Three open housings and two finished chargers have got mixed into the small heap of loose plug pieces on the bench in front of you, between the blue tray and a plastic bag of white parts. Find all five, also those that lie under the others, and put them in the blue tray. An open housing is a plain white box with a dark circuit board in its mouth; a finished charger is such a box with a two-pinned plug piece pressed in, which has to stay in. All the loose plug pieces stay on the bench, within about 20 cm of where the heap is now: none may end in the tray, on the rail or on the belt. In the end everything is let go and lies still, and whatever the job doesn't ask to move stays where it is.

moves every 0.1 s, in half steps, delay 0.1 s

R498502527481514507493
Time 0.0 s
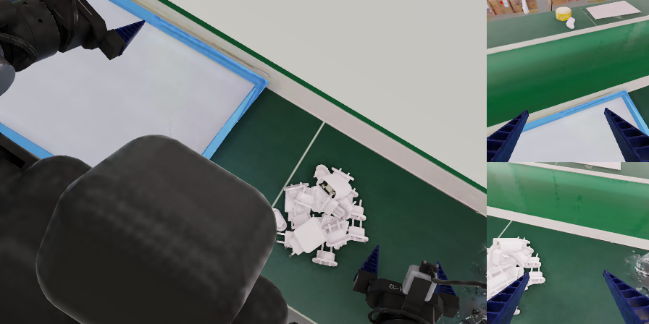C581 R570766255524558578596497473104e537683151 L451736358562557555566501425104e371711270

R496506554462528513493
R475492594461532516489e547654604
R460492608457532516493e565682672
R436490620453536517489e565692748
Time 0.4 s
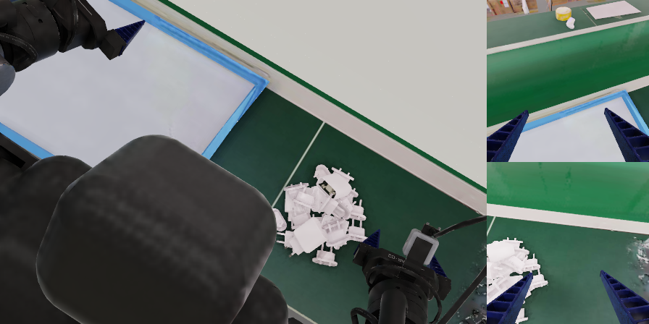C581 R570769262529575559591497459093e541698161 L451736358562557555566501425104e371711270

R415488627447538519492e553668812
R396486623439542521488e636554858
R385482615433544522492e669438883
R405476586425542512488e636368865
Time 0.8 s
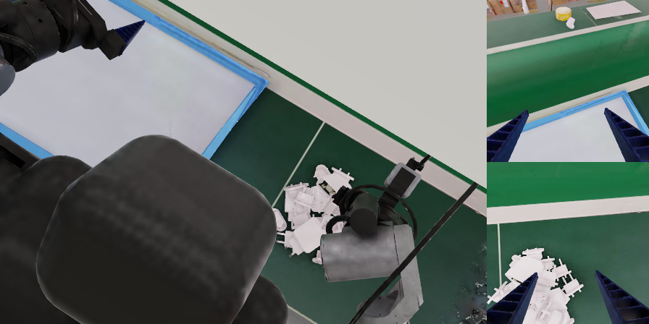C581 R551772282520594529580501440077e554715205 L451736358562557555566501425104e371711270

R435474556418546503492e566354823
R463472533429544494494e511376748
R469474524447536494500e476414668
R490488517481514496500
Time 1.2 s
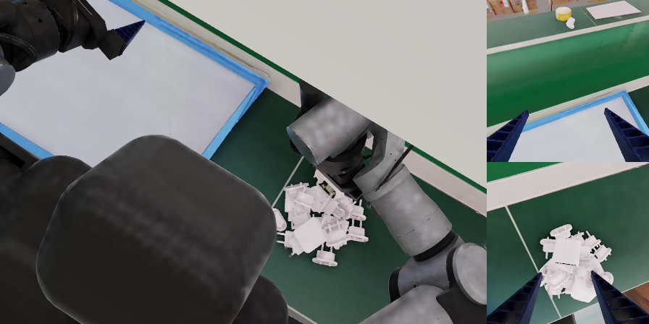C581 R539770288517598487566479428068e564702245 L451736358562557555566501425104e371711270

R500502500496504499500
hold
hold
R504518491
R509536486
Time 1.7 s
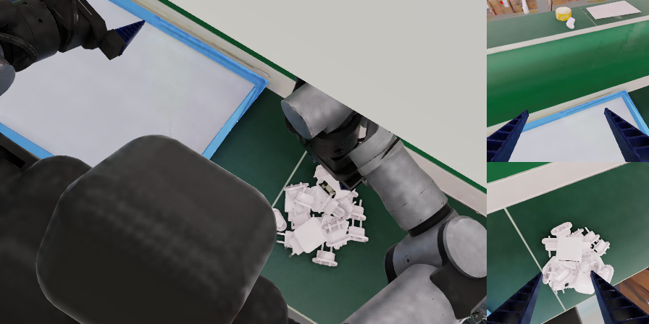C581 R538770289517597481563475427068e562698252 L451736358562557555566501425104e371711270

R512546481
R512548483e513488493
R509542486e515480501
R512530491
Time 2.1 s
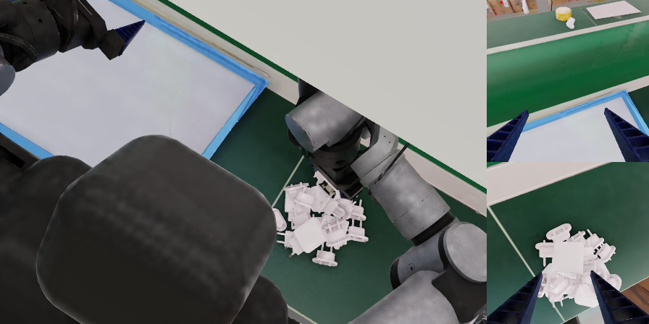C581 R540779286516597481563475427068e564699249 L451736358562557555566501425104e371711270

R504524493
R505520495
R503518495e503488505
R501518496e504486509
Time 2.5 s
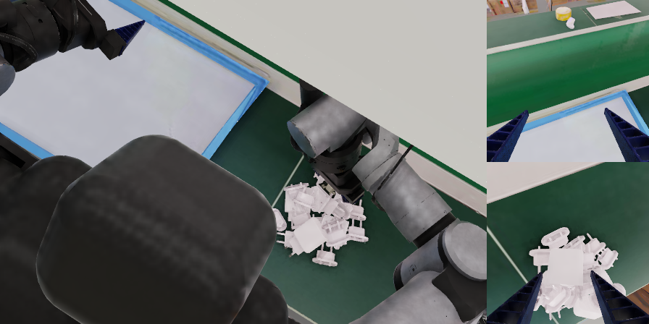C581 R540784285516597481563475427068e564698249 L451736358562557555566501425104e371711270

R506508499500500498469
R502502500498500500469
R500500500500500500482
R500500500500500500488
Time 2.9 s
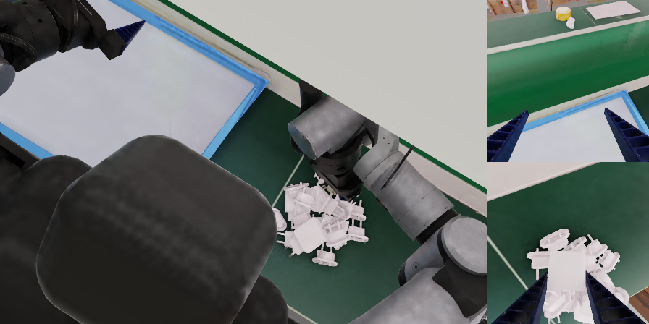C581 R541785285517597481563474427050e565697250 L451736358562557555566501425104e371711270

R498500500500500500488
R500500500500500500488
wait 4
R509484504
R518466508
R526452512
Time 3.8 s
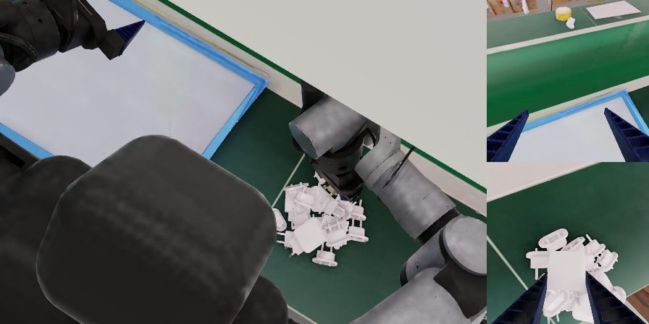C581 R543783285517597480563474427050e565695250 L451736358562557555566501425104e371711270

R524446513
R519442510e522450505
R512440507e522444507
R510440506
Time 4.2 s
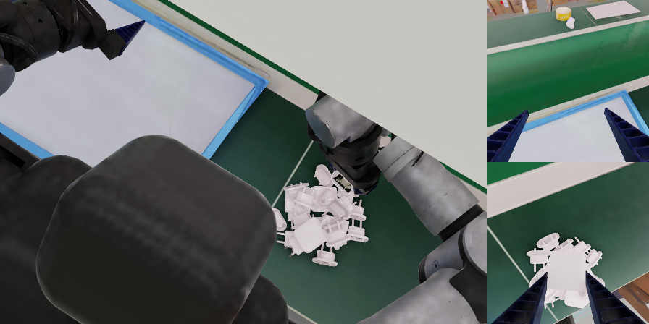C581 R547772286517597480563474426050e569688250 L451736358562557555566501425104e371711270

R505440503
R501464504
R499488504e504482501
Re504488501
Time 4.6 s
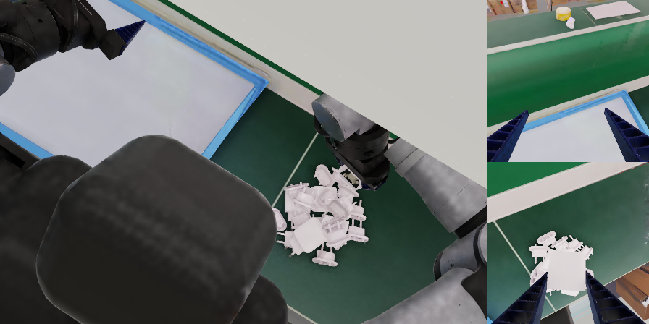C581 R548763287517597481563474427050e571682251 L451736358562557555566501425104e371711270

hold
hold
hold
R474504510509496502490
R445508521513492503490
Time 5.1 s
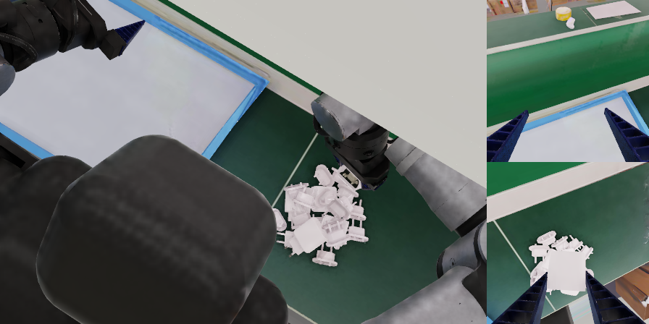C581 R547763288517597482563475427050e571681252 L451736358562557555566501425104e371711270

R413512531518486506490
R396514537522484507490e474508531
R384516538524482507490e467512535
R384514542526482506490
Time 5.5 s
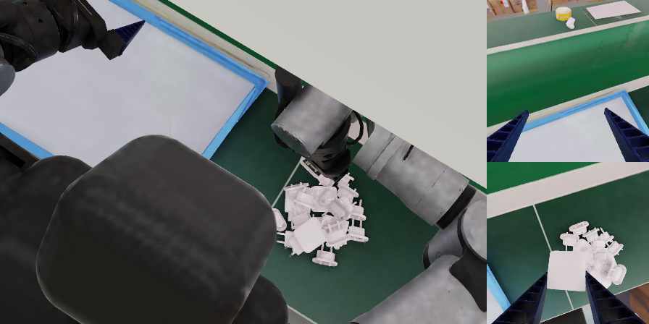C581 R529766295514599497570488429050e567683256 L451736358562557555566501425104e371711270

R380514541527482508490
R384516540525482509490
R382516538524480507490
R382516538524482507490
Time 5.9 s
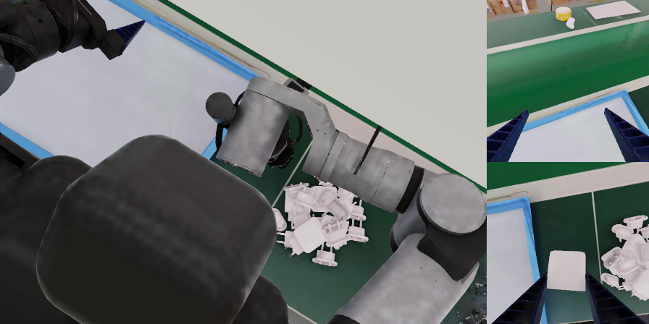C581 R505769304508598518578505438050e557689263 L451736358562557555566501425104e371711270

R386520537524484507490e435542521
R394524537524484507490e433544514
R410540527520486506490
R429554523517488504490
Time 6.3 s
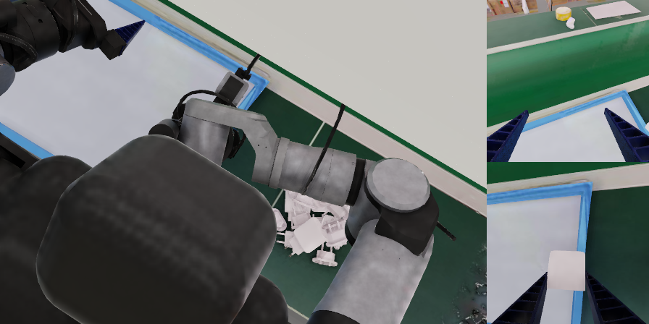C581 R481773313500593537584520450050e544696268 L451736358562557555566501425104e371711270

R458562512513492503490
R475560506509494502490
R490550502
R494540501
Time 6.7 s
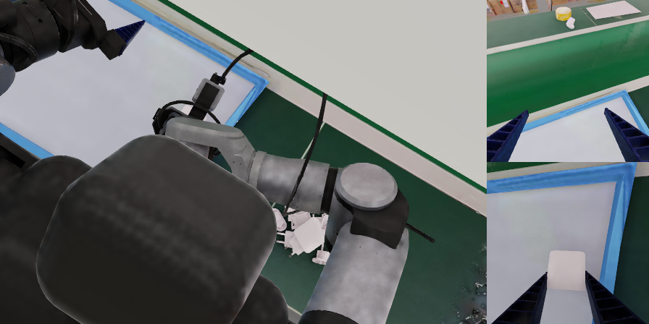C581 R472784316495589545586526457050e538703267 L451736358562557555566501425104e371711270

R498522500500500500519
R500508500500498500519
R500502500500498500513
hold
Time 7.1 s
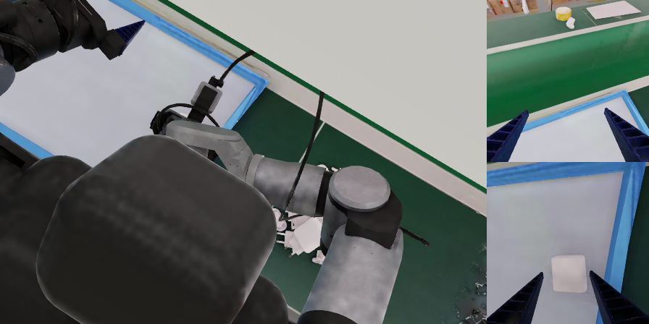C581 R472787316495589545587527458066e536704266 L451736358562557555566501425104e371711270

hold
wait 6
R503474487
R504450472
R516428453490510500500
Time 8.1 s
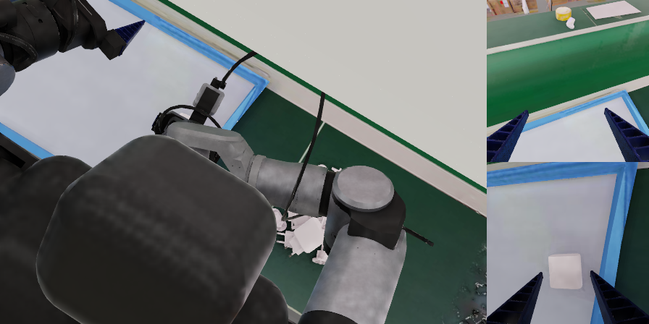C581 R473785314496589545587525457067e538703266 L451736358562557555566501425104e371711270

R534422434480520501500
R560440432477524499500
R579466426475526498500
R593486425472530496500e560500459
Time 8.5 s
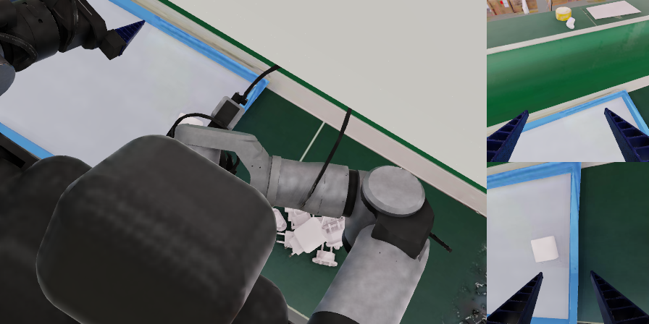C581 R484773300502595531579517442067e546699264 L451736358562557555566501425104e371711270

R595494424473528498500e563498454
R595498424471528499500
R597498426471530499500
R593498431473530498500
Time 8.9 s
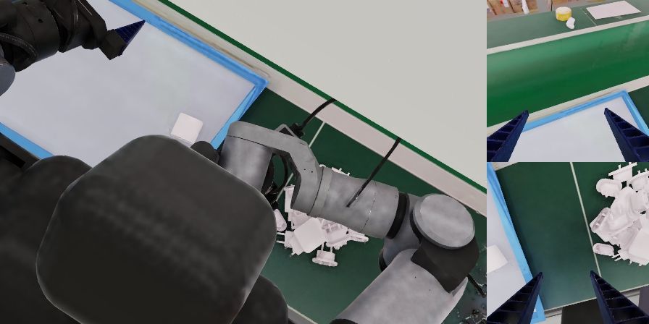C581 R507772282509599505563498423067e561696254 L451736358562557555566501425104e371711270

R591498431475528498500e556466452
R576498441479522497500e548462460
R570498449481520496500
R554500458485514499500
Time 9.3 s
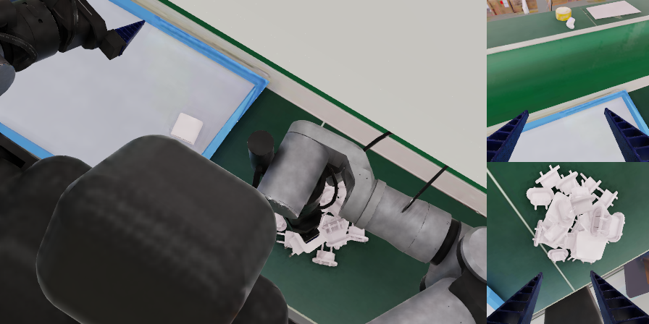C581 R522771270510599488550484415067e570692246 L451736358562557555566501425104e371711270

R547502466492510500500
R524500482496504501500
R505498495e506488501
R496500501e502490508
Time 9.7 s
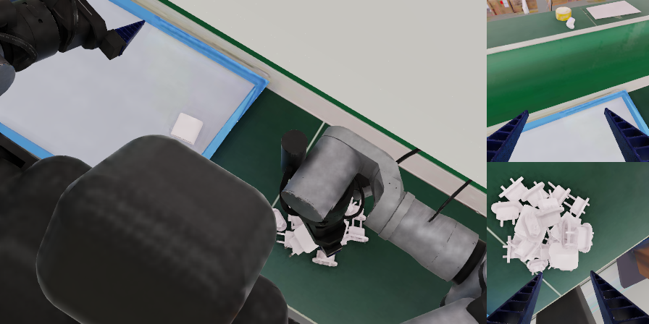C581 R530772264510598482545479413067e575689240 L451736358562557555566501425104e371711270

hold
hold
hold
hold
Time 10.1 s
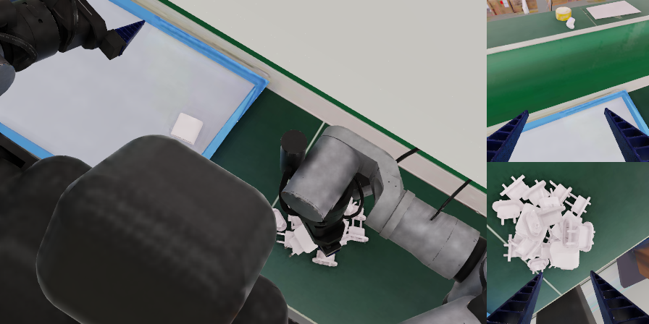C581 R529772264510598482545479413067e575688240 L451736358562557555566501425104e371711270

R504520499502500500500
R509540496
R508544490
R506538492
R501528494
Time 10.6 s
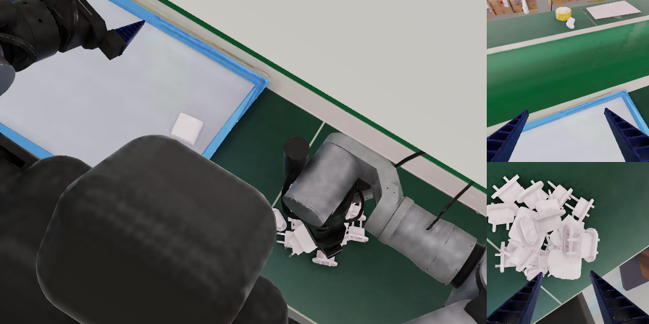C581 R531778264510598483545480413067e575690238 L451736358562557555566501425104e371711270

R501522494
R499518496
R501518498
R500510498502500500470
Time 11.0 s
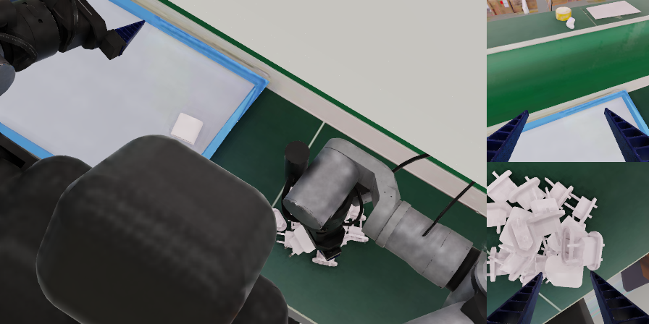C581 R531782263510598483545480413067e574692237 L451736358562557555566501425104e371711270

R500504498502500500470
R498502499500500500481
R500502500500500500489
R500502500500500500489
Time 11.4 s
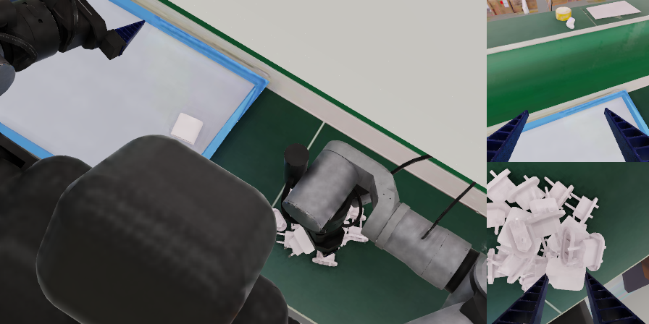C581 R531783263510598483545481413049e574692237 L451736358562557555566501425104e371711270

R500500500500500500489
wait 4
R500484500
R500466500
R499444502
R499430502
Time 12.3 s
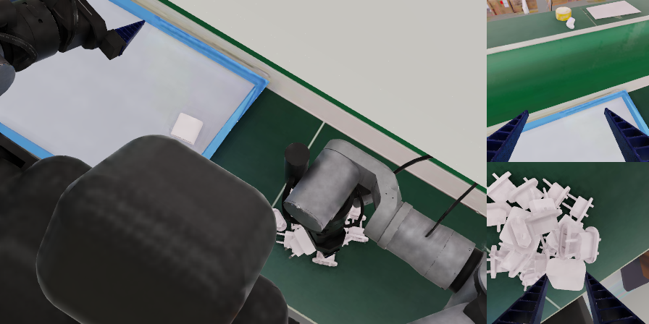C581 R531779262510598483544480413049e575690237 L451736358562557555566501425104e371711270

R499424504
R499422504
R499452504
R499486504
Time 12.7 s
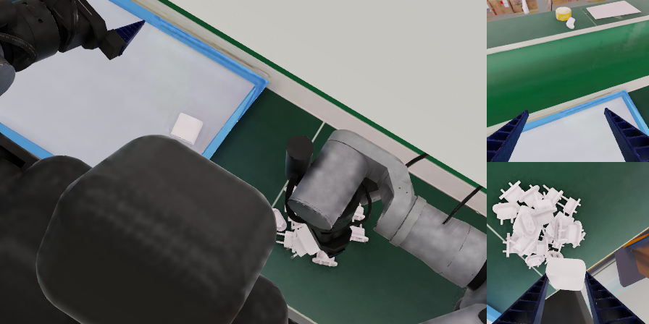C581 R531765263510598483544480413049e577684238 L451736358562557555566501425104e371711270

hold
hold
R474504510501506506490
R446508523504512509490
R417512538505520513490
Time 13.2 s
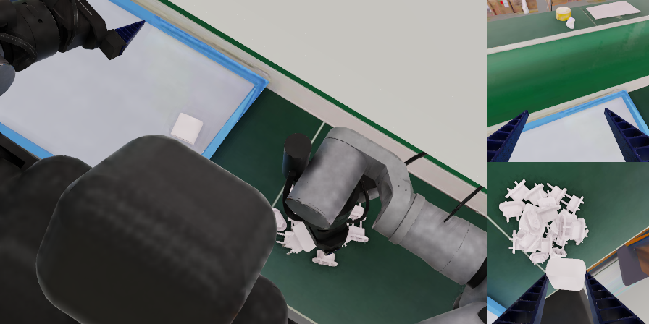C581 R528764264507598484542482411049e576685240 L451736358562557555566501425104e371711270

R400514548508524517490
R391516552508526519490
R389516551508528519490
R387516551508528519490
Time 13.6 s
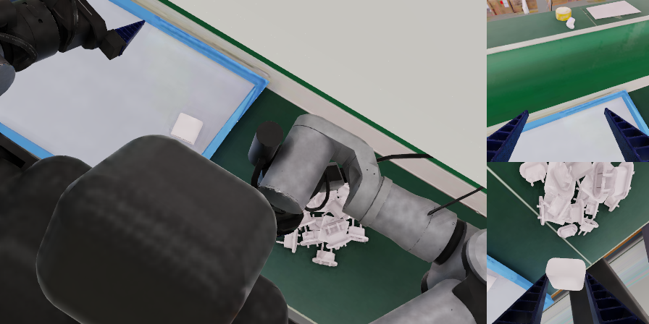C581 R507767274493599489527492404049e569692247 L451736358562557555566501425104e371711270

R387516551508528519490
R387516553508528519490
R387516551507528519490
R392520548507526519490
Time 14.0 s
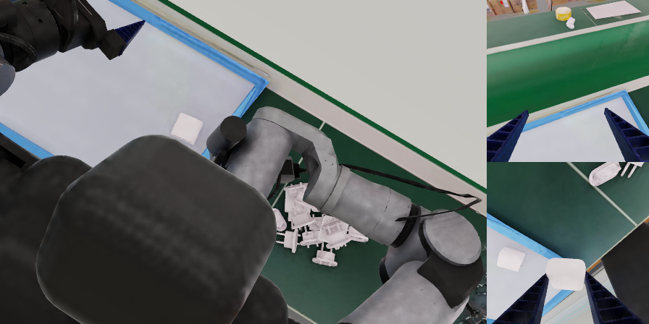C581 R483771285479598499506500400049e558702253 L451736358562557555566501425104e371711270

R396522545506526517490
R414538537506524515490e440554490
R429552529505522513490e447552477
R456560514502518510490
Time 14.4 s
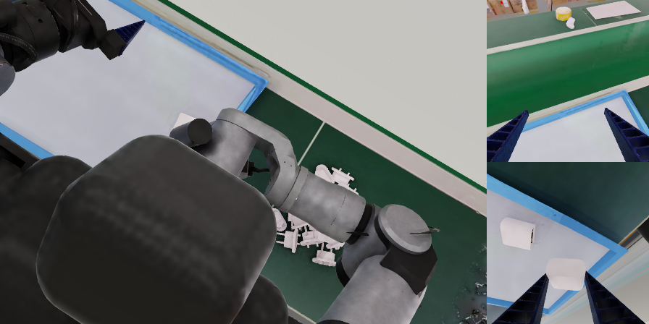C581 R463777295468594510488506401049e546711253 L451736358562557555566501425104e371711270

R471558509502512508490
R488550503501506504490
R494538499
R498520500500500500519
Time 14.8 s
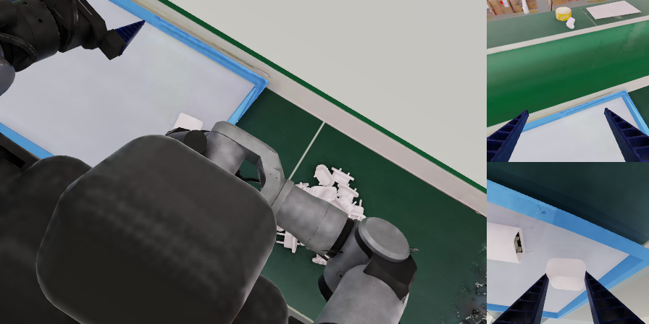C581 R458787297464592514480507402049e541717249 L451736358562557555566501425104e371711270

R498506500500500500519
R498500500500500500513
hold
hold
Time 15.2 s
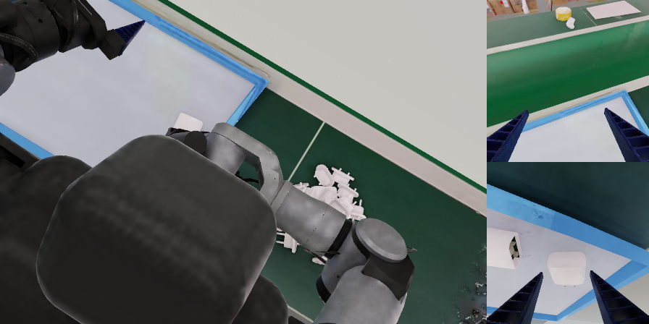C581 R458789297464592513480506402066e541717249 L451736358562557555566501425104e371711270

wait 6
R511474495
R520448491
R543428484504500501500
R564420475506500499500
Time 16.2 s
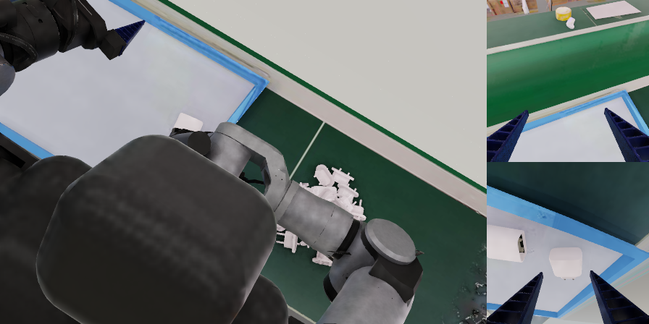C581 R463781295465593514480507402066e547715246 L451736358562557555566501425104e371711270

R588442463508502498500
R597462457510502500500
R609486448508502498500
R605490450508502498500e568470389
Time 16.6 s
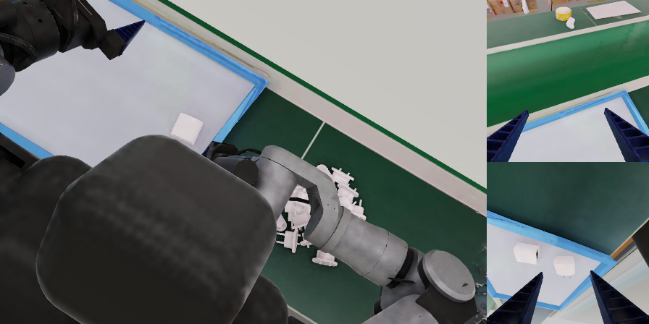C581 R481773287467592519478512403066e562709236 L451736358562557555566501425104e371711270

R607496448506504499500e558462381
R605496448506504499500
R609498449507504496495
R609496448508504498495
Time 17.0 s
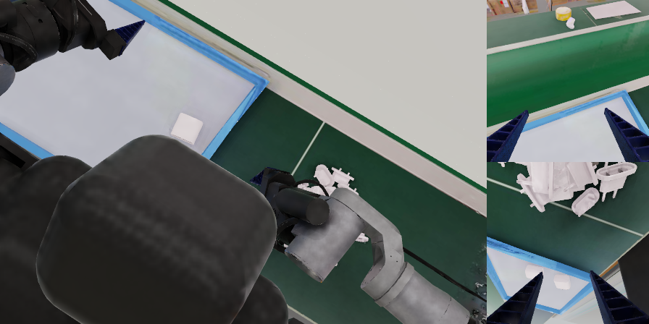C581 R504773277470592525477518404066e575698213 L451736358562557555566501425104e371711270

R611498447506504499495
R611498449505504497500e515404414
R610500451507504496500e504408429
R606500454505506497500
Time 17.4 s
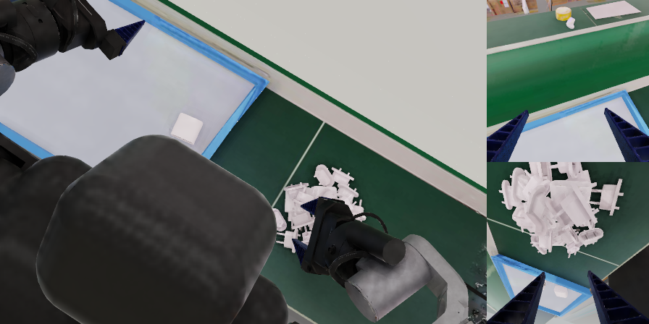C581 R526772267471591530476524406061e580679195 L451736358562557555566501425104e371711270

R593502459503506497500
R582504466503504497500
R563514473
R551520482501504498500
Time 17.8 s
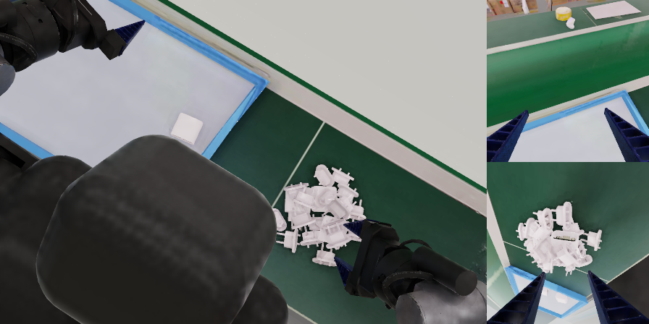C581 R544773259473590534475527407061e580665188 L451736358562557555566501425104e371711270

R525512492
R511504495
hold
hold
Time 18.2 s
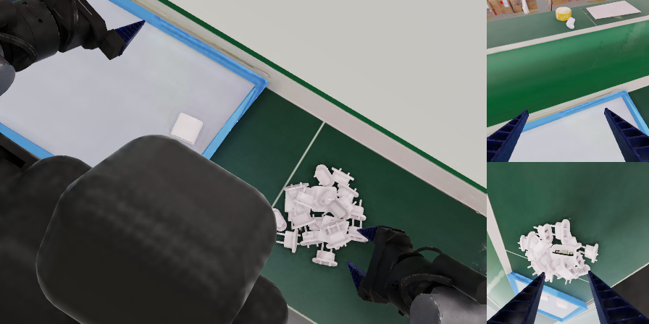C581 R549775257474590535474528408061e580665188 L451736358562557555566501425104e371711270

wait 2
R497514515475500508500
R493530530452500513500
R499512541473500506500
R505500519
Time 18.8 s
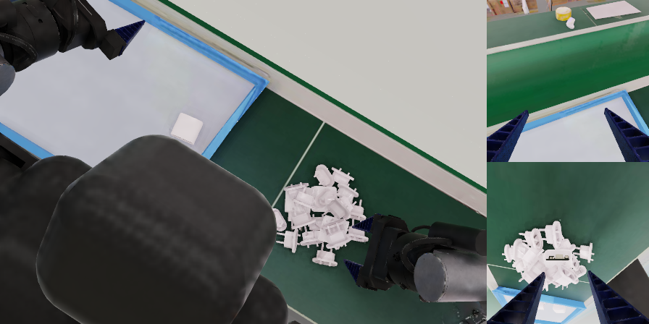C581 R548778261469594515472506404061e582674195 L451736358562557555566501425104e371711270

hold
hold
R498504500
R498506500
R499508502
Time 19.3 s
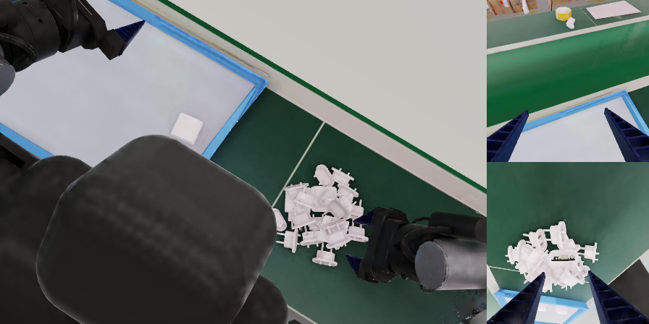C581 R548779261469594515472506404060e582675197 L451736358562557555566501425104e371711270

R497510503
R496508501
R499506502
R499508502
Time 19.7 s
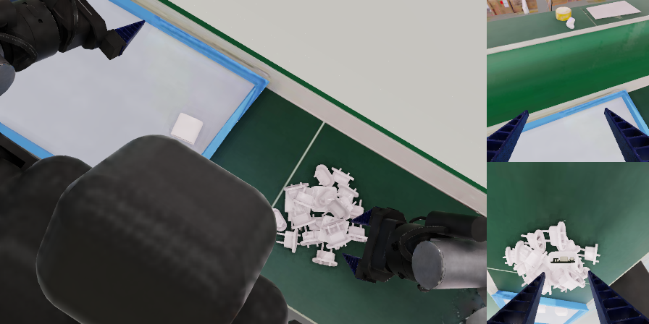C581 R547780261469594515472506404060e582677197 L451736358562557555566501425104e371711270

R497510503
R497510503
R498506500
R498506500
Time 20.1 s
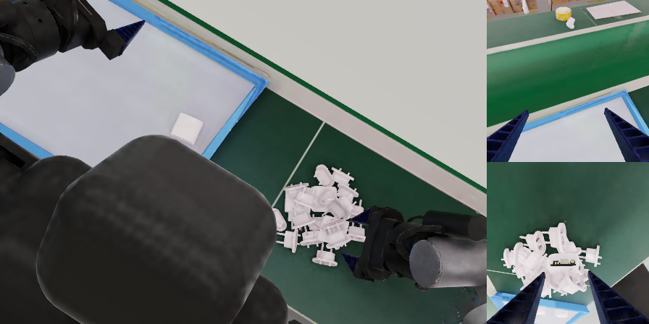C581 R547782262469594515472506404060e581678198 L451736358562557555566501425104e371711270

R498508500
R497510503
R497510503
R496506501
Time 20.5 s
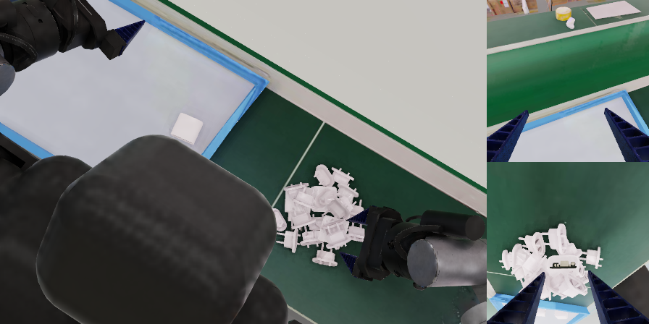C581 R546783262469594515472506404060e581679198 L451736358562557555566501425104e371711270

R498506500
R498508500
R496510501
R497510503
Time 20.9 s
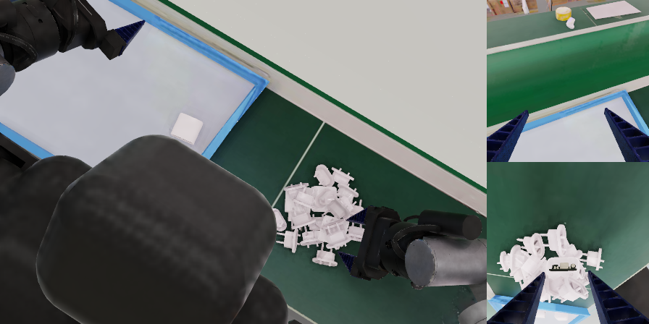C581 R546785262469594515472506404060e581680198 L451736358562557555566501425104e371711270

R497508503
R498506500
R498508500
R497510503
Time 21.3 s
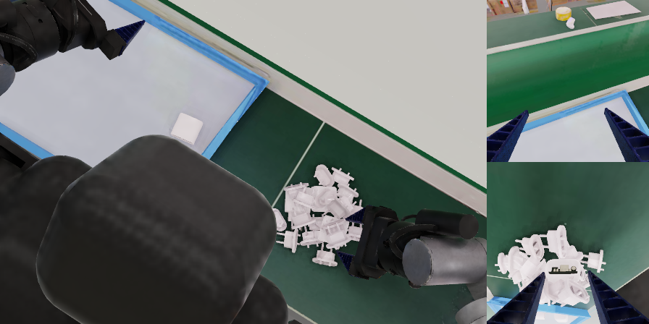C581 R546786262469594515472506404060e581682199 L451736358562557555566501425104e371711270

R497510503
R498506500
R500502500502500500477
R500502500502500500477
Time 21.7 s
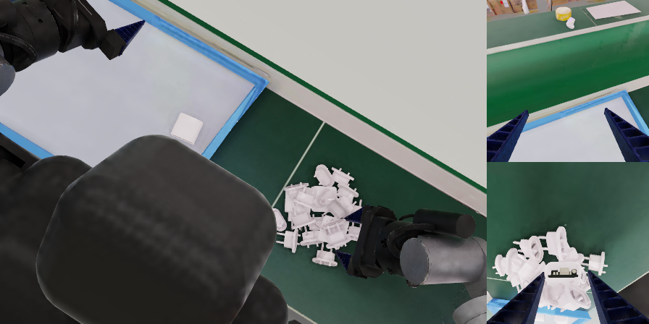C581 R545788263469594515472506404056e581683199 L451736358562557555566501425104e371711270

R500500500500500500487
R500500500500500500489
R500500500500500500489
R500500500500500500489
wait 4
R504496499498500492490
R510492498497500486490
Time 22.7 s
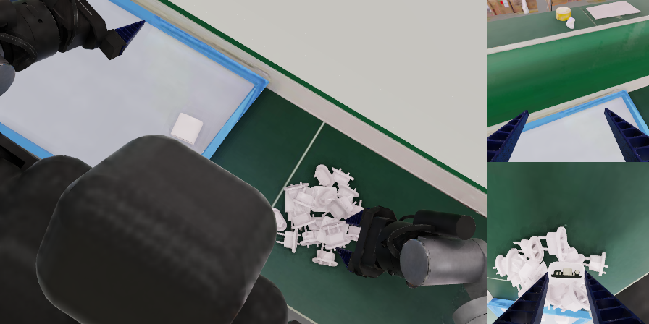C581 R545788263470594515471506404049e581683199 L451736358562557555566501425104e371711270

R509486496491500471490
R507480496488502460490
R495470503488498451490
R490470502485500444490
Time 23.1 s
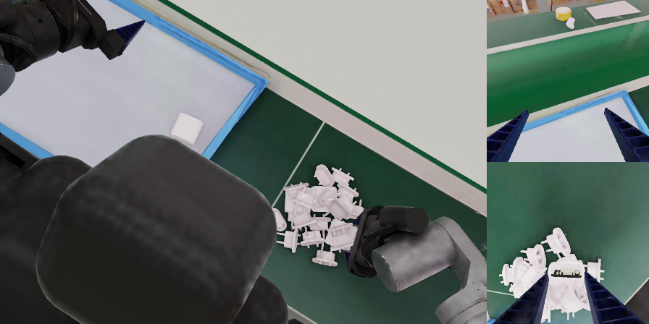C581 R549785261496600507470506405049e581684204 L451736358562557555566501425104e371711270

R483470508485500446490
R485472506486500448490
R491474506488500460490
R491474504491498471490
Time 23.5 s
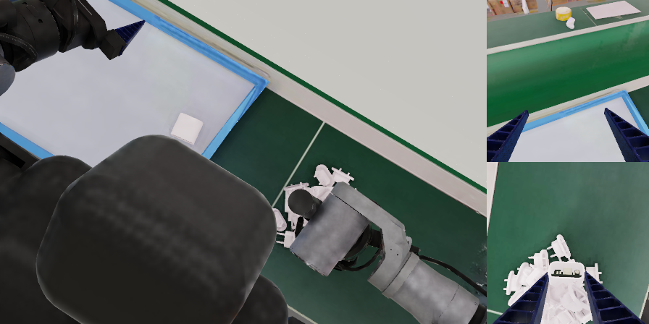C581 R547779261537593495471506404049e576697222 L451736358562557555566501425104e371711270

R501470504496500484490
R500466502e512466534
R502458501e521450530
R505452505
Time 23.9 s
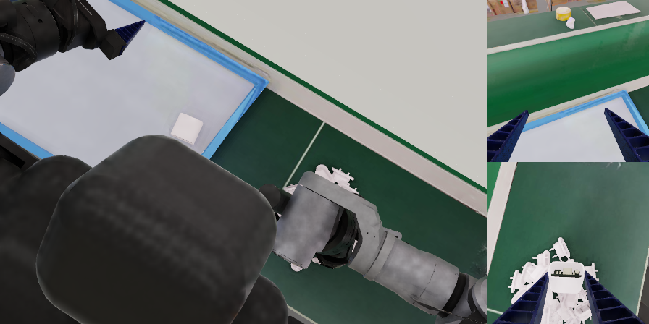C581 R548773261543590493471506405049e574697230 L451736358562557555566501425104e371711270

R502470501
R501490504e504486509
Re502490508
hold
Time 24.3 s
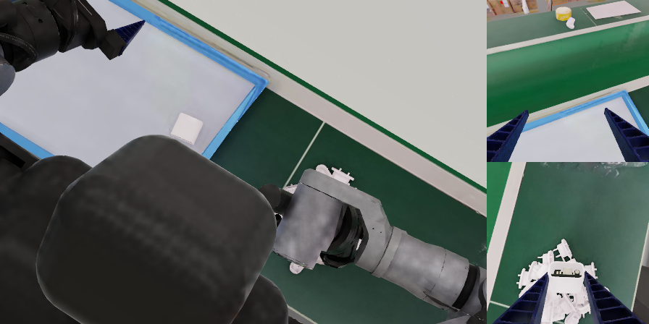C581 R548768262543590494472507404049e576693233 L451736358562557555566501425104e371711270

hold
hold
R475500516501498506490
R450502532503496512490
R422502553505496519490
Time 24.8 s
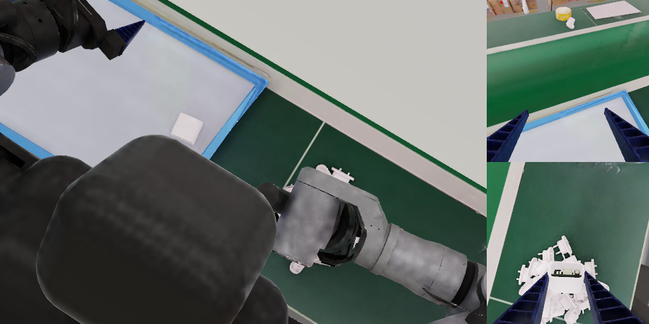C581 R545768263541591494473506404049e575693235 L451736358562557555566501425104e371711270

R408500563506496525490e477494559
R400500571506496527490e474488564
R402500572506496525490
R396500572506496527490
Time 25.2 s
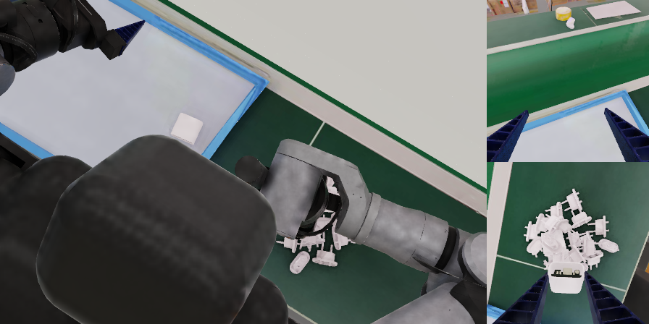C581 R525769276524597498475505403049e569693246 L451736358562557555566501425104e371711270

R396500572506496527490
R396500572506496527490e460504547
R396500572506496527490e459504543
R398500571506494525490
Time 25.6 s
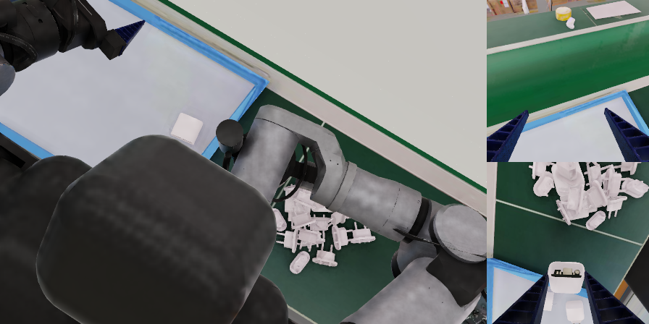C581 R503769290503600503477504403049e561696255 L451736358562557555566501425104e371711270

R395500570506496527490
R398500571506496527490
R397502570504496528490
R401512567504498526490e437528519
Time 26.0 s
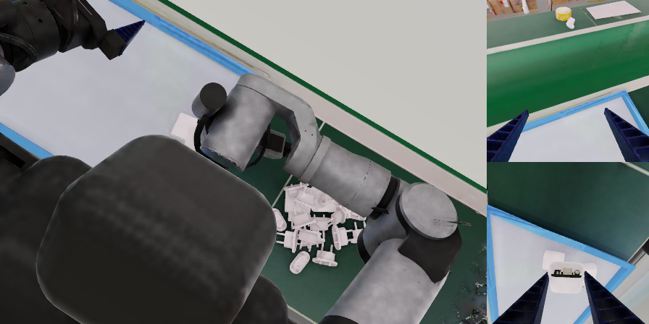C581 R481769305483598508481504402049e550700261 L451736358562557555566501425104e371711270

R405522566504498526490e436530515
R429548548504498524490
R453568534503498520490
R477574514501500514490
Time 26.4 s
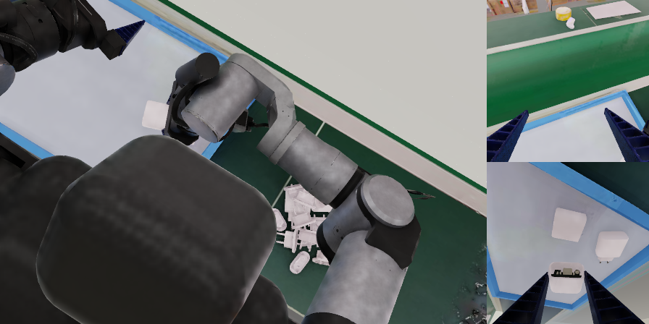C581 R462777318464593511484505401049e539706263 L451736358562557555566501425104e371711270

R487566505501500512490
R496552501
R498540500e489500505
R496520501498502500519e496494507
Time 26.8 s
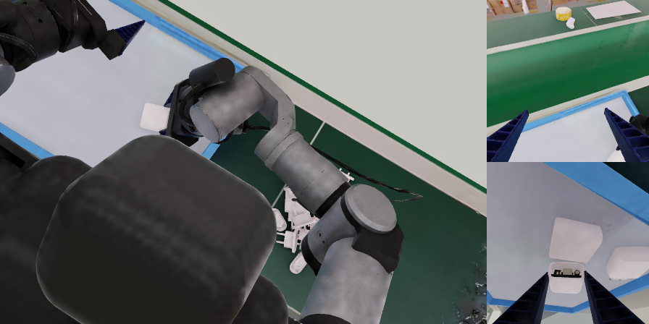C581 R460787318458590511484505401049e535710261 L451736358562557555566501425104e371711270

R500506500500500498519
R498498500500500500513
hold
hold
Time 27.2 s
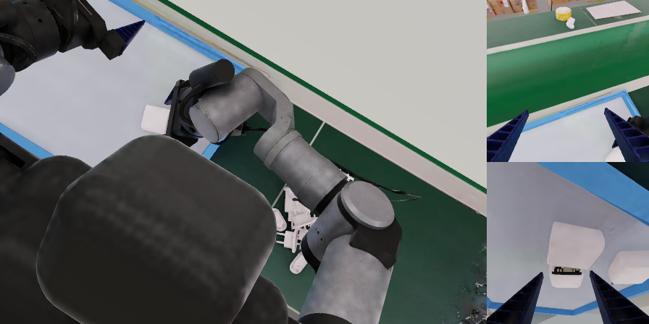C581 R460789319459590511483504402066e536709262 L451736358562557555566501425104e371711270

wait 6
R515476494
R530450489
R561438479500496492500
R582438464499492486500
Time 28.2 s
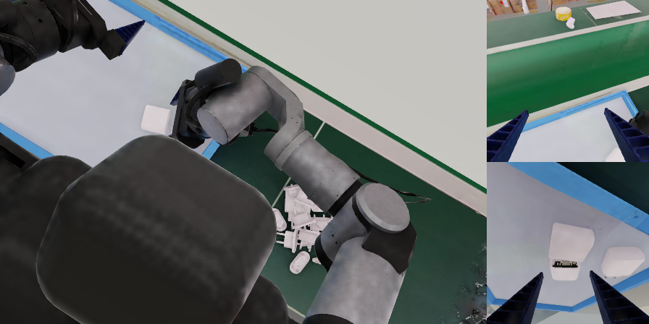C581 R467781315461592509484504401066e543706260 L451736358562557555566501425104e371711270

R602462453498490482500
R608484446497490480500
R611496441497490480500
R611498439495490481500
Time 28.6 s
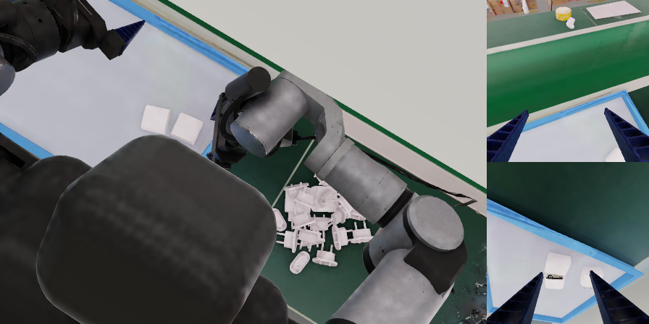C581 R487777306472596506491503401066e556701256 L451736358562557555566501425104e371711270

R612502436495490479496
R610502437495490481500e549486445
R609502439495490481500e543490440
R604502445498492482500
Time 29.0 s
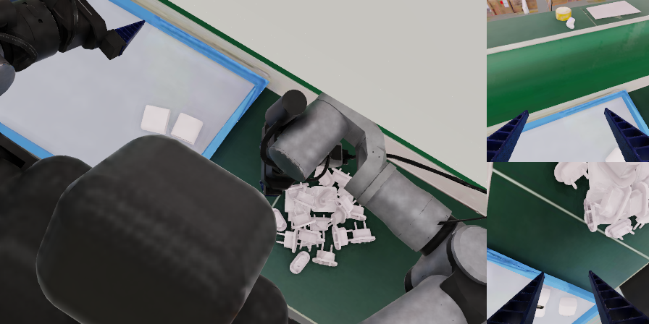C581 R511777293487599501499500400063e568696246 L451736358562557555566501425104e371711270

R591500452498492484500
R582502454496494484500
R565502464497496488500
R555502471498496492500
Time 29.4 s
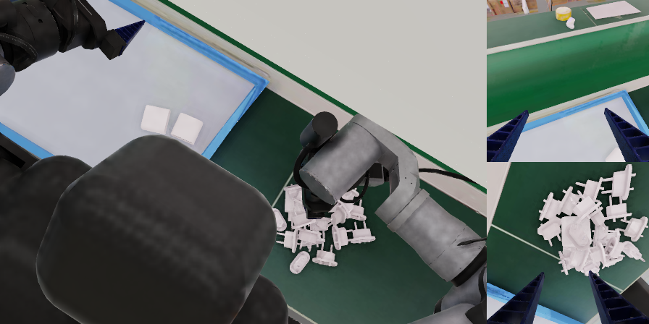C581 R529777283498600498504498400063e575691237 L451736358562557555566501425104e371711270

R529500485
R507502494
R498502500
hold
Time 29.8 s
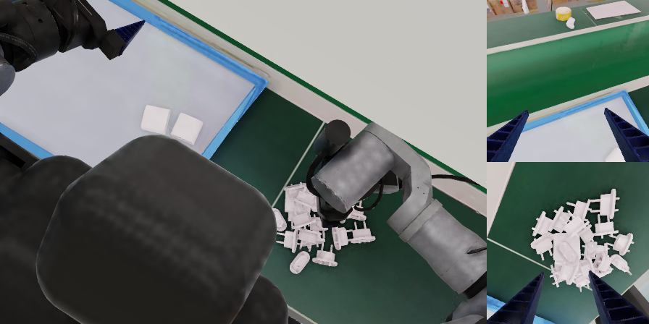C581 R534777281501600498505498400063e577689233 L451736358562557555566501425104e371711270

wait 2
R500504500
R498506499502502501500
R497508497
R497508497
R498508499
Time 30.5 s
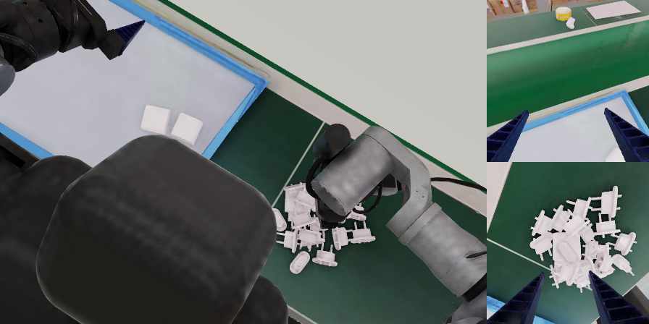C581 R534778280500600499504499400063e577690233 L451736358562557555566501425104e371711270

R498510499502500501500
R500510498
R501508496
R500508498
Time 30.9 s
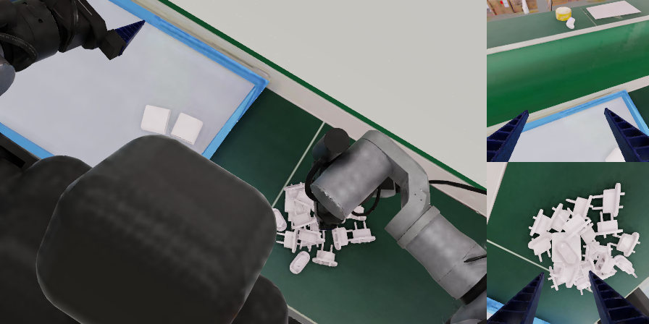C581 R533780280500600500504500400063e577691232 L451736358562557555566501425104e371711270

R500510500
R500510500
R500510500
R500510500
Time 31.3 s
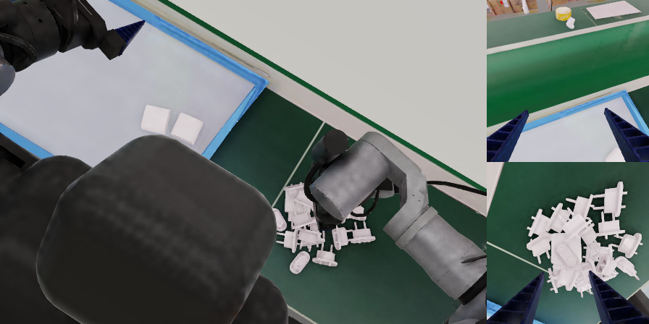C581 R533782280500600500504500400063e576692232 L451736358562557555566501425104e371711270

R500510500
R502510500
R501510498
R502510500
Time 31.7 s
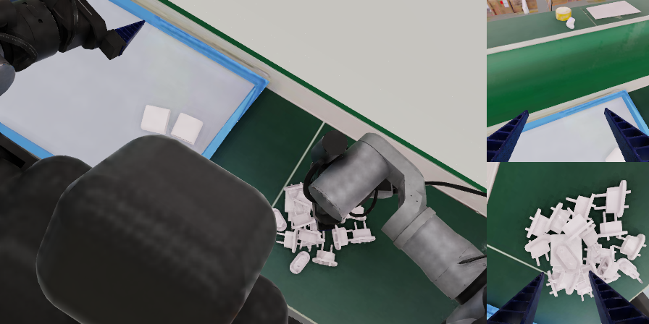C581 R533783280500600500504500400063e576693232 L451736358562557555566501425104e371711270

R500510500
R500510500
R500508500
R502508500
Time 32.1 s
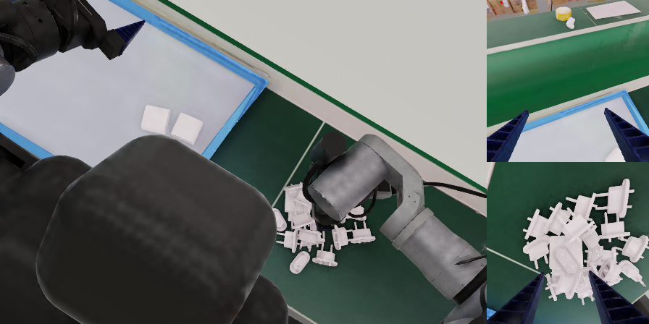C581 R533785280500600500504500400063e575694232 L451736358562557555566501425104e371711270

R502510500
R500510500
R500510500
R502510500
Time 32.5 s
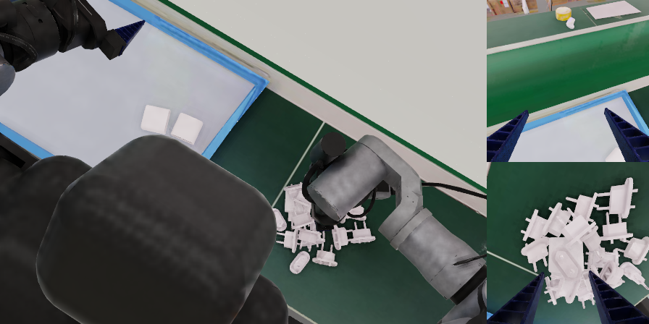C581 R533787280500600500504500400063e575694232 L451736358562557555566501425104e371711270

R501510498
R500510500
R500510500
R502506500502500500475
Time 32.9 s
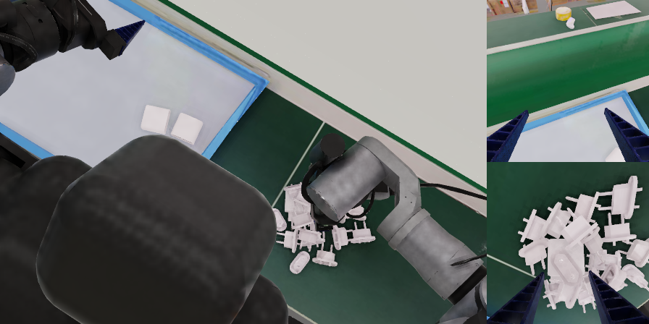C581 R533789280500600500504500400063e575695232 L451736358562557555566501425104e371711270

R502502500502500500475
R501500498500500500485
R502500500500500500490
R502500500500500500490
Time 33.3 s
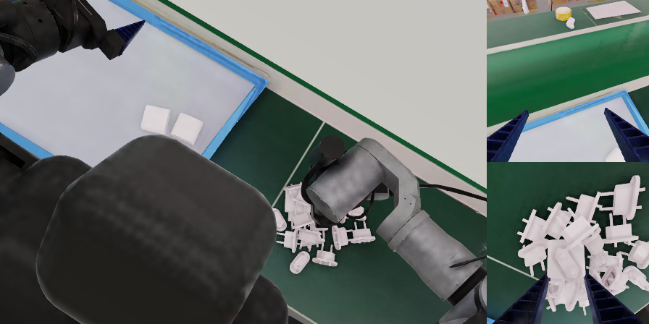C581 R533789280500600501504501400049e575695231 L451736358562557555566501425104e371711270

R500500500500500500490
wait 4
R501498494
R500498490499500504490
R501496485500500508490
R503492487500502510490
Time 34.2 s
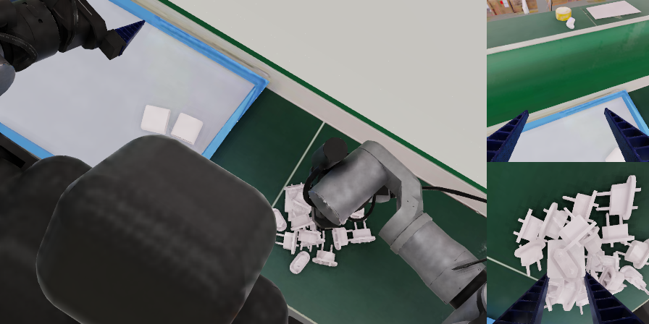C581 R533789278498600500505500400049e575695230 L451736358562557555566501425104e371711270

R505488486499502513490
R505488486500500516490
R507488488499500515490
R510488489499502513490
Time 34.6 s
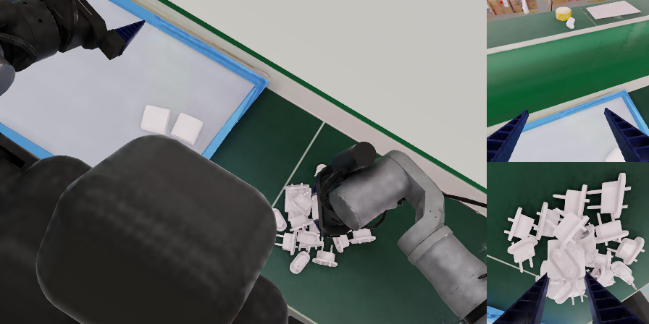C581 R533787275487599500505500400049e578692225 L451736358562557555566501425104e371711270

R507484494500502510490
R507482494500502508490
R501472498
R502464500
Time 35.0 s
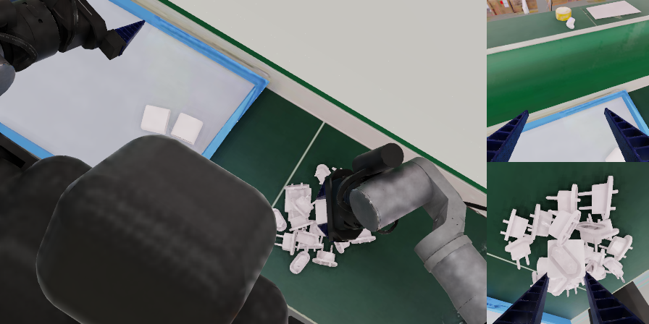C581 R535783273480598499504500400049e580688221 L451736358562557555566501425104e371711270

R500434500
R500408500
R499438506
R499480506
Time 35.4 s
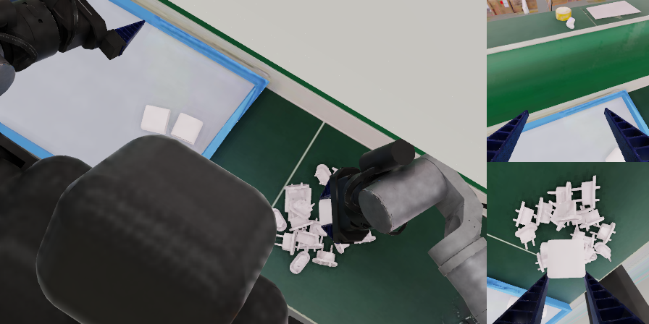C581 R535771273480598499504500400049e582682219 L451736358562557555566501425104e371711270

hold
hold
hold
hold
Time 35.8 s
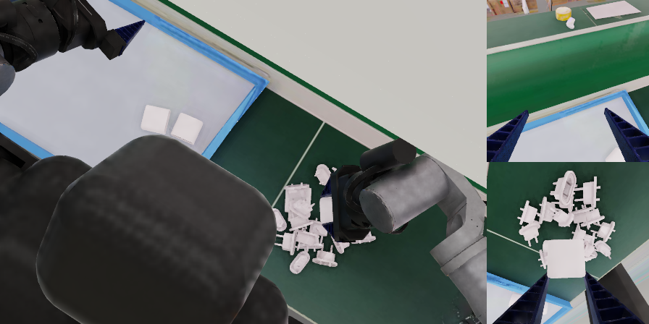C581 R535769273480598499504500400049e582681219 L451736358562557555566501425104e371711270

hold
R479500523509486494490
R455502546516472490490
R426502569523458486490
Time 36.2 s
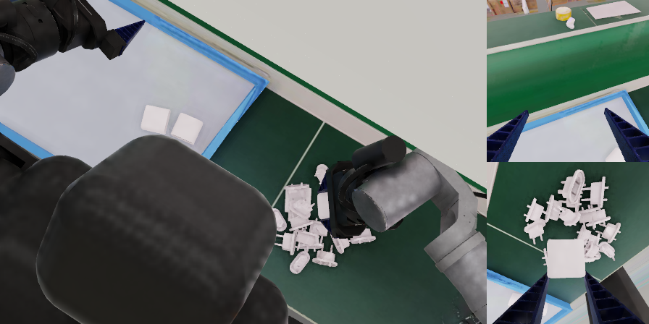C581 R532769276483599502510504401049e581683223 L451736358562557555566501425104e371711270

R417502583528450481490
R404500590530444481490
R407502592530444481490e435542598
R407502594530444481490e427538589
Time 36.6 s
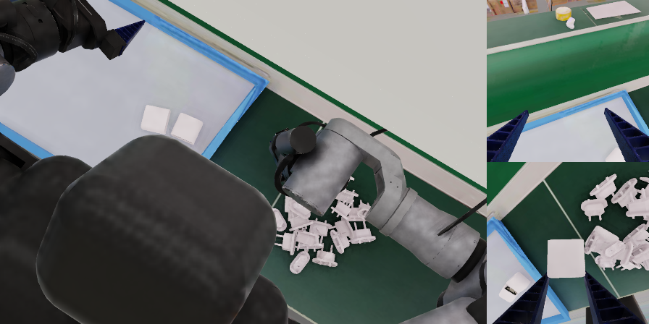C581 R514770294492598519547520414049e572690242 L451736358562557555566501425104e371711270

R407502594530446479490
R410502595532444478490
R411504595532444478490
R413510594530446479490
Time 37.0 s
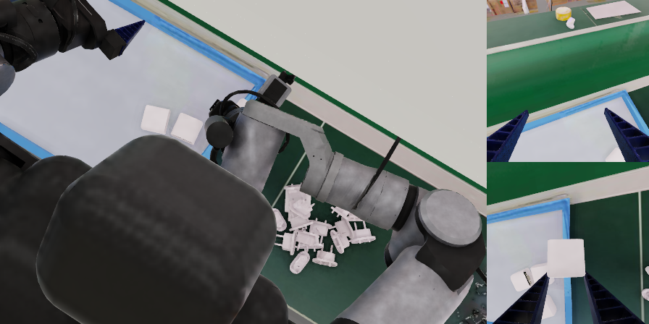C581 R494769314494592539581527447049e557695259 L451736358562557555566501425104e371711270

R413514593530448479490e420516544
R434542575528454481490e435528520
R449570553525458484490
R478580528517466486490
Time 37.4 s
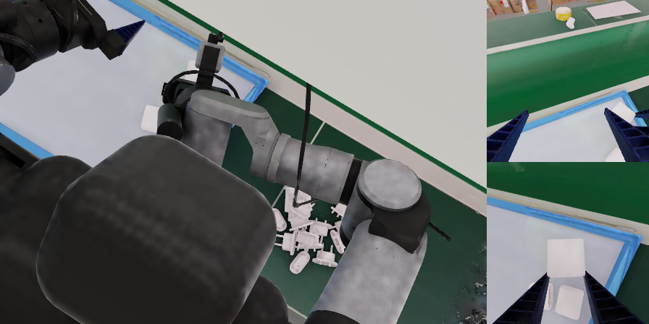C581 R476777333488581557598521492049e542699267 L451736358562557555566501425104e371711270

R491574514514474489490
R501560506506488492490
R500548500
R503524503502500500519e491520488
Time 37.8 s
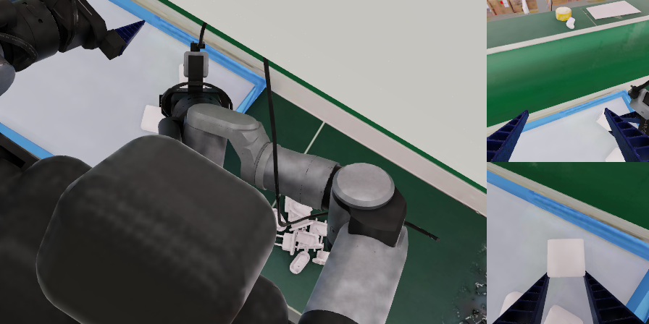C581 R474788335485579560599516504049e537703266 L451736358562557555566501425104e371711270

R504510501502500500519e500514490
R502502500500502500513
hold
hold
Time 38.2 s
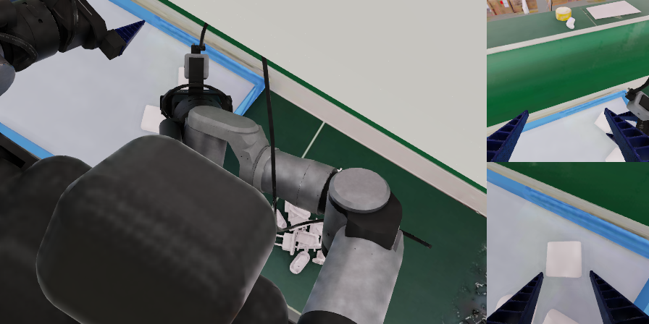C581 R474790335485578560599516504066e537705265 L451736358562557555566501425104e371711270

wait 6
R506476480
R511452460
R529438433483498498500
R546436415466498496500
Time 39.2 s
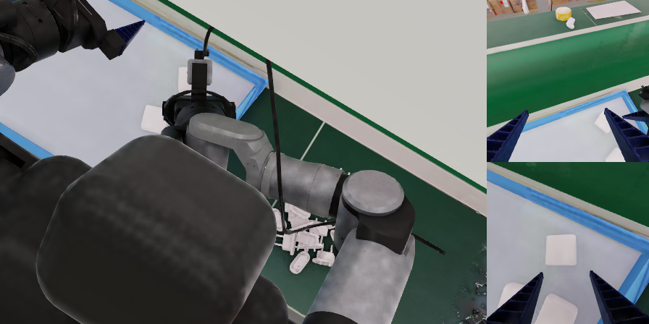C581 R477784329486581558599515502066e542703264 L451736358562557555566501425104e371711270

R572454415459498493500
R586478412457498494500e563466479
R603494414455500494500e560478467
R599502413455502494500
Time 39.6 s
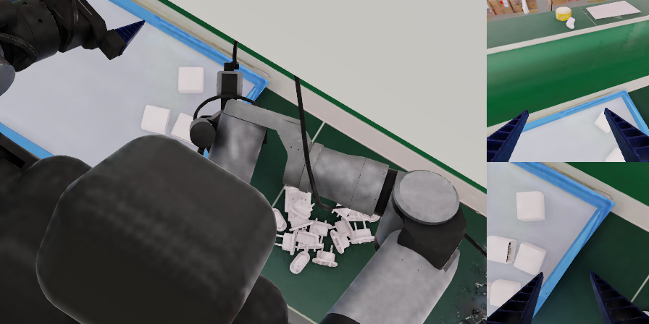C581 R493778310490595530599510499066e555693263 L451736358562557555566501425104e371711270

R600504419457502492500
R599502421457500494500
R591502433464502494500
R580502440468502493500e518500479
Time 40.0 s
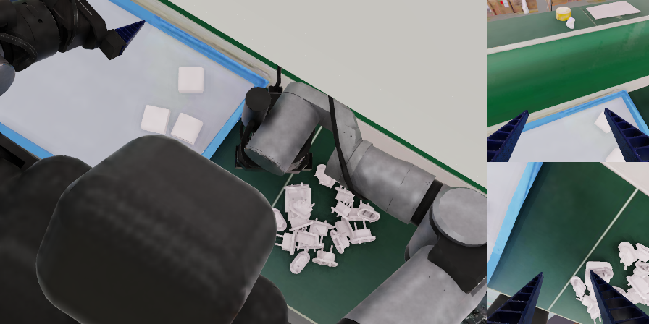C581 R515778290495600495600505496066e564688257 L451736358562557555566501425104e371711270

R562502450476502495500e515506478
R550504457485502497500
R527502477491500498500
R508500490
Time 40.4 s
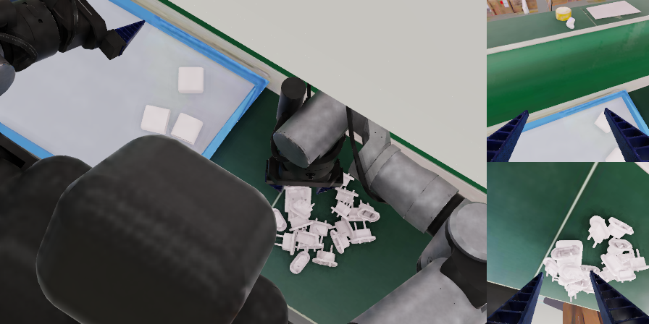C581 R525779283498599484600502496066e567688254 L451736358562557555566501425104e371711270

hold
hold
hold
R501518496
R501538494501502498500
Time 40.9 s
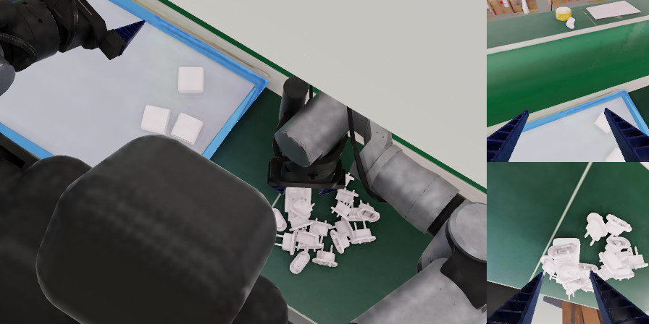C581 R526779282498598483600501496066e567689253 L451736358562557555566501425104e371711270

R500548492
R498546490
R500538492
R500532492
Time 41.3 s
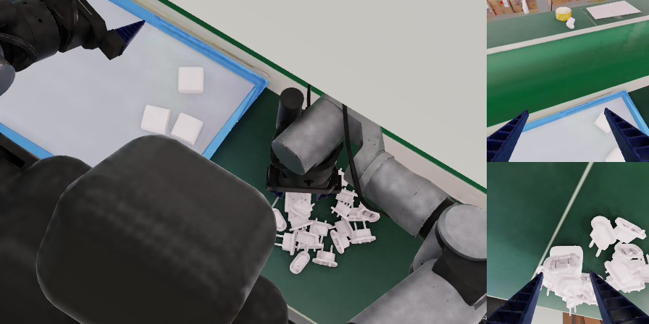C581 R525789280499599483600500495066e565693253 L451736358562557555566501425104e371711270

R501526496
R501522496
R501518496
R501516496
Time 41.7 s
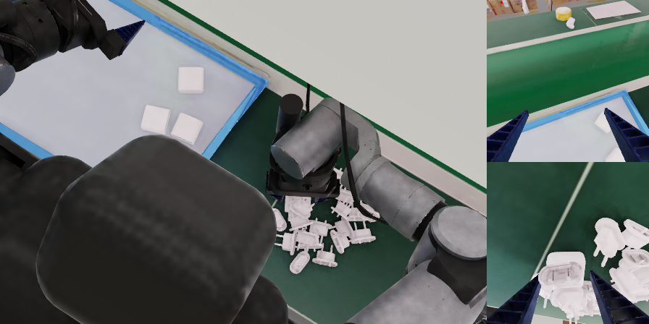C581 R525793280499599483600500495066e564695252 L451736358562557555566501425104e371711270

R500510498500500500471
R500506500500500500471
R500502502500500500483
R500502500500500500490
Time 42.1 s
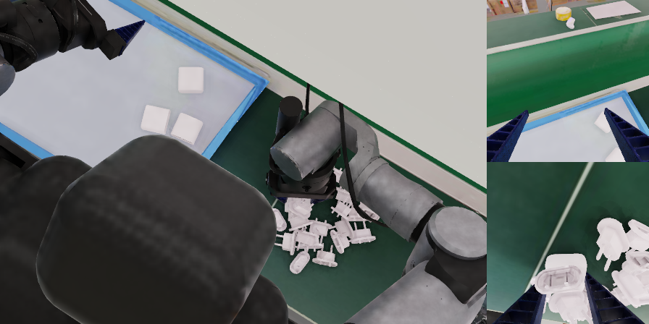C581 R525794279499599483600500495049e564696252 L451736358562557555566501425104e371711270

R500502500500500500490
R500502500500500500489
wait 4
R495496505508500500490
R492492508514500499490
R488480509529498499490
R486472510543498498490
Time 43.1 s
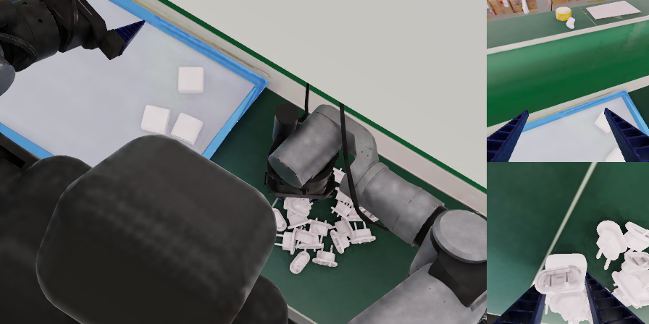C581 R525793281500600492600499494049e566695249 L451736358562557555566501425104e371711270

R482466500553498500490
R476462495560496500490
R483462496558496501490
R488462503554498502490
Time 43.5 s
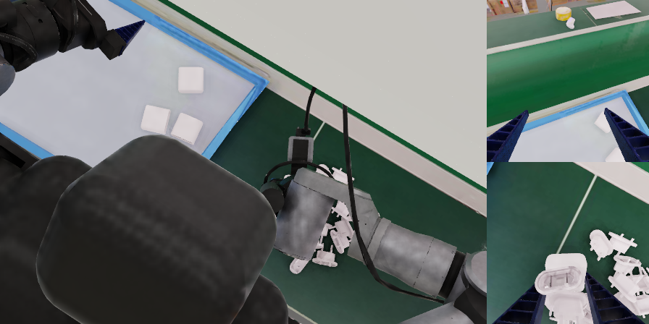C581 R524786284503594533600499494049e574694235 L451736358562557555566501425104e371711270

R499468506541500501490
R500472508529498499490e503512442
R507470519514498499490
R512466526
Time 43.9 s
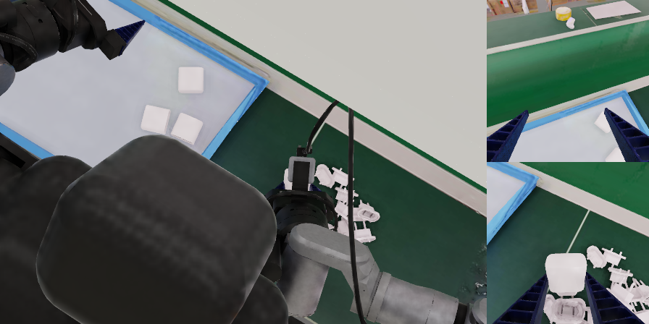C581 R524779287503582558600500495049e576696223 L451736358562557555566501425104e371711270

R508440525495498505490
R499420513490496509490
R496442511495496505490
R500478508
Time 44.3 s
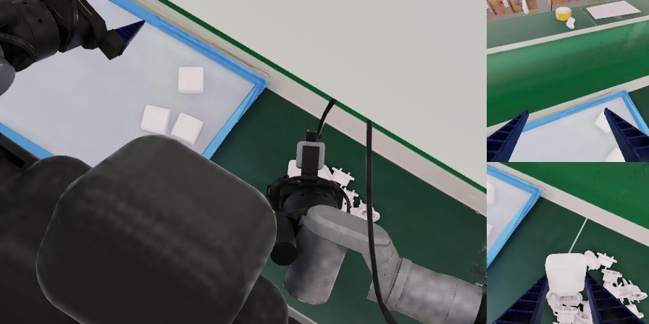C581 R525768290499585553600503496049e579688225 L451736358562557555566501425104e371711270

Re501504494
hold
hold
hold
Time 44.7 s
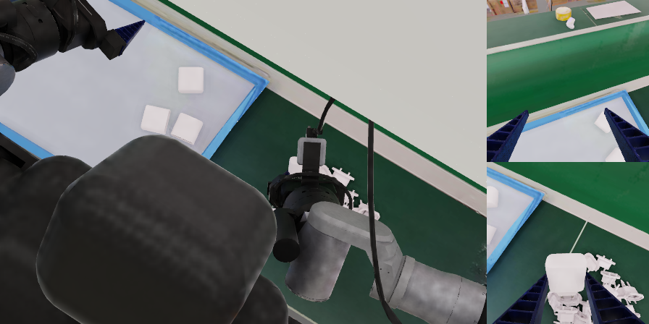C581 R525767290499585553600504496049e579687227 L451736358562557555566501425104e371711270

hold
R479502523497500503490
R460504547493500506490
R441500580489500507490
R432502594485502508490
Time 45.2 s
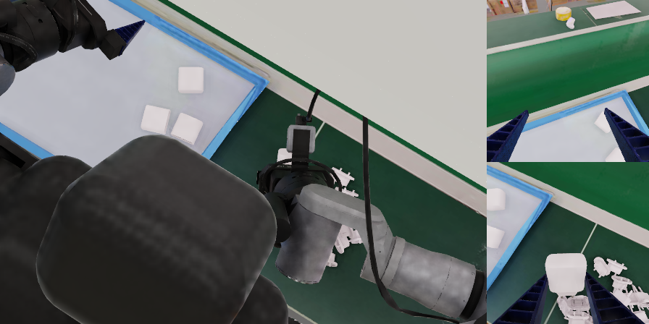C581 R518768296496587549600507496049e576690234 L451736358562557555566501425104e371711270

R423500609488502509490e430528605
R424504606486502510490e420526595
R424506604484504510490
R426510606484504510490
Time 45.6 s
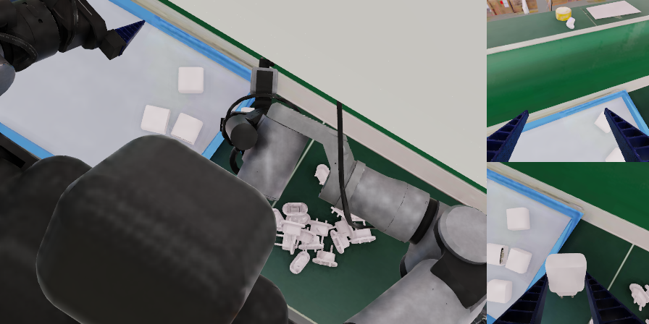C581 R499769318489592537599514495049e559694257 L451736358562557555566501425104e371711270

R440534586486504510490
R456554568487504507490
R476566539487504505490
R487564524491504504490
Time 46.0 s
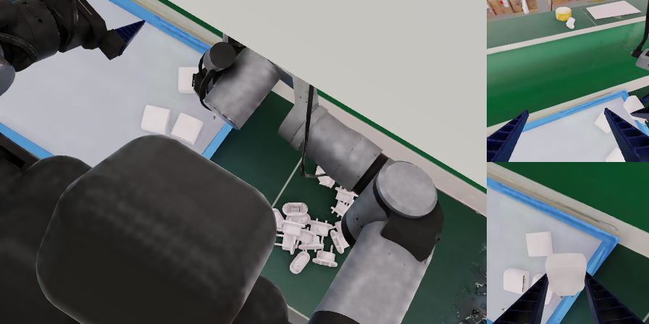C581 R489776331484594529598519493049e545696268 L451736358562557555566501425104e371711270

R498556511495502503490
R499544502
R500524500500502500519
R498510499500500500519
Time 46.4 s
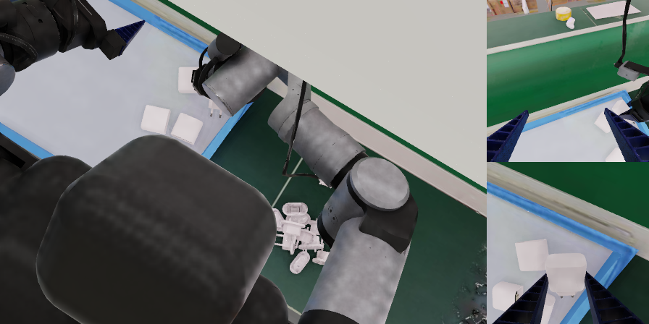C581 R488786333482595526597521491051e538699269 L451736358562557555566501425104e371711270

R500502500500500500514
hold
hold
hold
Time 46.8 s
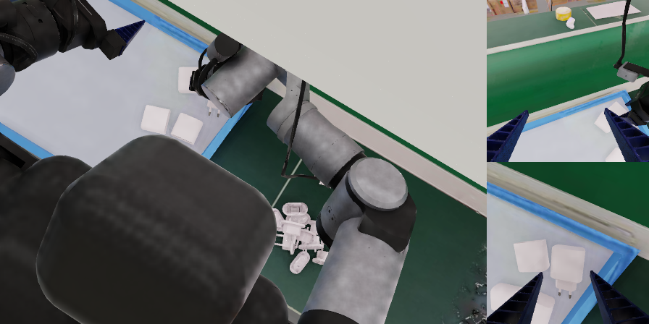C581 R488786333482595526597521491067e538699269 L451736358562557555566501425104e371711270

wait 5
R503476493
R507454488
R511424487
R510408483
R509394488
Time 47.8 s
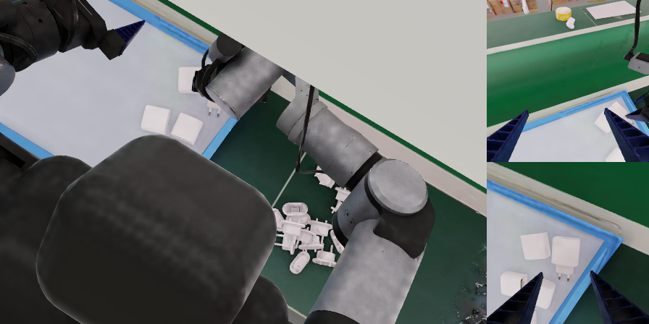C581 R490773330483595525597520490067e545695268 L451736358562557555566501425104e371711270

R509390488
R505432495
R498478500
hold
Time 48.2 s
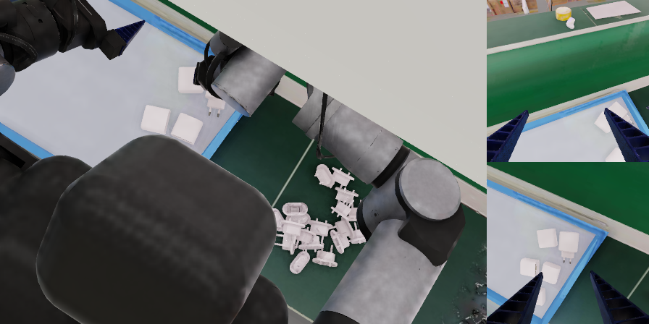C581 R492760329482595526597521491067e550689269 L451736358562557555566501425103e371711270

hold
hold
hold
hold
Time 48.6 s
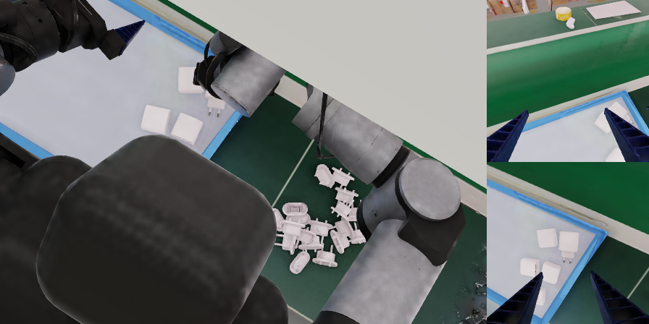C581 R492760328482595526597521491067e550689269 L451736358562557555566501425103e371711270

hold
hold
hold
hold
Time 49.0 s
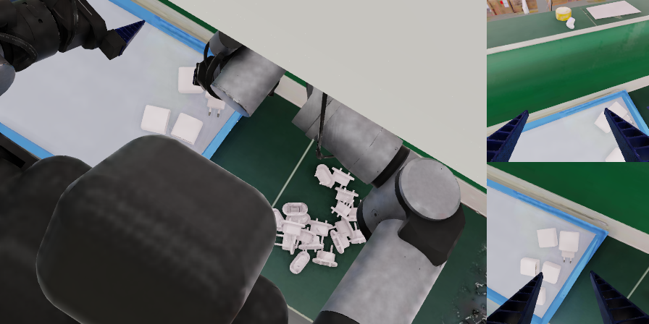C581 R491760328482595526597521491067e550689269 L451736358562557555566501425103e371711270

hold
hold
hold
hold
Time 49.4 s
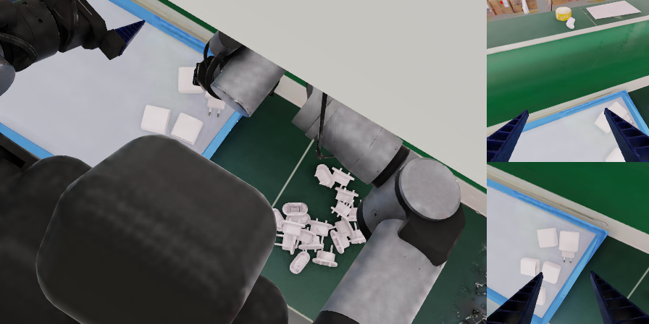C581 R491760328482595526597521491067e550689269 L451736358562557555566501425103e371711270

done
